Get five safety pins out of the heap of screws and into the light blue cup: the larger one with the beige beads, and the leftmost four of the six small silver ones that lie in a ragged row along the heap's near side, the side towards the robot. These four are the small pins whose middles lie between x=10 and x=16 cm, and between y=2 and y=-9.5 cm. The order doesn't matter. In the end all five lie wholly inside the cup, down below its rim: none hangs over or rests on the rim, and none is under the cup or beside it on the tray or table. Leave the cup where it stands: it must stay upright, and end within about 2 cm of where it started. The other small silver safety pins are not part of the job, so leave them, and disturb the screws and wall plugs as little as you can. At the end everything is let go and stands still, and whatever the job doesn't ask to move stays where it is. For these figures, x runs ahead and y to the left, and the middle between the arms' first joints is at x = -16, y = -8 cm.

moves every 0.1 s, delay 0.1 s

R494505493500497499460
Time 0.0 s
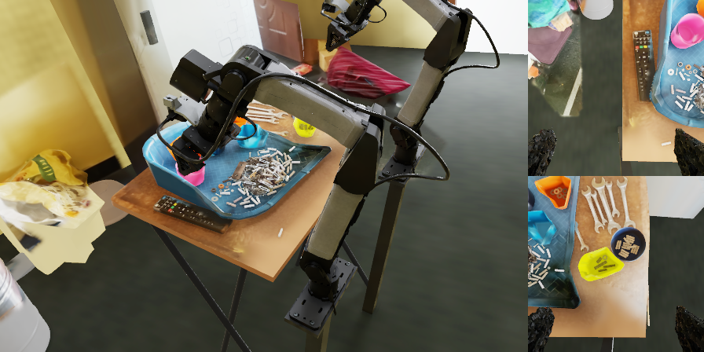C539 R553641574458588524553502585094 L467643436460588524550499587094

R488510487501495498460
R475521473501487495460
R464527464503481494467
R457531457505474493477
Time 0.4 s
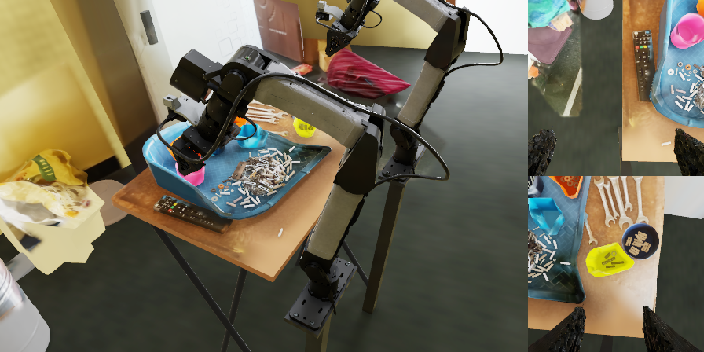C539 R548646567460590517543501590038 L467643436460588524550499587094

R453535457506470491492
R450538458507465489500
R448540458507461487500
R449541456508457487500
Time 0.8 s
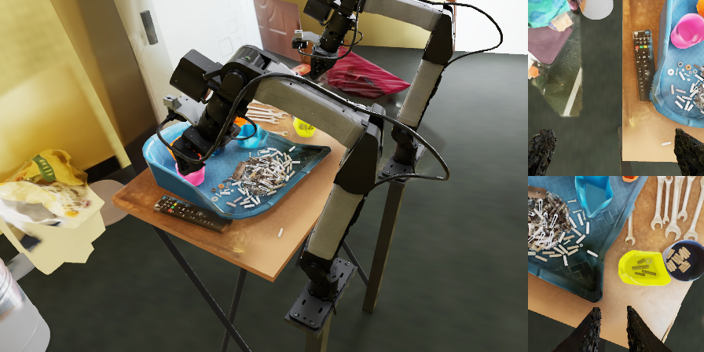C539 R532660548468595505504496600023 L467643436460588524550499587094

R450540455508454487500
R449535455507452489500
R447532455507451490500
R450535455506453490500
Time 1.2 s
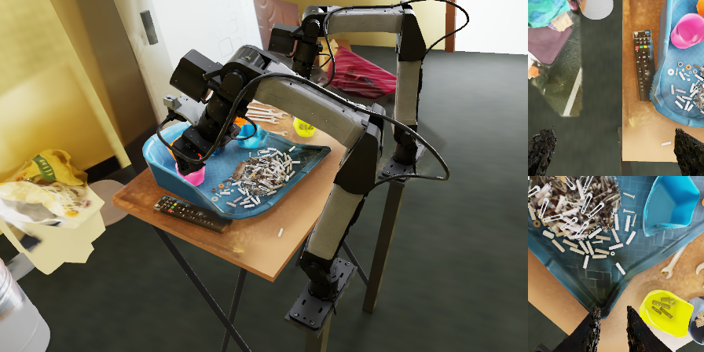C539 R516675532484599498457495590023 L467643436460588524550499587094

R454539454506455489500
R461541457505460489500
R466540461505465489500
R478535469504474490500
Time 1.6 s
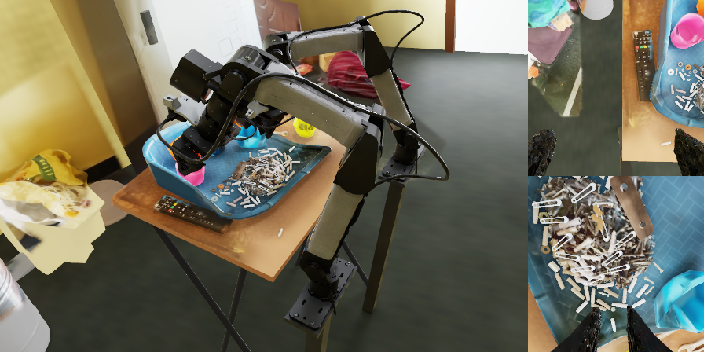C539 R500687519492600497427496568023 L467643436460588524550499587094

R485531475503481491500
R495522483503488492500
R499516488502492493500
R505509494502495494500
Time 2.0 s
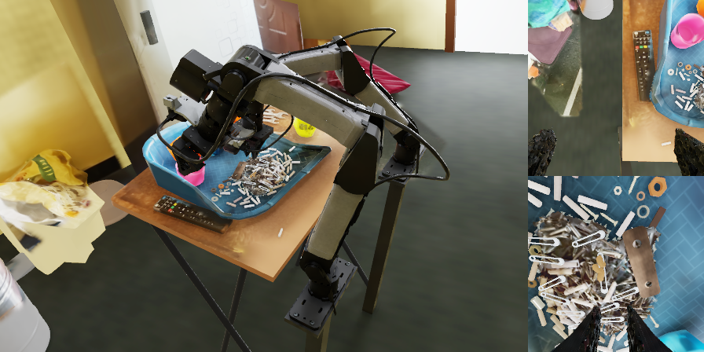C539 R491698510496600497416498553023 L467643436460588524550499587094

R508505498502497494500
R510503499502497494500
R510503500502497494500
R510504500502498494500
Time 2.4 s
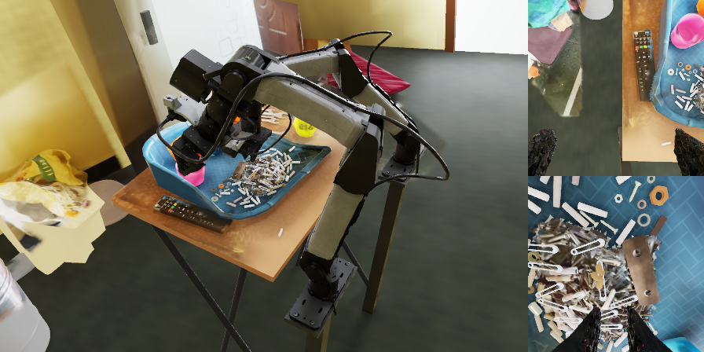C539 R491698509496600497415498553023 L467643436460588524550499587094

R510504500502498494500
R509504499502498495500
R507503499501498496500
R504501500
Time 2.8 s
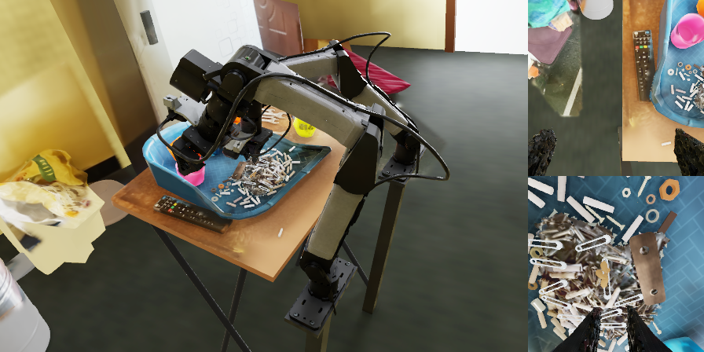C539 R493699509500600499414501551023 L467643436460588524550499587094

hold
hold
hold
hold
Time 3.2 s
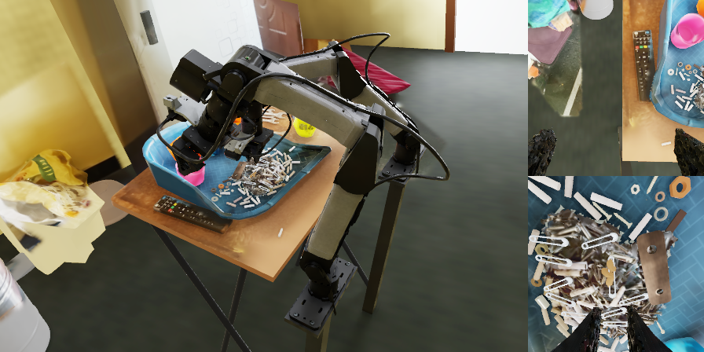C539 R494699509501600499414502551023 L467643436460588524550499587094

R500509499
R500516497
R501521497
R499521495
R496517494500501504500
R494510494500501505500
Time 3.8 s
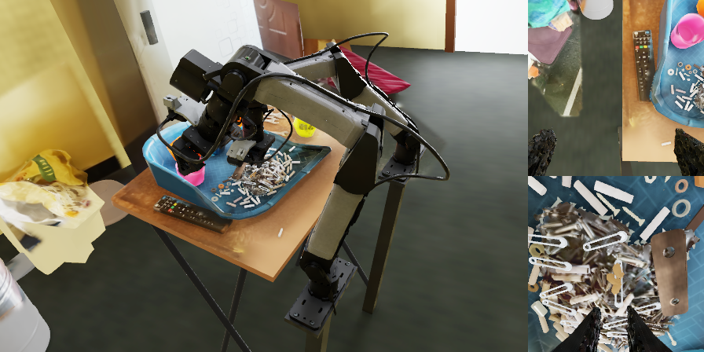C539 R496705509505600500414504550023 L467643436460588524550499587094

R494508496499501504500
R494506497499502505500
R495508498499502504500
R496510499499502503500
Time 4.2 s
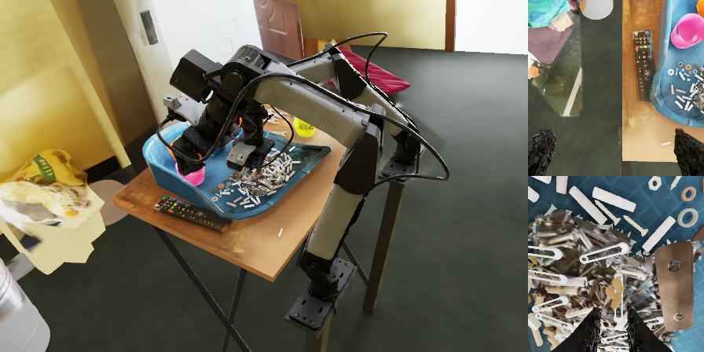C539 R495708508504600500413504550023 L467643436460588524550499587094

R495507498499502504500
R495505498499502504500
R497504499500502503500
R496501499500502503500
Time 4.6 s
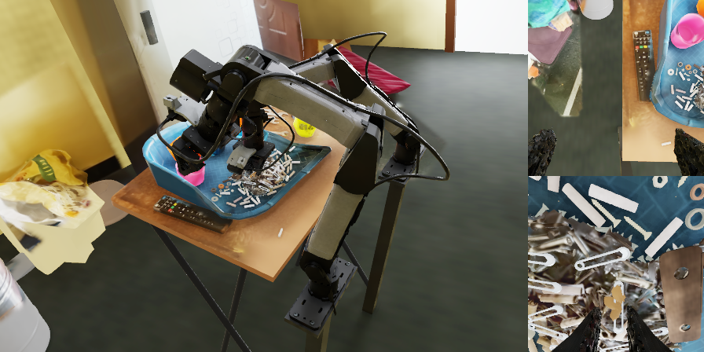C539 R495710508503600500413503550023 L467643436460588524550499587094

R497501499499502503500
R497501498499502503500
R497501498499502503500
R497501499500502503500
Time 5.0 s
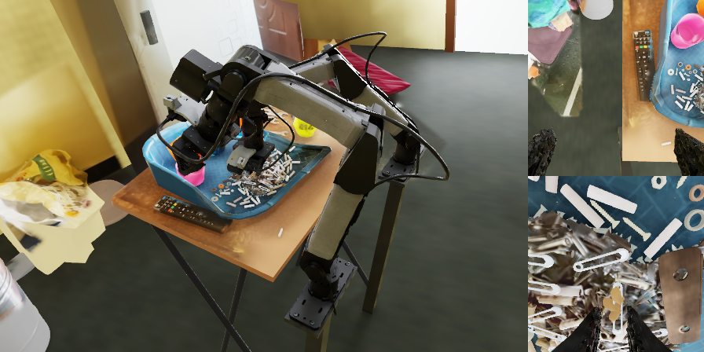C539 R495710508503600500413503550023 L467643436460588524550499587094

R498501499
R498500499
R499499499500501501478
R500498499500501501478
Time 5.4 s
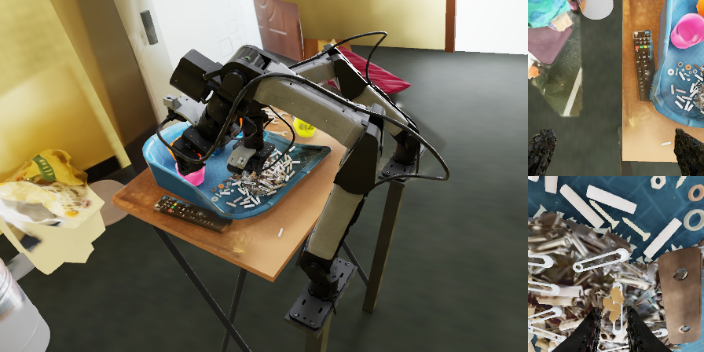C539 R494710508501600500413501550008 L467643436460588524550499587094

R501498499499501501493
R501498499
R501498499
R501498499
R501498499
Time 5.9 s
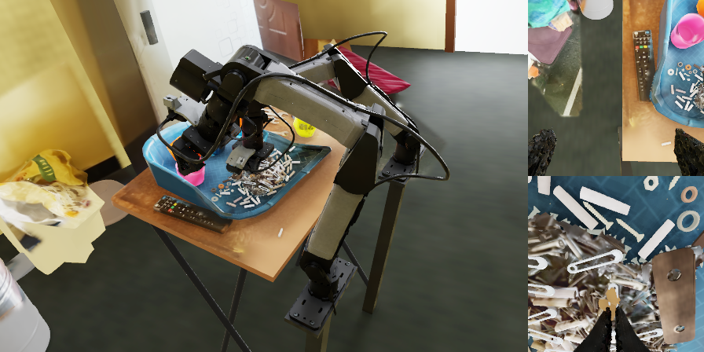C539 R494710508501600500413501550006 L467643436460588524550499587094

R501498499
R501498499
R501498499
R501498499
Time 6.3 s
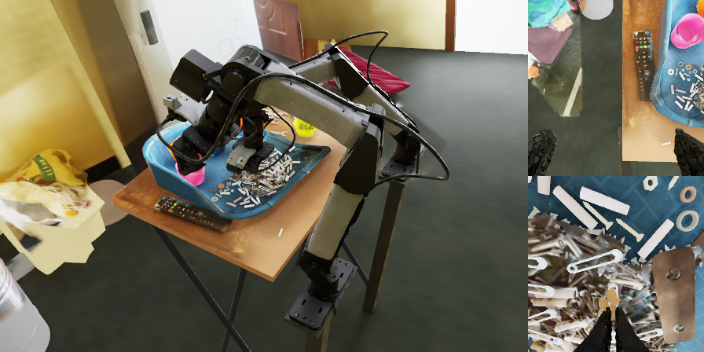C539 R494710508500600500414500550006 L467643436460588524550499587094

R501498499
R501498499
R501498499
R501498499
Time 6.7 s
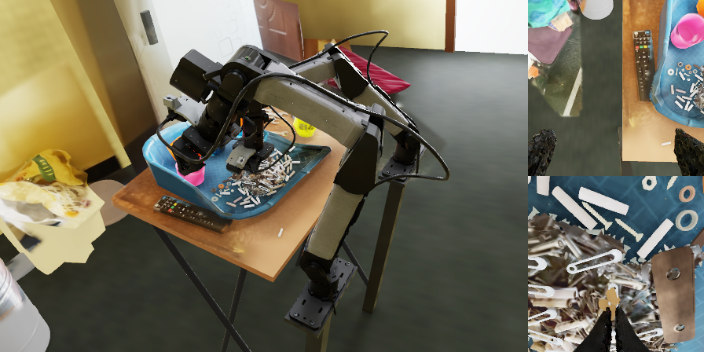C539 R494710508500600500414500551006 L467643436460588524550499587094

R501498499
R501498499
R501498499
R501498499
R501498499
R501498499
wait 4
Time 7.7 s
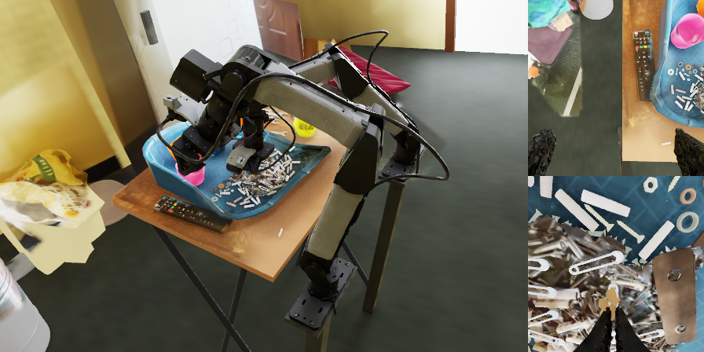C539 R494710508501600499414501551006 L467643436460588524550499587094

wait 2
R507489505501501497496
R513480510502503494496
R510462519502510496496
R501445526501517501496
R490441540501524507496
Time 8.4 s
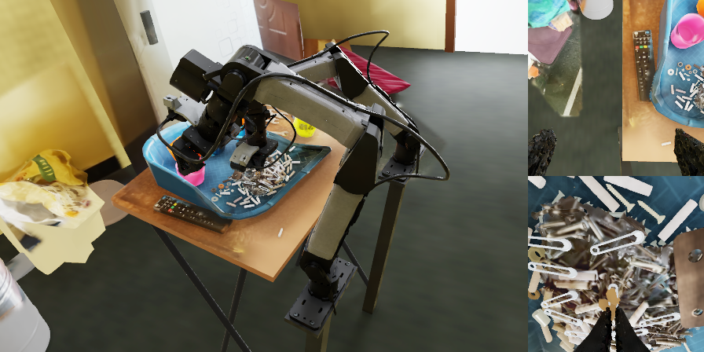C539 R498704510506600500417505555006 L467643436460588524550499587094

R485444551500528510496
R484460563500531510496
R484475568500531510496
R484488568501528509496
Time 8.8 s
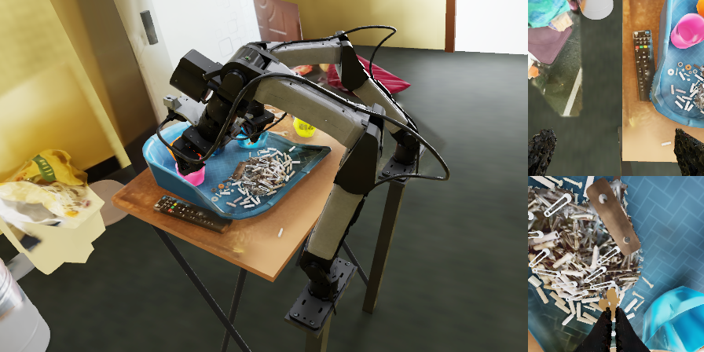C539 R494690527497600499436499577006 L467643436460588524550499587094

R481493566501525511496
R477504555502520512496
R473514546502515513496
R477525530502509510496
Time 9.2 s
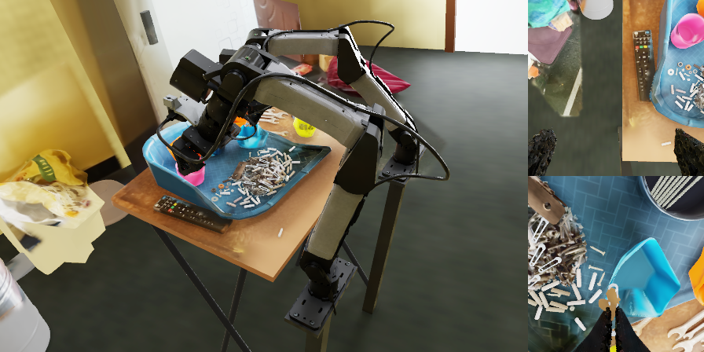C539 R492692544493600500456497590006 L467643436460588524550499587094

R481531518502504508496
R484528511502502506496
R485524508502501506496
R486517508502501506496
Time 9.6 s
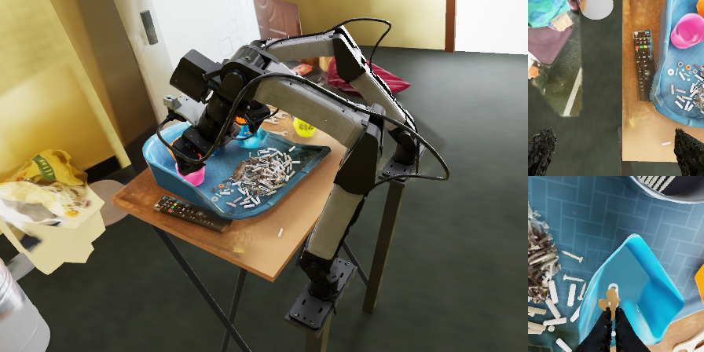C539 R493701546495600500458498591006 L467643436460588524550499587094

R490516507502501504496
R489509507502501504496
R488504508502501505496
R488503508502501505496
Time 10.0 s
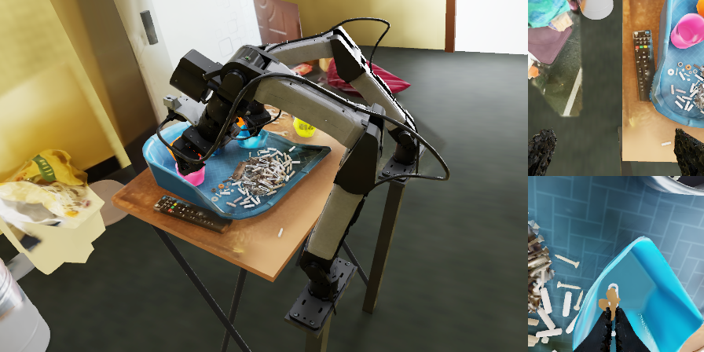C539 R493705546495600500458498591006 L467643436460588524550499587094

R488503507502501504496
R489503507501501504496
R489502507501501504496
R490502507501501504496
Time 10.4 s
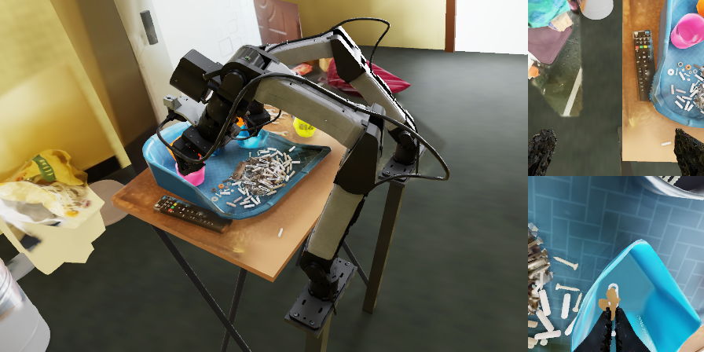C539 R492705547494600500458497591006 L467643436460588524550499587094

R492502507501501503496
R495503505
R497503504
R499503502
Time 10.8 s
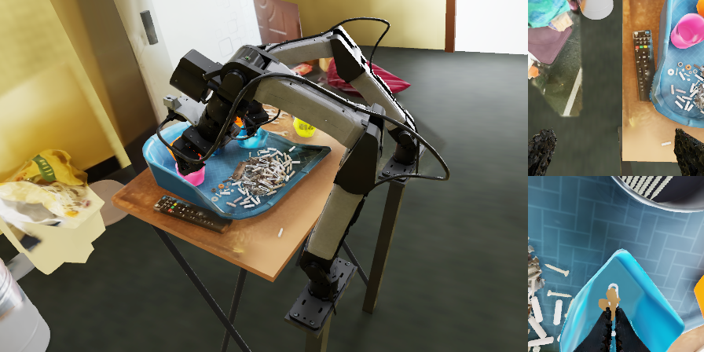C539 R490705548490600501459495591006 L467643436460588524550499587094

R500503501
R500503500
R500503500
R500503500
R500503500
R500503500
R500502500
hold
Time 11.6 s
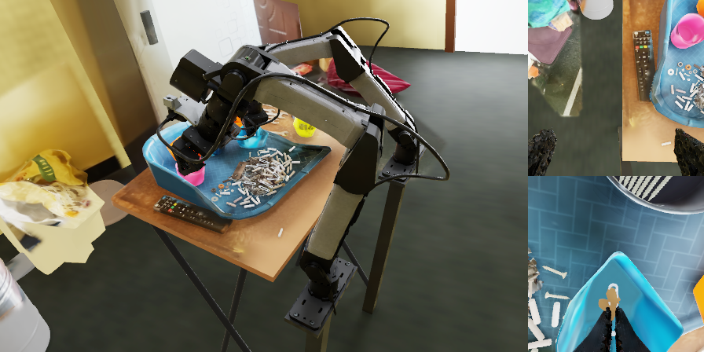C539 R490705548491600501459495591006 L467643436460588524550499587094

hold
hold
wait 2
R500500500500500500514
R500499500500500500510
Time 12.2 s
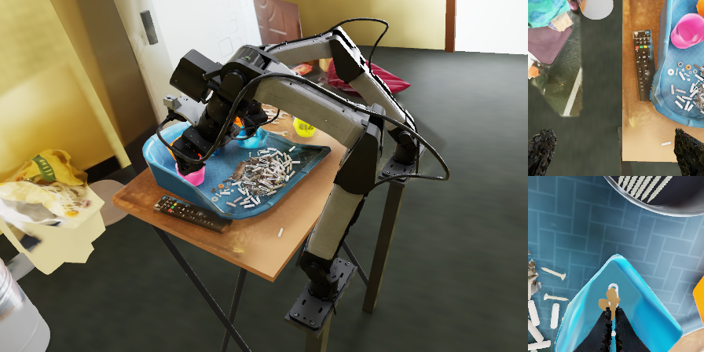C539 R490705548490600501459495591008 L467643436460588524550499587094

R501488500500500500507
R502478499
R505461495500504499500
R512451490499509497500
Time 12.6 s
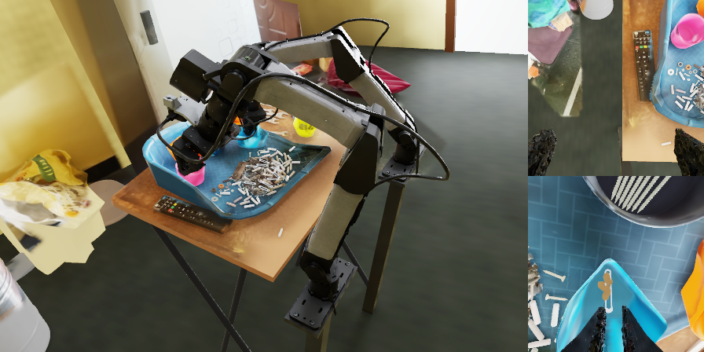C539 R487701548487599501460494591016 L467643436460588524550499587094

R519459468498519494500
R526475447497527492500
R532492422495537489500
R533494411495546490500
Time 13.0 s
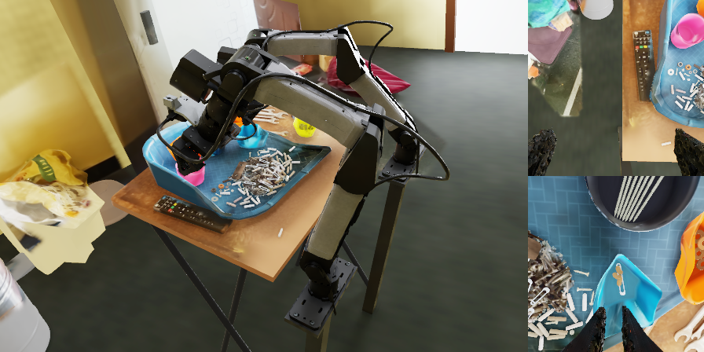C539 R488691536489599501479496598016 L467643436460588524550499587094

R533494414496553492500
R532495422497558493500
R530506434498555493500
R527517442498551493500
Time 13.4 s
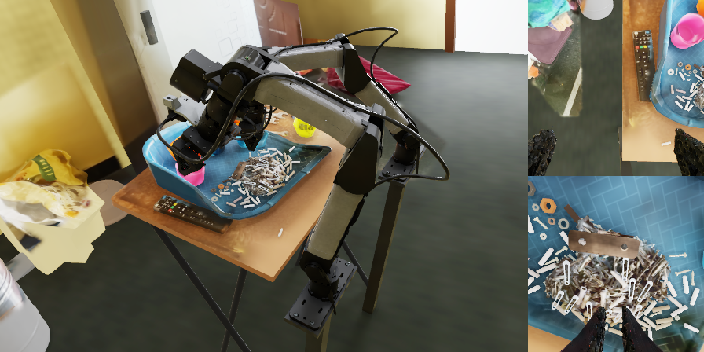C539 R493691507495600500525501597016 L467643436460588524550499587094

R523529456499540494500
R518539465499531494500
R511536476499520497500
R506530483499513499500
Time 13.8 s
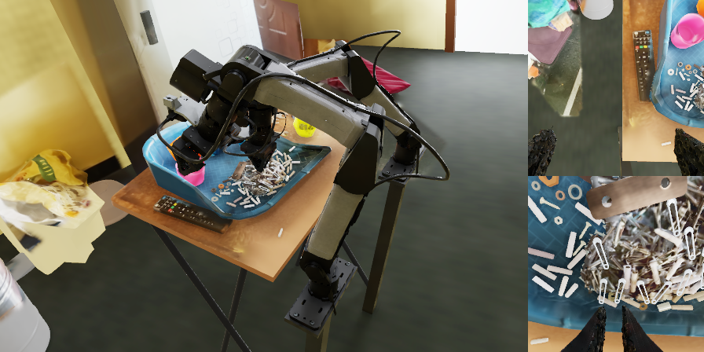C539 R498698496499600501552499585016 L467643436460588524550499587094

R504520490499507499500
R504513493499504499500
R505509495
R508508496500501497500
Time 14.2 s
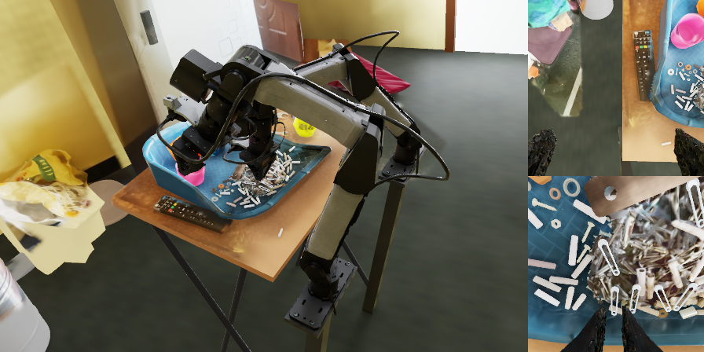C539 R497703493497600500559501581016 L467643436460588524550499587094

R510509496500500496500
R510509497500500496500
R509508497500499496500
R506505498
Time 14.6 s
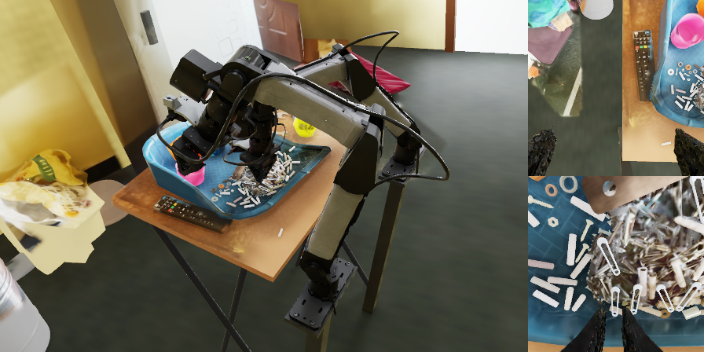C539 R499704493500600500560500580016 L467643436460588524550499587094

R503502499
R503501500
R502501501
hold
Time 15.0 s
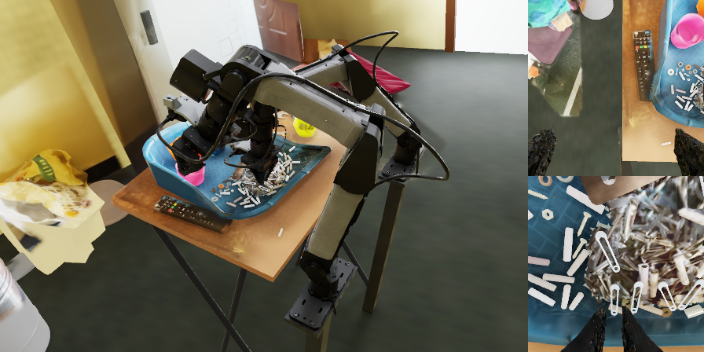C539 R499705492500600500559500580016 L467643436460588524550499587094

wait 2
R501504500
R501507499500501500500
R501510499
R499510498
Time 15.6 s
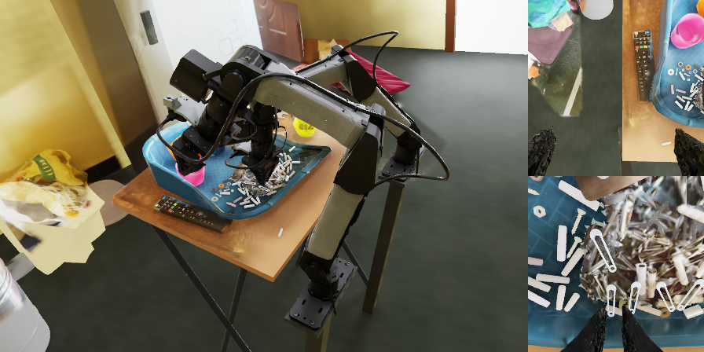C539 R500706492502600500559499580016 L467643436460588524550499587094

R496509497
R495509498
R495508498
R496506499
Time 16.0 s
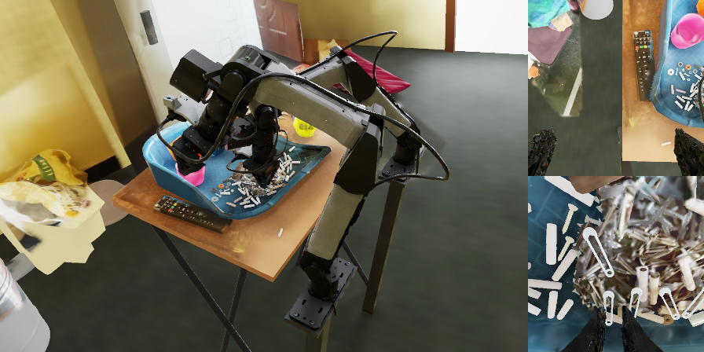C539 R501709492502600501559498580016 L467643436460588524550499587094

R496503498
R496501499
R496500499
R496500498
R496500499
R496500499
R496500499
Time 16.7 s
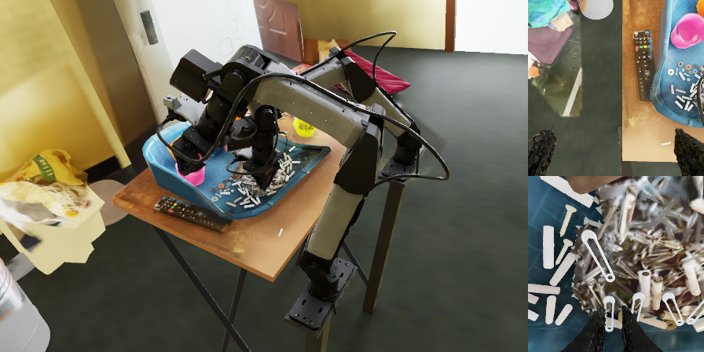C539 R501710492502600500560499580016 L467643436460588524550499587094

R497500499
hold
hold
hold
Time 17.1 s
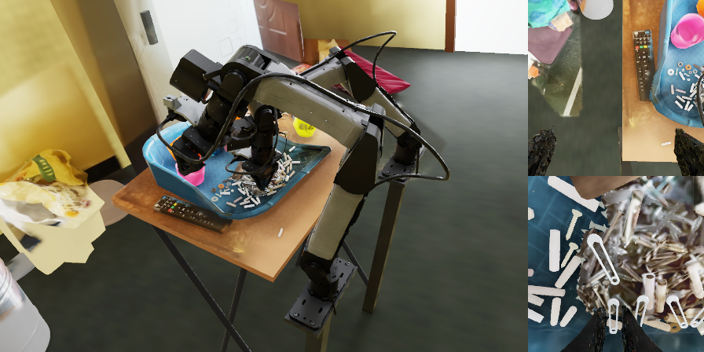C539 R500710492501600500560500580015 L467643436460588524550499587094

hold
hold
hold
R501499501501500499485
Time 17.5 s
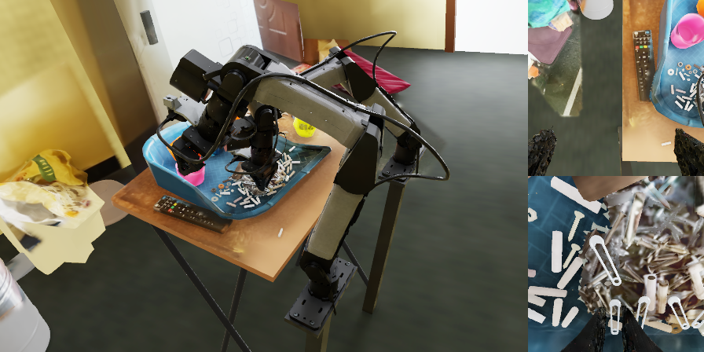C539 R499710492500600500560500580015 L467643436460588524550499587094

R501499501501500499485
R501499501
R501499501
R501499501
R501499501
R501499501
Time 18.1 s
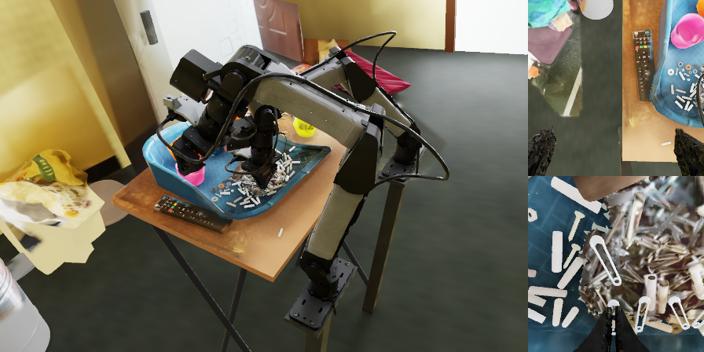C539 R499710492500600500560500580006 L467643436460588524550499587094

R501499501
R501499501
R501499501
R501499501
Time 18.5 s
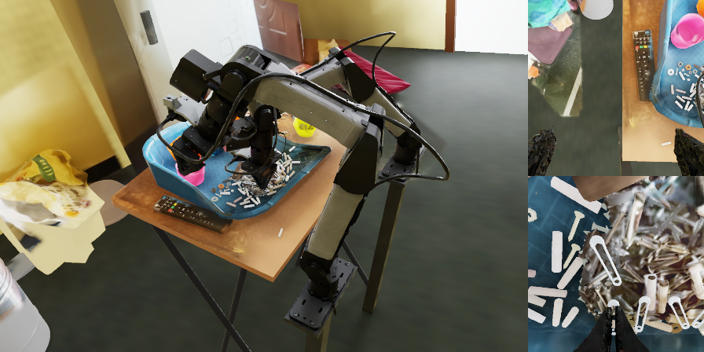C539 R499710492501600500560500580006 L467643436460588524550499587094

R501499501
hold
hold
hold
hold
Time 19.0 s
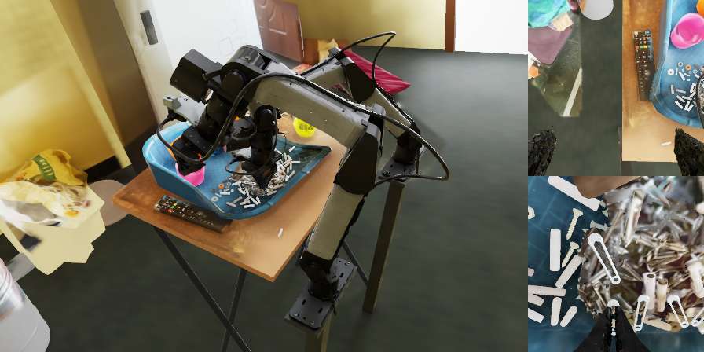C539 R500710492501600500560499580006 L467643436460588524550499587094

R506489506501501498496
R511479511502502495496
R508462521501509497496
R501448529500515500496
R492446542499521504496
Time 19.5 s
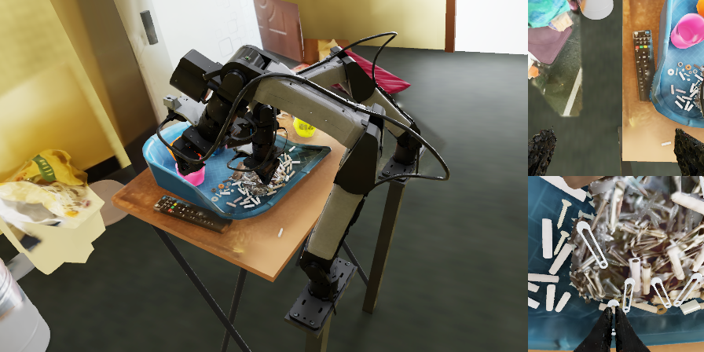C539 R502704494506600502563495577006 L467643436460588524550499587094

R484444553498526508496
R482455565498530510496
R482462572498532512496
R485468575499532512496
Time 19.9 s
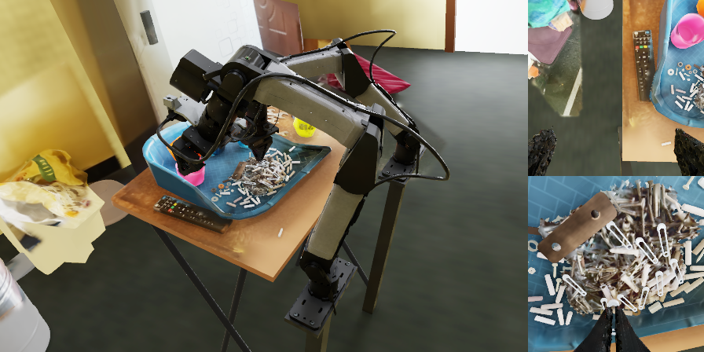C539 R496696512502600500583498556006 L467643436460588524550499587094

R486472575499531511496
R484476570500527512496
R481479566500523513496
R475487556501518515496
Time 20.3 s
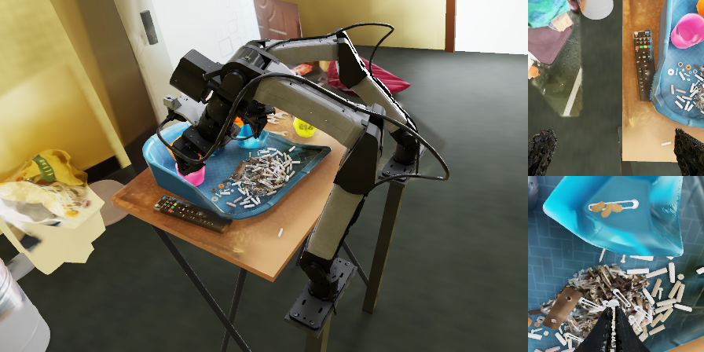C539 R494694533500600500595500532006 L467643436460588524550499587094

R472499549501514515496
R475514533501509512496
R479526521501505510496
R487534511500502505496
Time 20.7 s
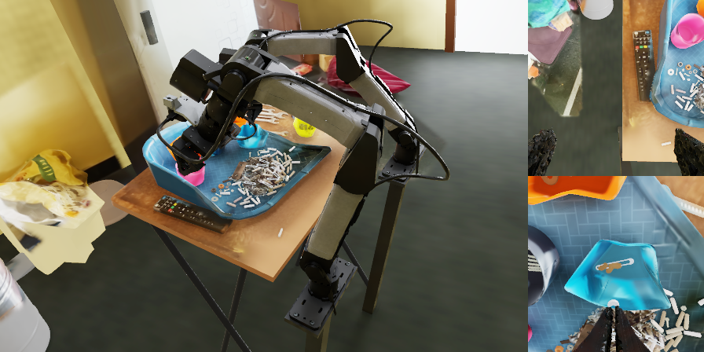C539 R489694547490600502598509518006 L467643436460588524550499587094

R491533507500501503496
R492523506500501503496
R496518506500501503496
R497512505
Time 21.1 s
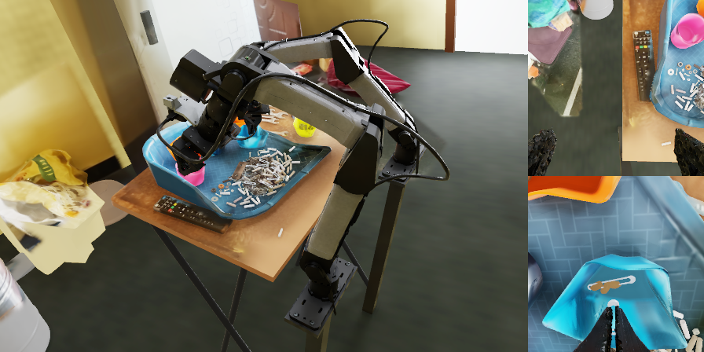C539 R489703547493600502598507518006 L467643436460588524550499587094

R496508505500501503496
R493503506500501504496
R493501506500501504496
R493501506500501504496
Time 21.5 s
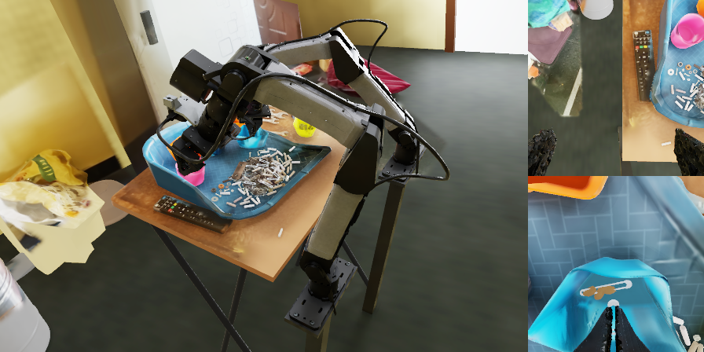C539 R490704547494600502598506518006 L467643436460588524550499587094

R493501506500501504496
R494502505500501504496
R497502504
R499501502
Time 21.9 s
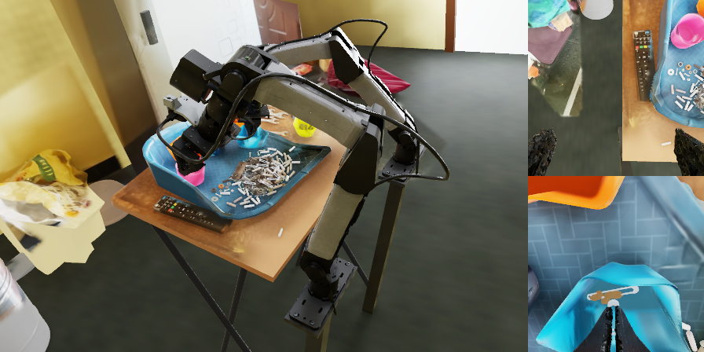C539 R489705548491600502598508517006 L467643436460588524550499587094

R499497501
R499496499
R500496499
R500496499
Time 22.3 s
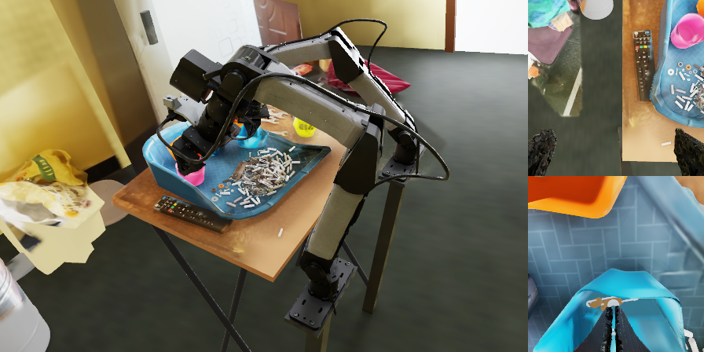C539 R488706549491600502598509517006 L467643436460588524550499587094

R500496499
R501496499
R501497499
R501497499
R500496500
R499495500
R499495500
R499495500
R499496500
R499496500
R499496500
R499496500
R499496500500500501514
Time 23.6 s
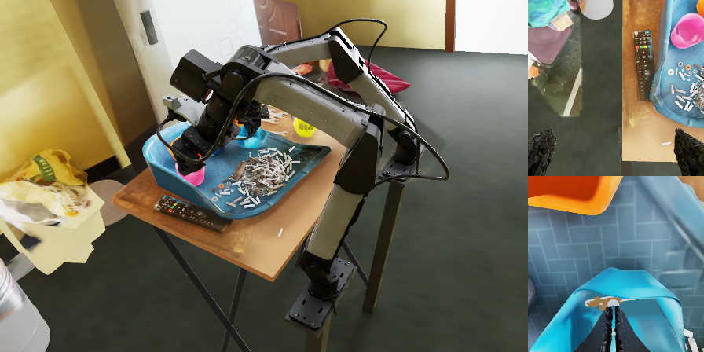C539 R489706548491600502598509517006 L467643436460588524550499587094

R500496500500500500512
R500487500500500500509
R501478500
R504461496500497499500
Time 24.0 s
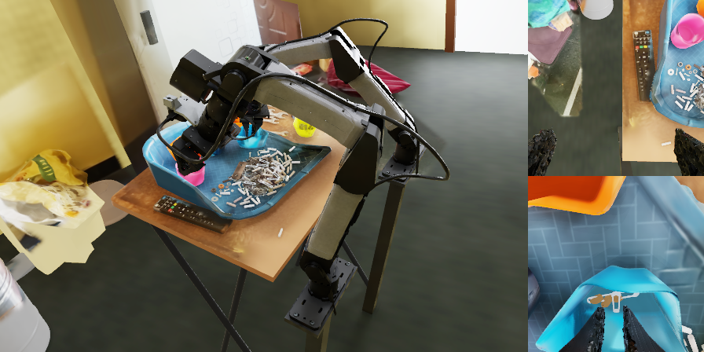C539 R488703548490599502598510517017 L467643436460588524550499587094

R508450492500494498500
R515458472500488496500
R522472452500481493500
R528490429501472490500
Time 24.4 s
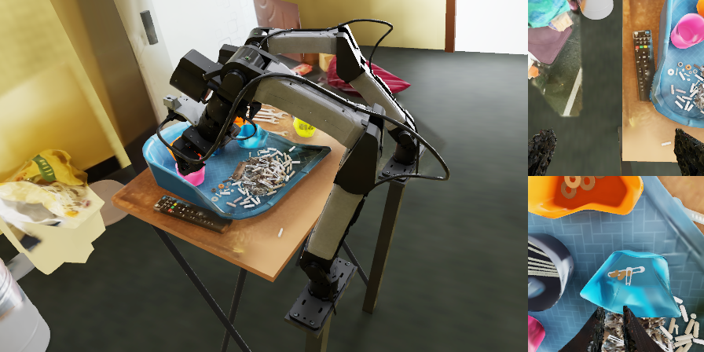C539 R487690547486599502597513520017 L467643436460588524550499587094

R528502415501465489500
R529513415502463488500
R528518422502464488500
R525528434503468490500
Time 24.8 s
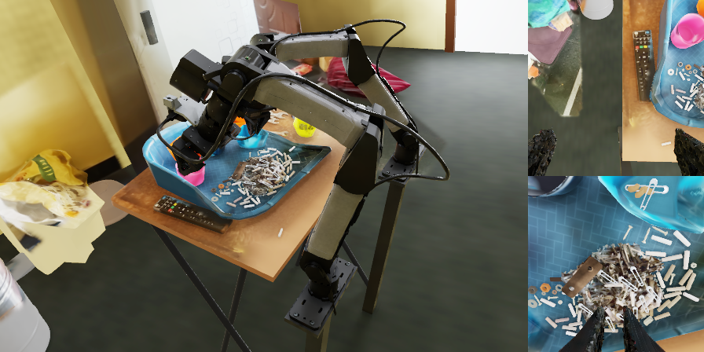C539 R493687520491600499586508550017 L467643436460588524550499587094

R523537442503471491500
R519546456502478492500
R509546466501484496500
R501541478501490499500
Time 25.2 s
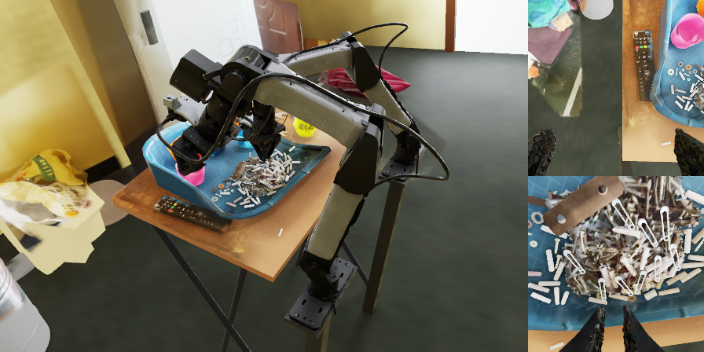C539 R502696501500600500569500572017 L467643436460588524550499587094

R499537484501494500500
R498529490501496500500
R499523492501496499500
R499518494501497499500
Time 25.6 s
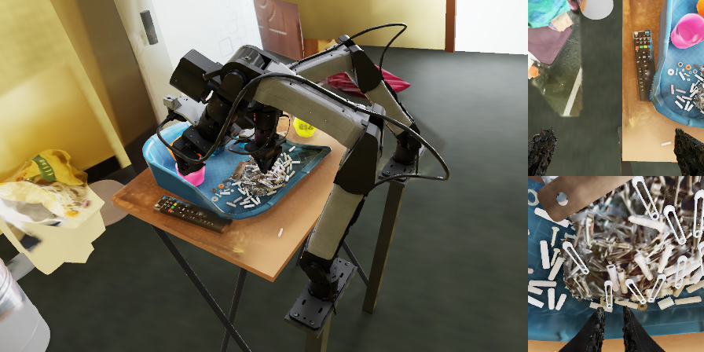C539 R501701499499600499567501574017 L467643436460588524550499587094

R501517495501497498500
R502517495501497497500
R504517495501497497500
R504517496501497496500
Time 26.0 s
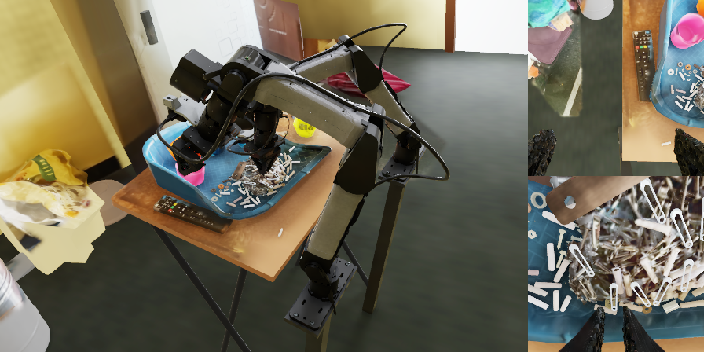C539 R500701498497600499567503574017 L467643436460588524550499587094

R504516497501498496500
R502512499501499497500
R501508501
R500503501
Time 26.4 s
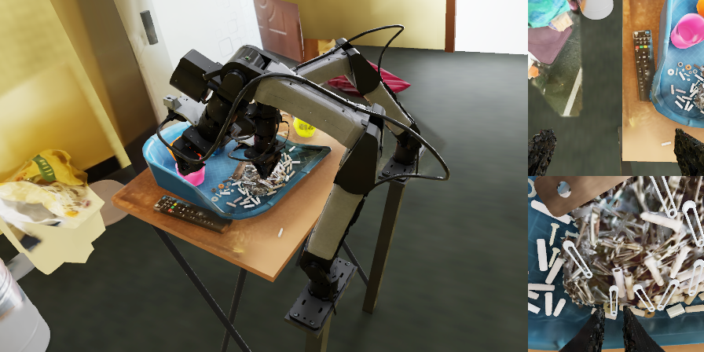C539 R501705497500600500565500576017 L467643436460588524550499587094

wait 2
R501504500
R501506499
R501508498
R501510498
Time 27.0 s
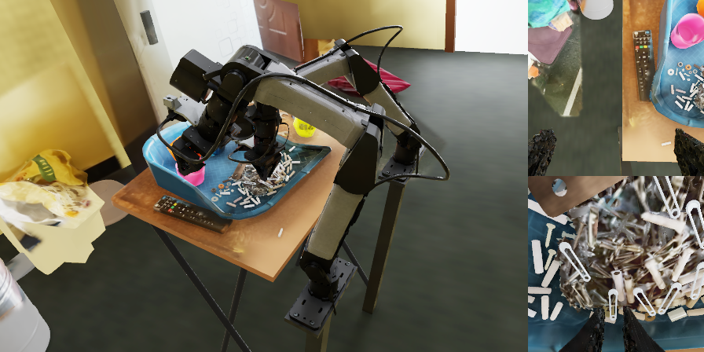C539 R502706497501600500565500576017 L467643436460588524550499587094

R500510498
R500510499
R499506499
R499504499
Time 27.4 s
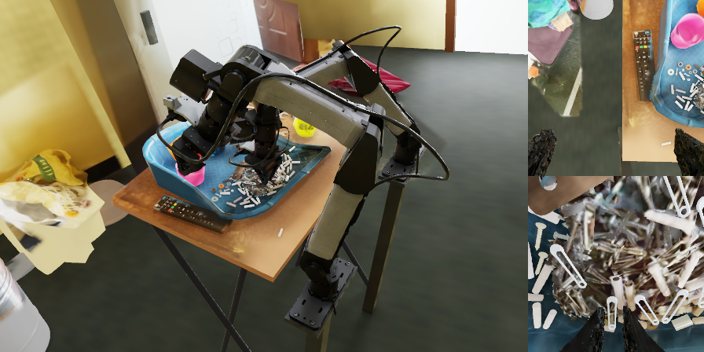C539 R502709497501600500565499576017 L467643436460588524550499587094

hold
hold
hold
hold
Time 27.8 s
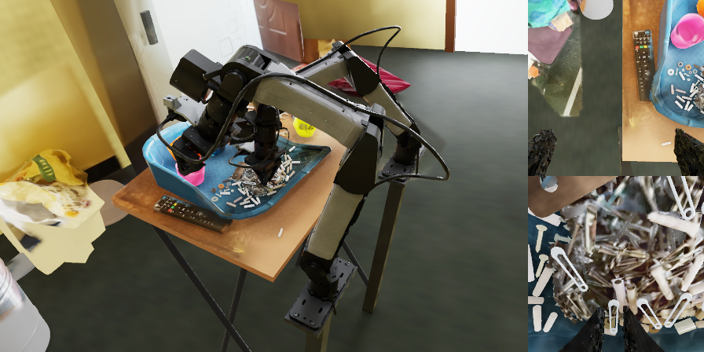C539 R501710497500600500565500576017 L467643436460588524550499587094

R501502499
R501503500
R501502500
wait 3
R500500500500500500484
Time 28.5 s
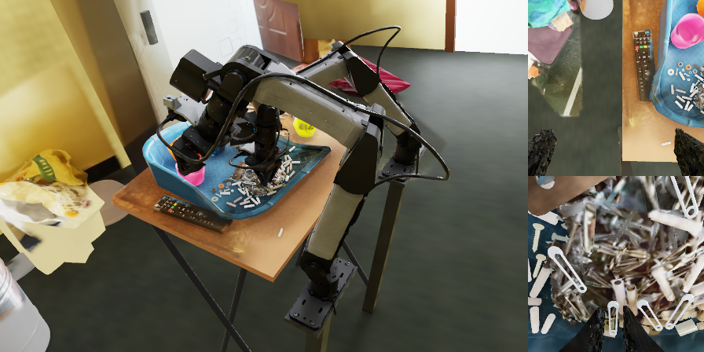C539 R502710497501600500565500576017 L467643436460588524550499587094

R500499500500500500484
R501499501501500500495
hold
hold
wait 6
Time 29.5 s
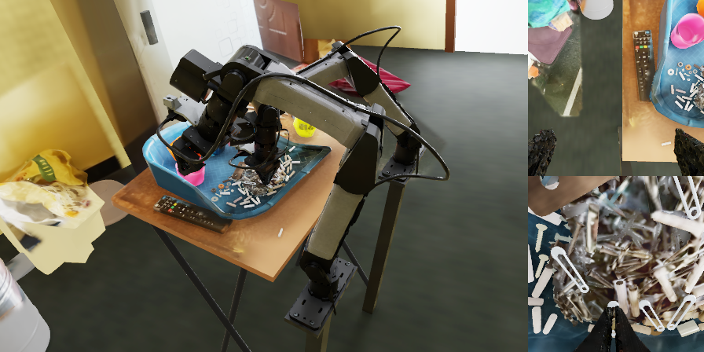C539 R501710497500600500565500576006 L467643436460588524550499587094

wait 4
R507488507501496496496
R514477513502492493496
R510459525502482494496
R500442533501474498496
R482437548499467505496
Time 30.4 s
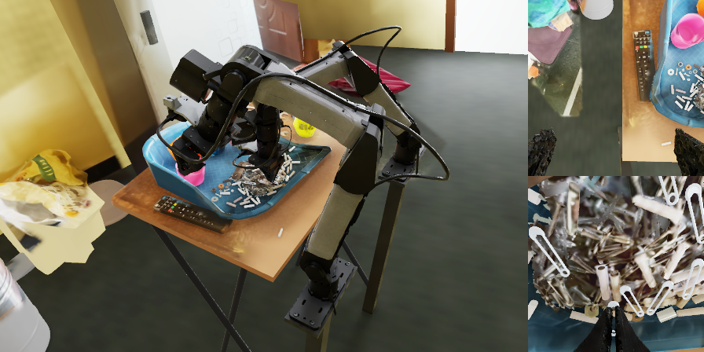C539 R505705500506600502555494583006 L467643436460588524550499587094

R475441560499462509496
R475456571500459510496
R475466575501458510496
R476471574501462510496
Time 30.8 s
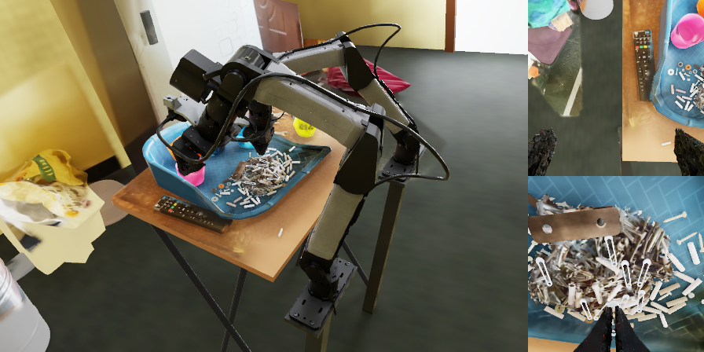C539 R498697517502600502531498595006 L467643436460588524550499587094

R474472570501466512496
R473482562501474512496
R472494556501480511496
R471511539501488510496
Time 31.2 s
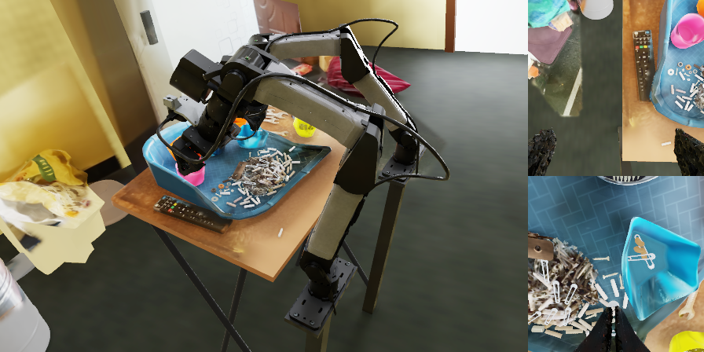C539 R493692542494600502505498600006 L467643436460588524550499587094

R471524526500493510496
R477528512500496508496
R484529506499497505496
R488523503499498504496
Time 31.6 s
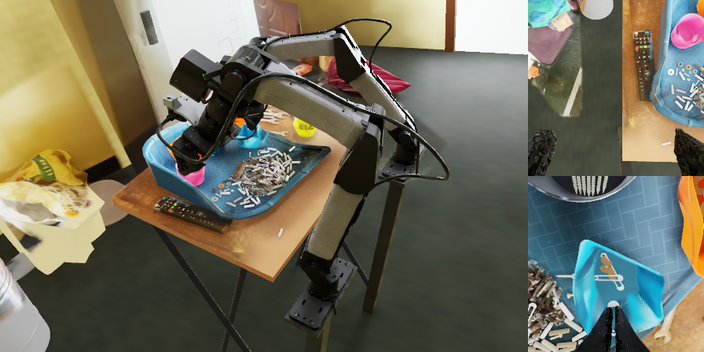C539 R491699548493600503502497600006 L467643436460588524550499587094

R491518502498498503496
R491510502498498503496
R489504502498498504496
R488502502499498505496
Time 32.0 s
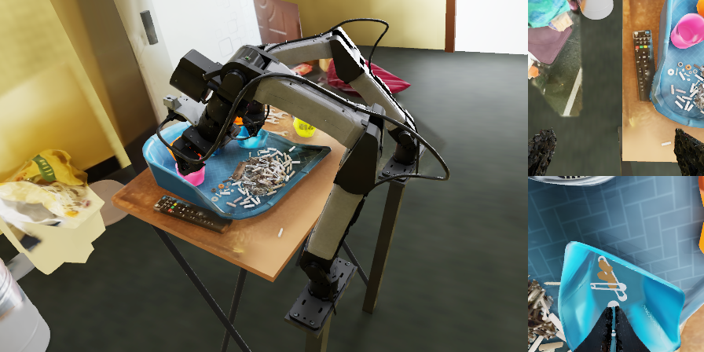C539 R492705547495600503502498600006 L467643436460588524550499587094

R488501502499498505496
R488501502499498504496
R489500502498498504496
R490500502499498504496
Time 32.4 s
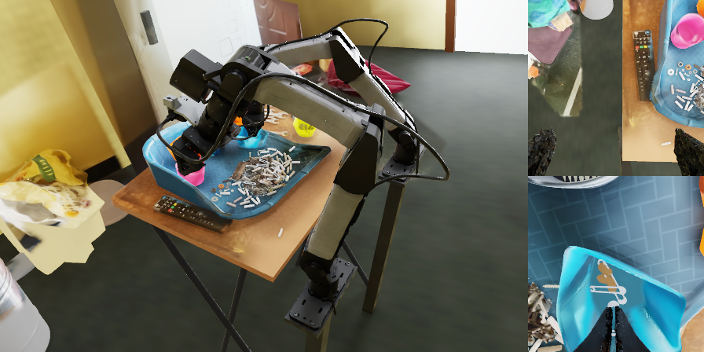C539 R492705548495600503501497600006 L467643436460588524550499587094

R490497502499499504496
R492495502499500504496
R494495502
R496496502
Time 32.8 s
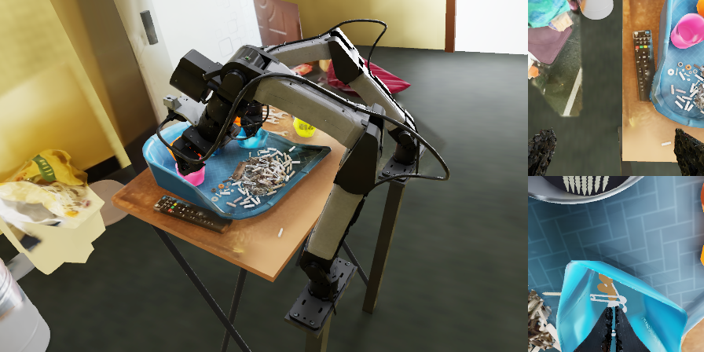C539 R489706548492600502500498600006 L467643436460588524550499587094

R498497501
hold
hold
hold
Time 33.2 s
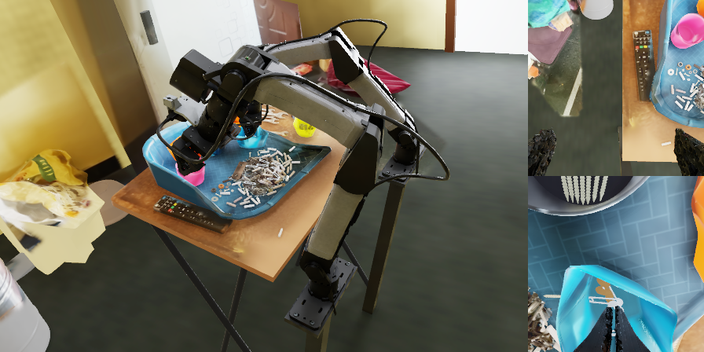C539 R489705548491600502500498600006 L467643436460588524550499587094

R501500499500500499514
R501500499500500499512
R502491499500500500509
R503482499
R505465497
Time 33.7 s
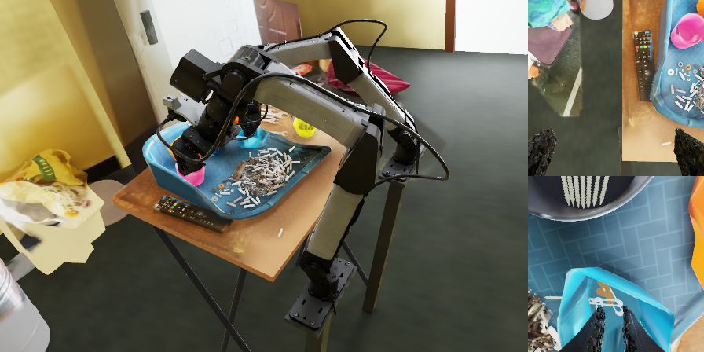C539 R488704548489599502500498600017 L467643436460588524550499587094

R509450494500501498500
R518454476499502496500
R527467460499503492500
R539486438498505488500
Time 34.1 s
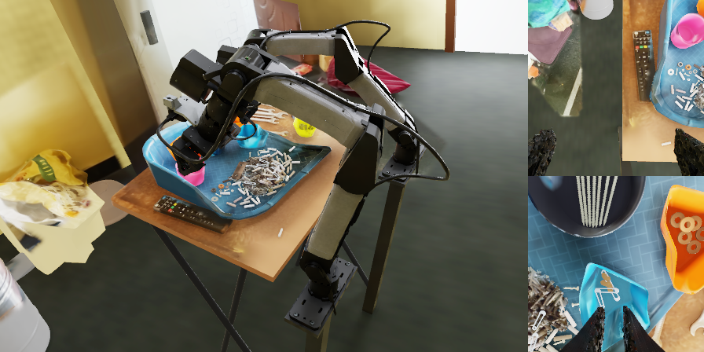C539 R487692546487599502501498600017 L467643436460588524550499587094

R541487423498507490500
R542491422499509492500
R539492428500511494500
R533503441500512496500
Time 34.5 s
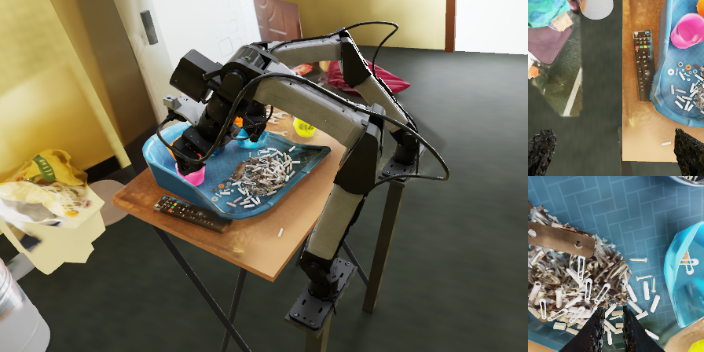C539 R496694520498600500501500600017 L467643436460588524550499587094

R527514450500512497500
R520521464500510499500
R512521472500509502500
R506514481500507504500
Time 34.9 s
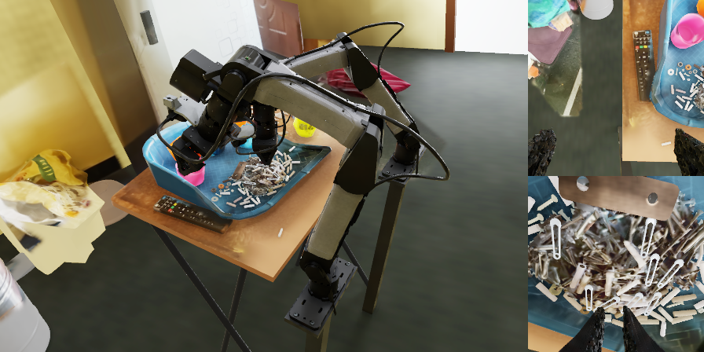C539 R503702508505600501507499600017 L467643436460588524550499587094

R503509486500506505500
R501500491500504505500
R502495494500503504500
R503491496500502503500
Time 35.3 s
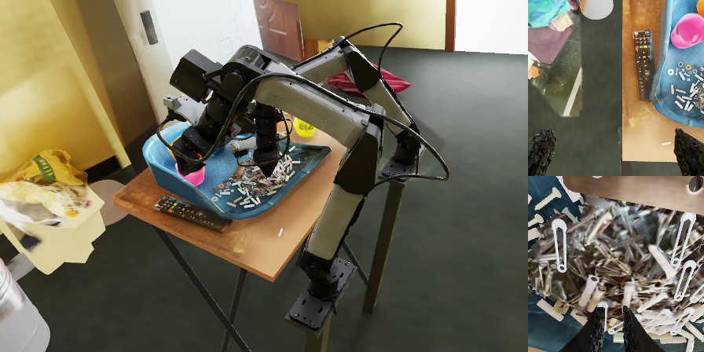C539 R503708504503600500510499599017 L467643436460588524550499587094

R506491497
R507491497
R506490498
R502489498
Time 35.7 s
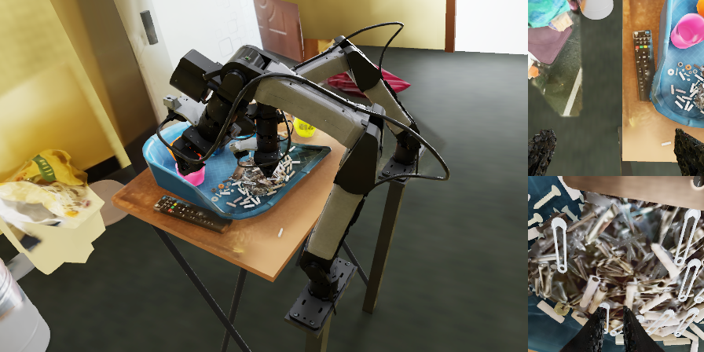C539 R504708504502600500512499599017 L467643436460588524550499587094

R501492500
R502498501
R502502501
R502503501
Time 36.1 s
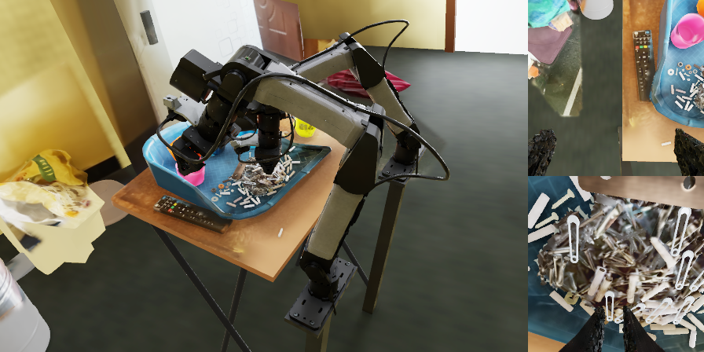C539 R504705503500600500512500599017 L467643436460588524550499587094

R501502500
R501502500
R501502500
R501502500
R501502500
R501502500
R501502500
R501502500
R501502500
R501502500
R501502500
R501502500
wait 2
R501505499
R501508497
R501510496
R500510497
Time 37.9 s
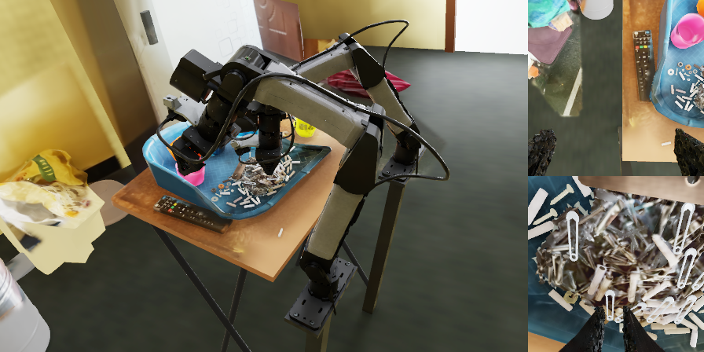C539 R505705503501600500512500599017 L467643436460588524550499587094

R498511498
R496513499
R496514500
R495512499
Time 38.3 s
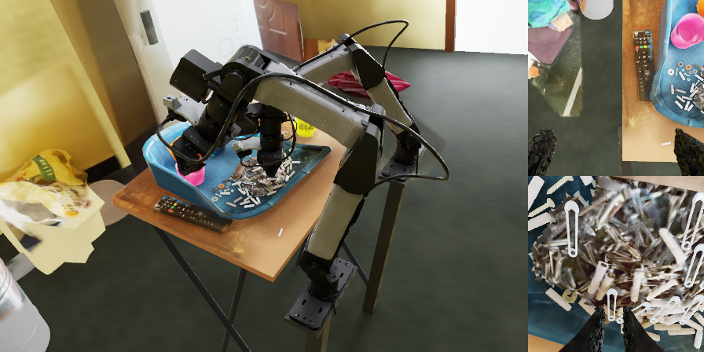C539 R506707502502600500511500599017 L467643436460588524550499587094

R495510499
R494508499
R495508499
R495508499
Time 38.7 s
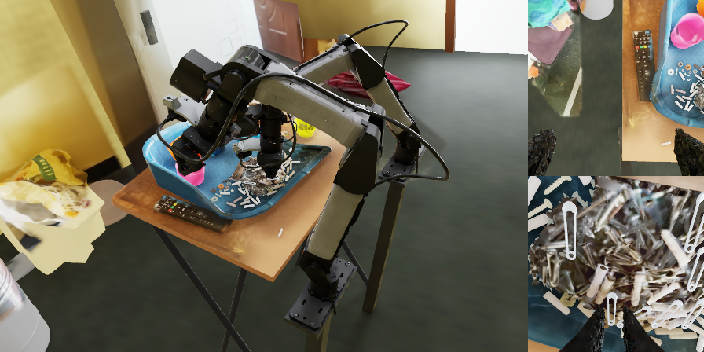C539 R506708502501600500511500599017 L467643436460588524550499587094

R496508500
R497508500
R498506500
R498503500
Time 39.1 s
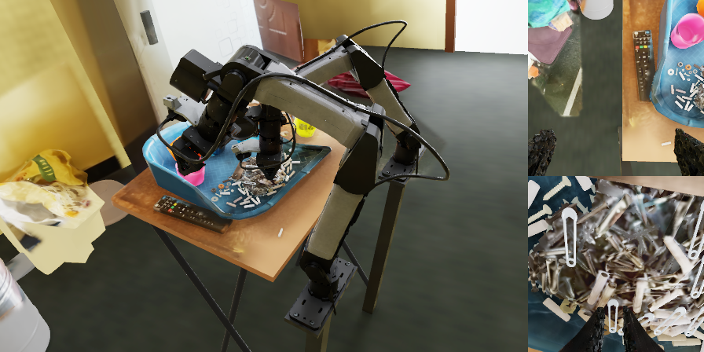C539 R505710502501600500512500599017 L467643436460588524550499587094

hold
hold
hold
hold
R500499500500501500484
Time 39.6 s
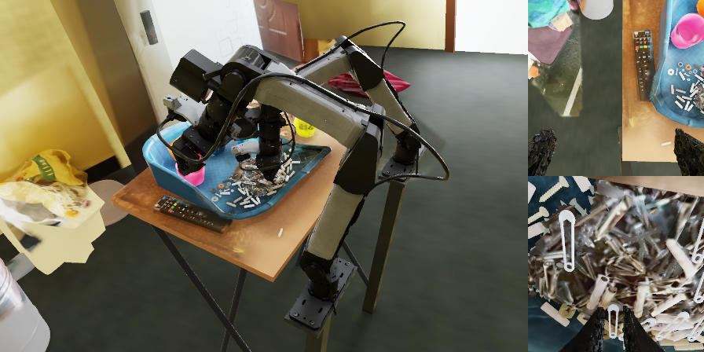C539 R505710502501600500512500599017 L467643436460588524550499587094

R500499500500501500484
R500499500500501500495
hold
hold
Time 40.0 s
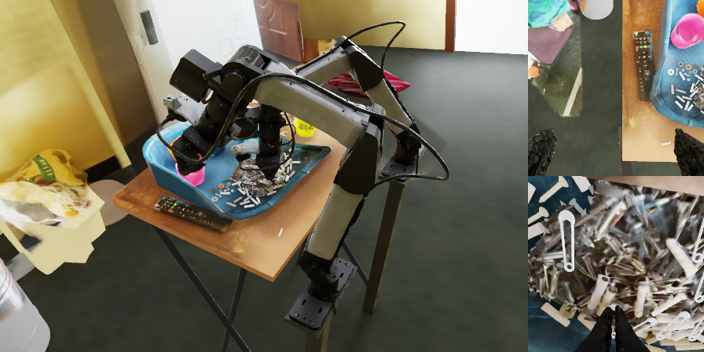C539 R505710502501600500513500599006 L467643436460588524550499587094

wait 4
R505490505501499497496
R511481510501499494496
R508463519501499495496
R505450526501500496496
R495446539501501500496
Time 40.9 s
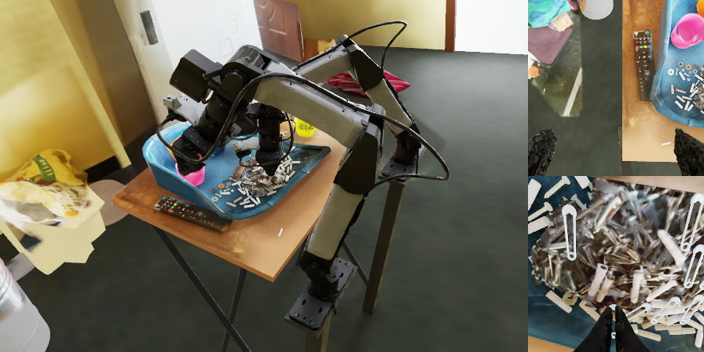C539 R505705503503600500513499599006 L467643436460588524550499587094

R489448548501501503496
R486461558501501504496
R485473564501501504496
R483485570502502504496
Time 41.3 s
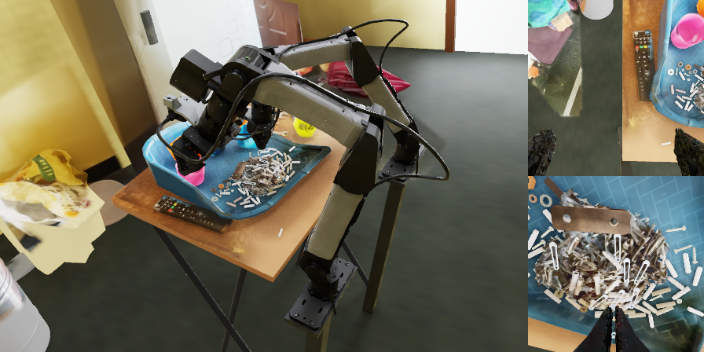C539 R498691517496600499519502598006 L467643436460588524550499587094

R481494572502502503496
R478503567502501504496
R475508562502501505496
R479519544502500505496
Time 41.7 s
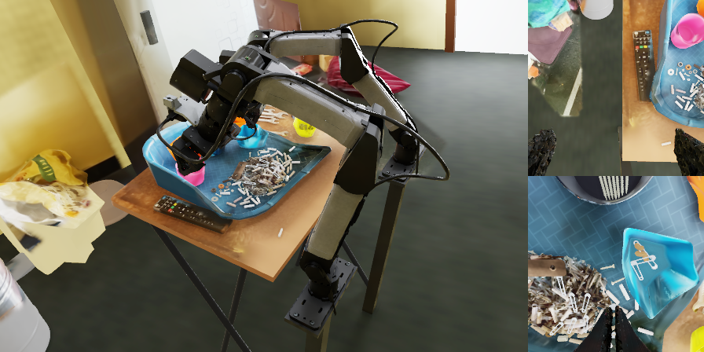C539 R489690542490600500528502596006 L467643436460588524550499587094

R479528530502499506496
R487532514502498504496
R493535507501497502496
R499530504500497499496
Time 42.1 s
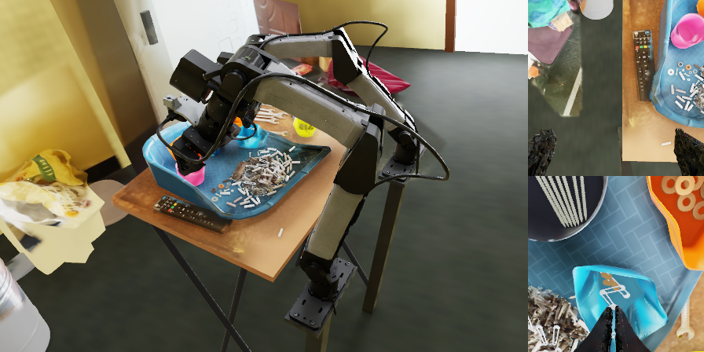C539 R487699548490599501530502595006 L467643436460588524550499587094

R502524503500497498496
R500514502
R500509502
R499506503
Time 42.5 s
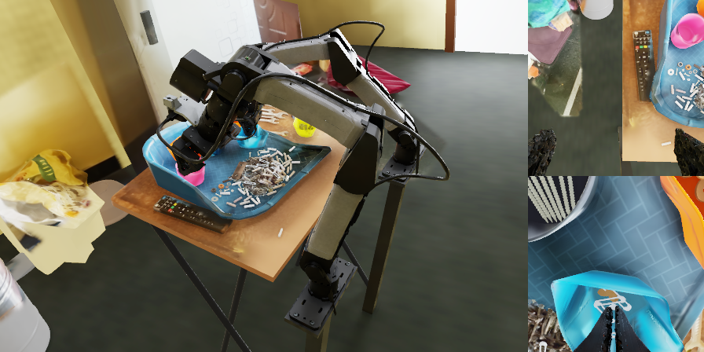C539 R488704548492600501530502595006 L467643436460588524550499587094

R500505503
R500505503
R500506503
R500504502
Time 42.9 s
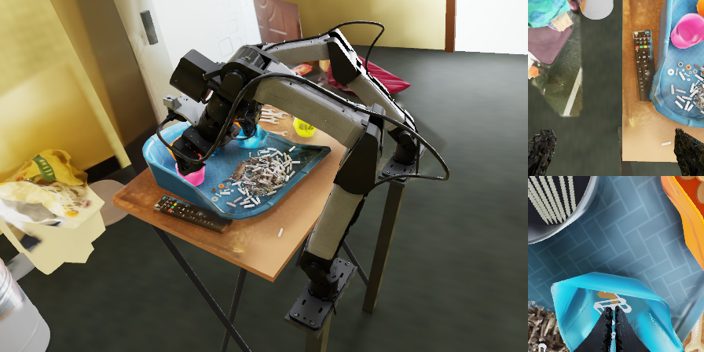C539 R488704548491600501529502596006 L467643436460588524550499587094

R500503502
R500502502
R500501501
R501501501
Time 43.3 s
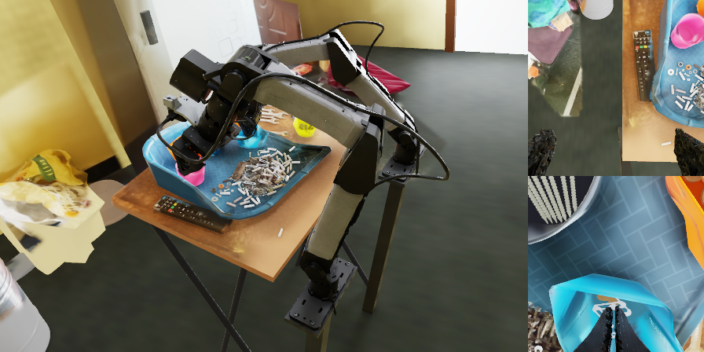C539 R487705548491600501527502596006 L467643436460588524550499587094

hold
hold
hold
hold
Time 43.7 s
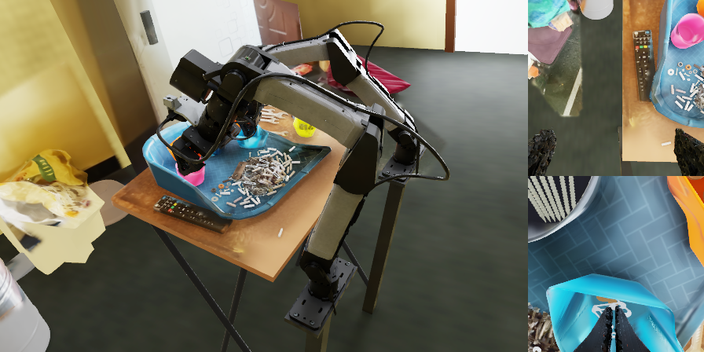C539 R488706548491600501527501596006 L467643436460588524550499587094

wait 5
R500499500500501501514
R500498500500501501510
R500489500500501501507
R499477500
R501458498500503501500
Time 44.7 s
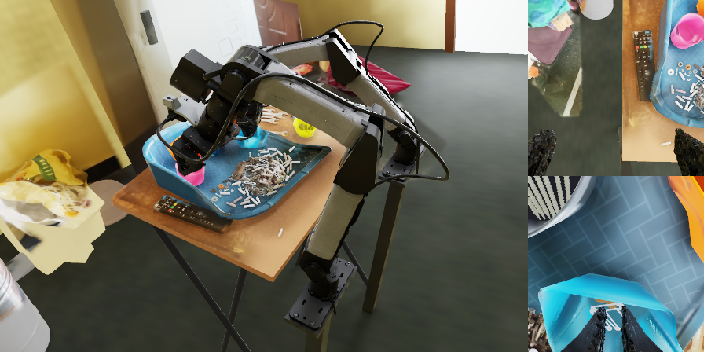C539 R488706548492600501527501596015 L467643436460588524550499587094

R503442496500506501500
R513447480499512499500
R527462464498518495500
R541480443497526491500
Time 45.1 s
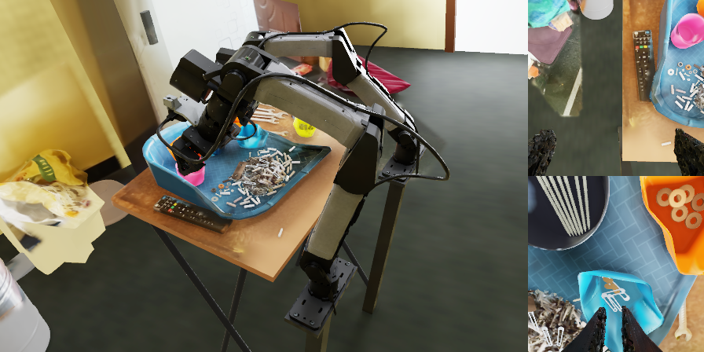C539 R486694548487599501533503594015 L467643436460588524550499587094

R544479428497533493500
R541481426499537496500
R537485432499540498500
R531500445500538499500
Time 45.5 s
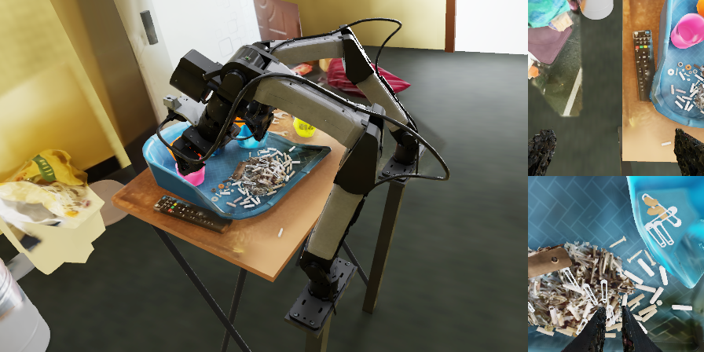C539 R498694526499600500556501583015 L467643436460588524550499587094

R524513453500536500500
R515519464500528502500
R507518471500522505500
R500509479499514507500
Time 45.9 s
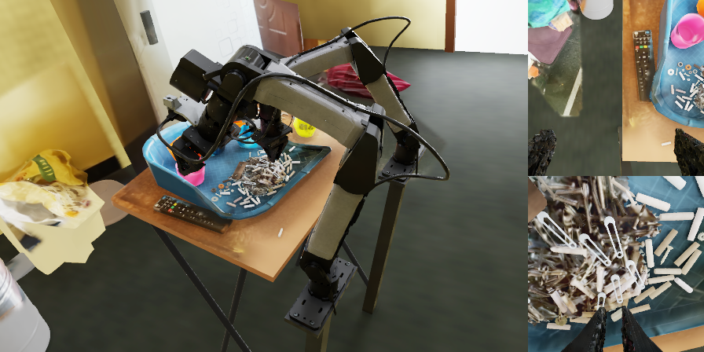C539 R509705511507600502578493562015 L467643436460588524550499587094

R497502484499509508500
R495493488499505508500
R496487490499503507500
R497485492499502505500
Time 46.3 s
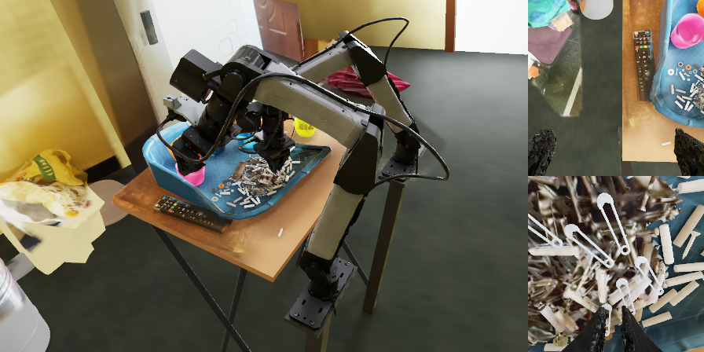C539 R509709509505600501582495556015 L467643436460588524550499587094

R499485493499501504500
R500485493499501504500
R500485493499501503500
R501486494499500503500
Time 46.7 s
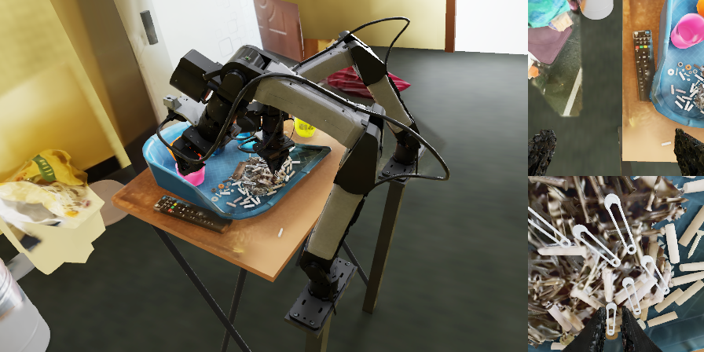C539 R508708508503600501583497555015 L467643436460588524550499587094

R501489496
R502494499
R502499500
R503501501
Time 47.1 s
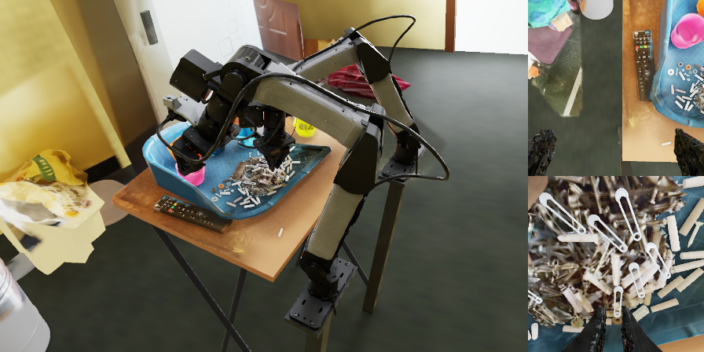C539 R507705507499600500583501555015 L467643436460588524550499587094

R503502501
R503501501
R503501501
R502501501
R502501501
R502501501
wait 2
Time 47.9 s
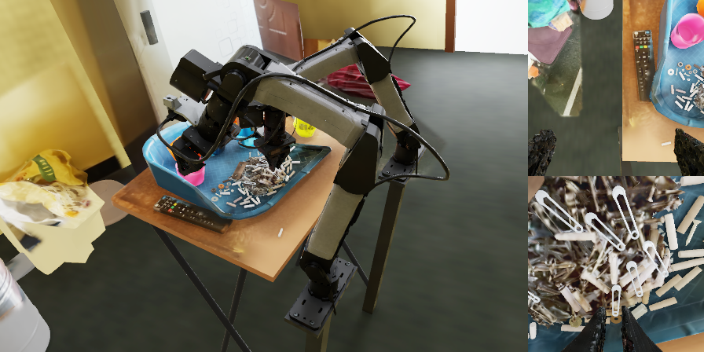C539 R508705507500600500583500555015 L467643436460588524550499587094

hold
R500505500500501500500
R501508500
R501511499500502500500
R499509499
R495508498500502502500
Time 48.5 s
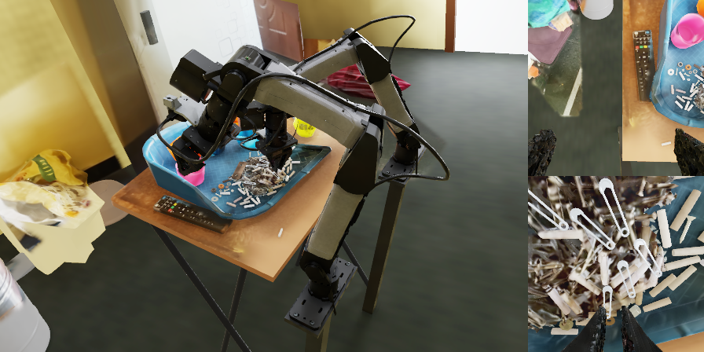C539 R510706508503600501583497555015 L467643436460588524550499587094

R493510498500502503500
R493512498500502503500
R493512498500501503500
R492509498499501503500
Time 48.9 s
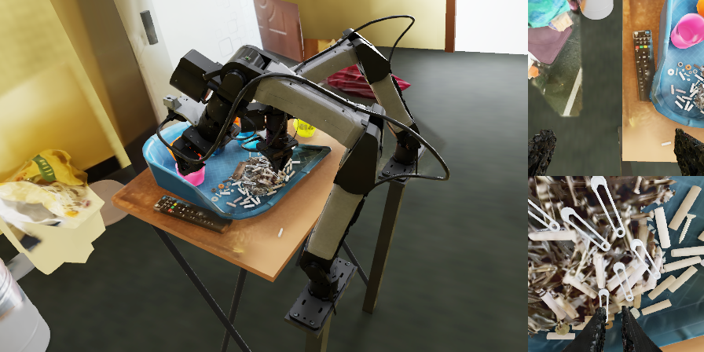C539 R510708508503600501584497554015 L467643436460588524550499587094

R492507497500501503500
R493507497
R493507498
R493507498
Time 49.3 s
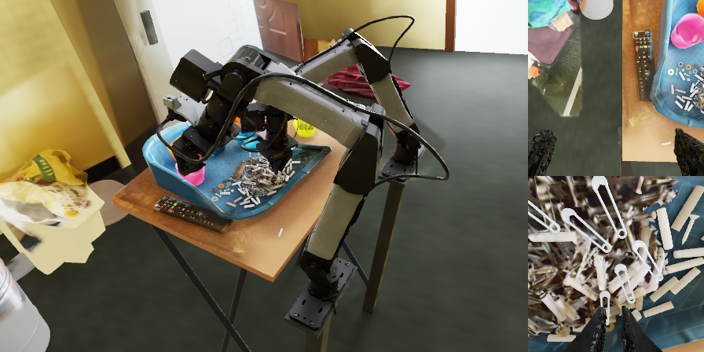C539 R510708507502600500584498554015 L467643436460588524550499587094

R495507498
R497506499
R499506500
R500505501
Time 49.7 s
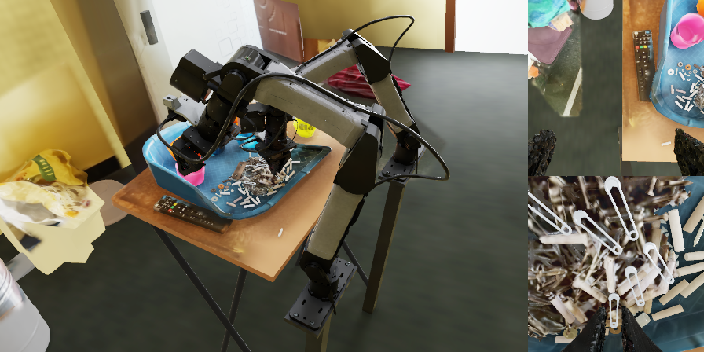C539 R508709507499600500585501553015 L467643436460588524550499587094

R501504501
R501504501
R501503501
hold
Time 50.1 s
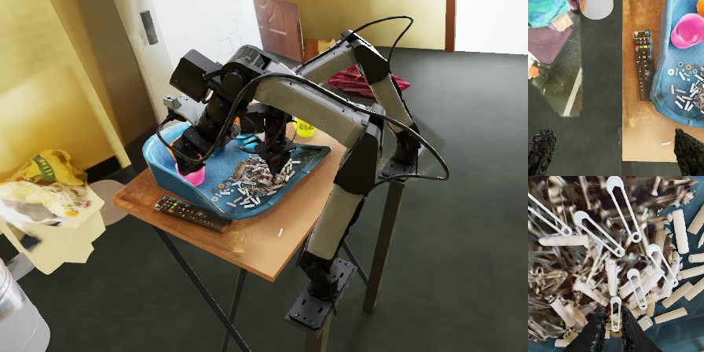C539 R508710507500600500585500553015 L467643436460588524550499587094

hold
hold
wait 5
R501499501500500500486
R500499501500500500486
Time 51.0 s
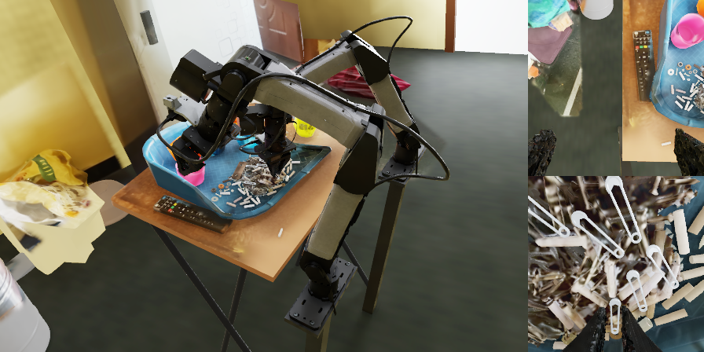C539 R508710507500600500585500553006 L467643436460588524550499587094

hold
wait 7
R507489505500499496496
R513479509501499493496
R509460515501500495496
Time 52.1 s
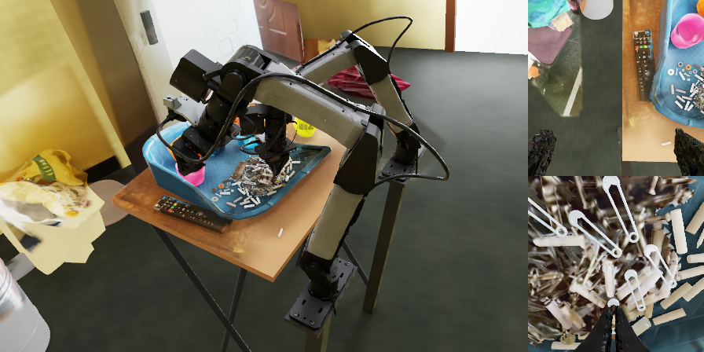C539 R509710507502600501585498553006 L467643436460588524550499587094

R500443521501501499496
R487438531500502505496
R481438539500502508496
R476450550500502510496
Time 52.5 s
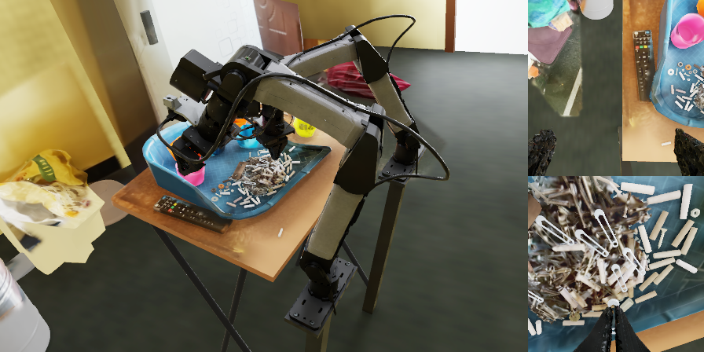C539 R506696514502600501587498549006 L467643436460588524550499587094

R472460557500502511496
R469475564501502511496
R465486567501503511496
R463504561502503510496
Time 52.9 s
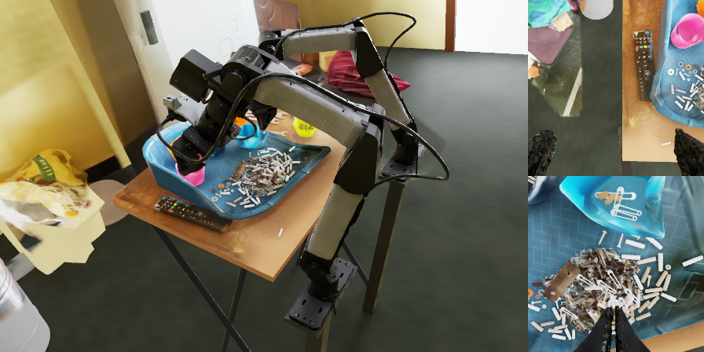C539 R497685532491600501590508543006 L467643436460588524550499587094

R461515555502503510496
R465527536502501510496
R466533522502500512496
R475534510501499509496
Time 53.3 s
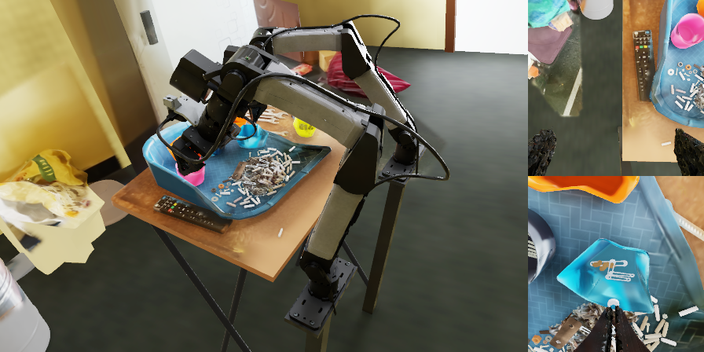C539 R490693549487599503592511537006 L467643436460588524550499587094

R484536504500498505496
R489527502500498504496
R493523501500498502496
R492514501500498503496
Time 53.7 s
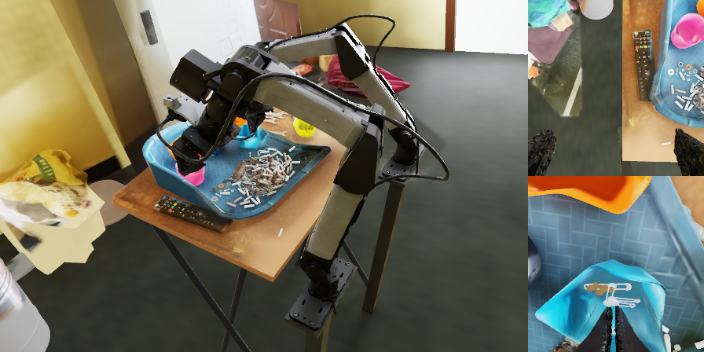C539 R491703549489599503593509536006 L467643436460588524550499587094

R490508501500498504496
R490505501500498504496
R491504501500498503496
R491504501500498503496
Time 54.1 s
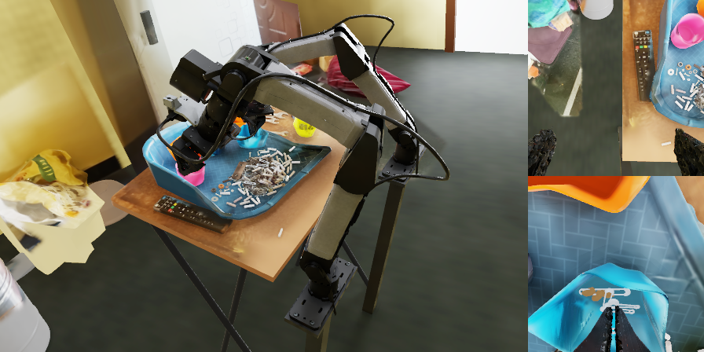C539 R490704549489599503593509536006 L467643436460588524550499587094

R491504501500498503496
R492503501500498503496
R494501501500498503496
R496500500
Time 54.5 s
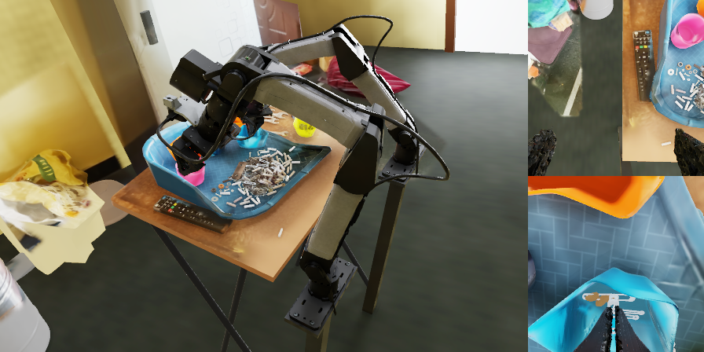C539 R489705549487599503592511538006 L467643436460588524550499587094

hold
hold
hold
hold
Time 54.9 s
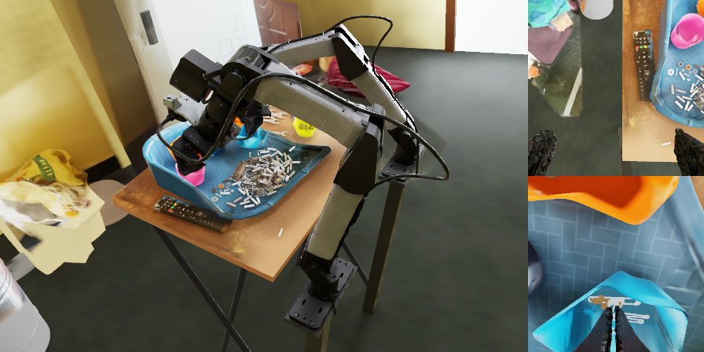C539 R488705549485599503591512539006 L467643436460588524550499587094

hold
hold
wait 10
R501498500500501500514
R500498500500501500510
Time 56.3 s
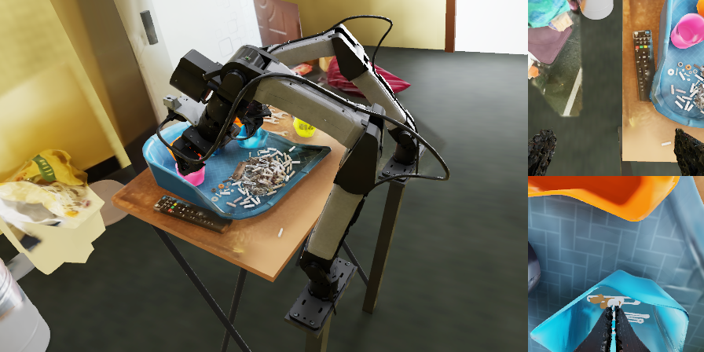C539 R488705549486599503591512539007 L467643436460588524550499587094

R501487500500501500507
R502476500
R505453500
R507432499
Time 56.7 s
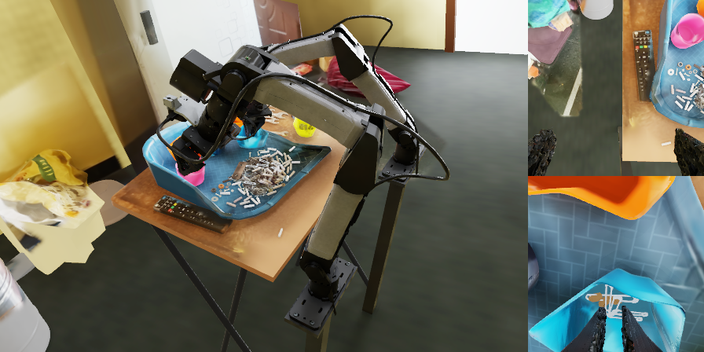C539 R489704549486599502591512539015 L467643436460588524550499587094

R514426498
R524430496
R531446494
R529456495
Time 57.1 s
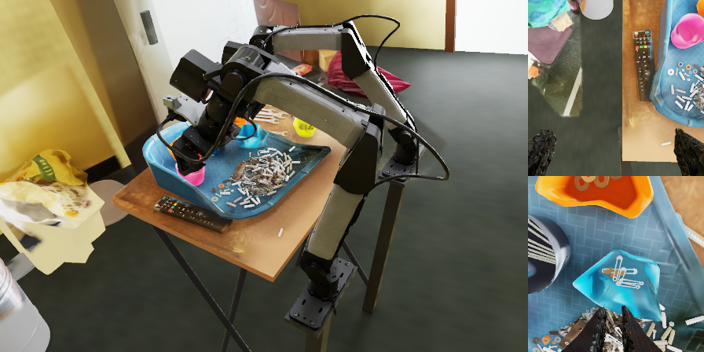C539 R490688549485599502591513539015 L467643436460588524550499587094

R520468497
R512476498
R507482499
R505483500
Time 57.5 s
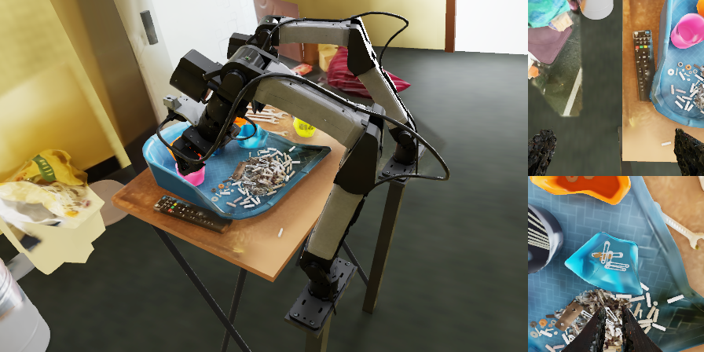C539 R495683548487599502592511539015 L467643436460588524550499587094

R504482500
R504482500
R503483500
R501485500
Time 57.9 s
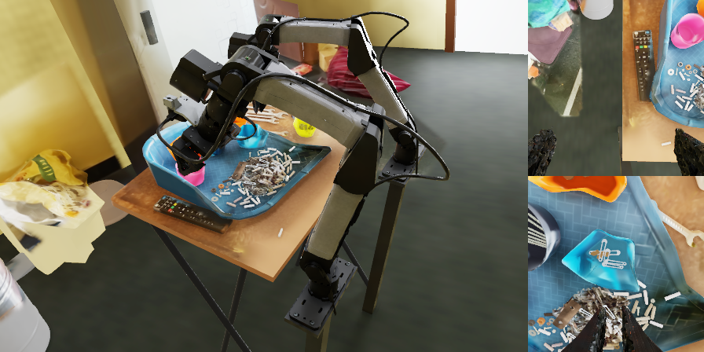C539 R495681548487599502592511539015 L467643436460588524550499587094

R500490500
R500498500
R500503500
R500504500
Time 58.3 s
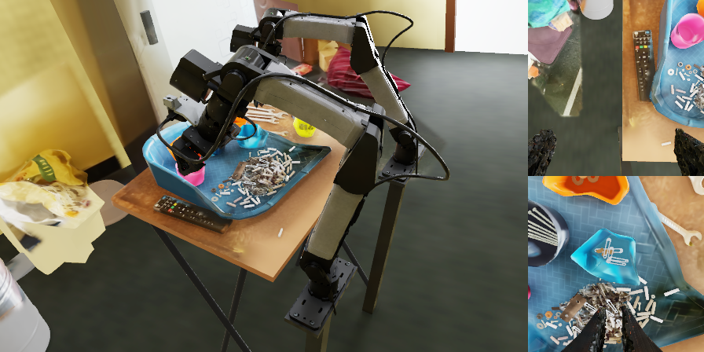C539 R496677548484599502591513539015 L467643436460588524550499587094

R500504501
R500504501
R500504500
R500504500
R500504500
R500504501
R500504500
R500503500
R500504500
R500503500
R500503500
R499502500
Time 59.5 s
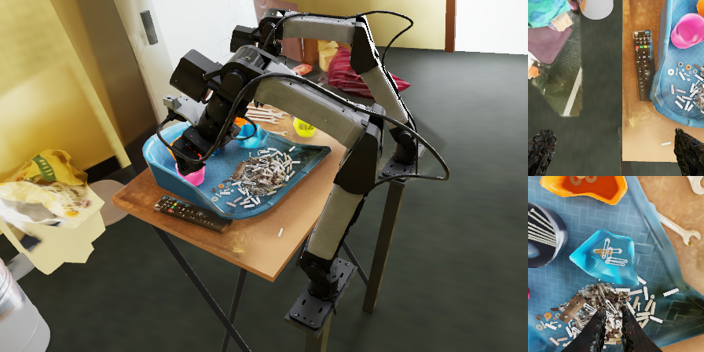C539 R496678548485599503592513538015 L467643436460588524550499587094

R499502500
R500502500
R500502500
hold
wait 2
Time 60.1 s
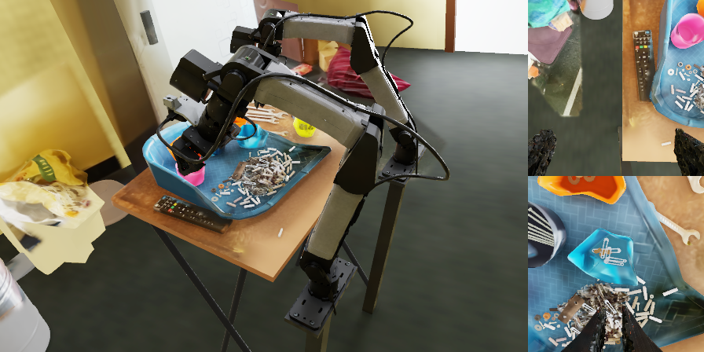C539 R496678548485599503592512538015 L467643436460588524550499587094

hold
hold
hold
hold
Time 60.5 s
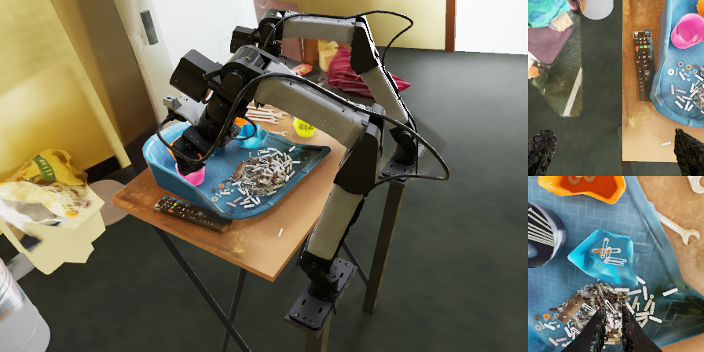C539 R496678548485599503592512538015 L467643436460588524550499587094

hold
hold
hold
hold
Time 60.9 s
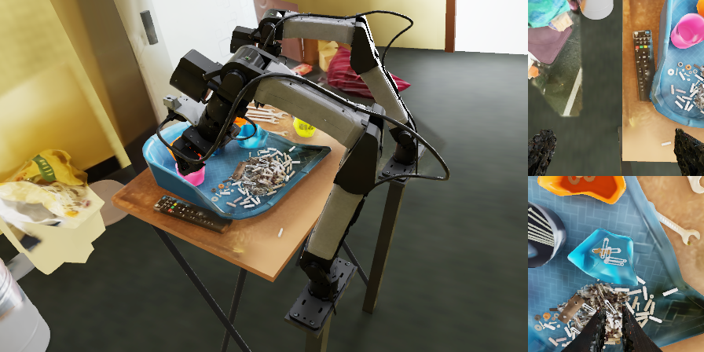C539 R496678548485599503592512538015 L467643436460588524550499587094

done
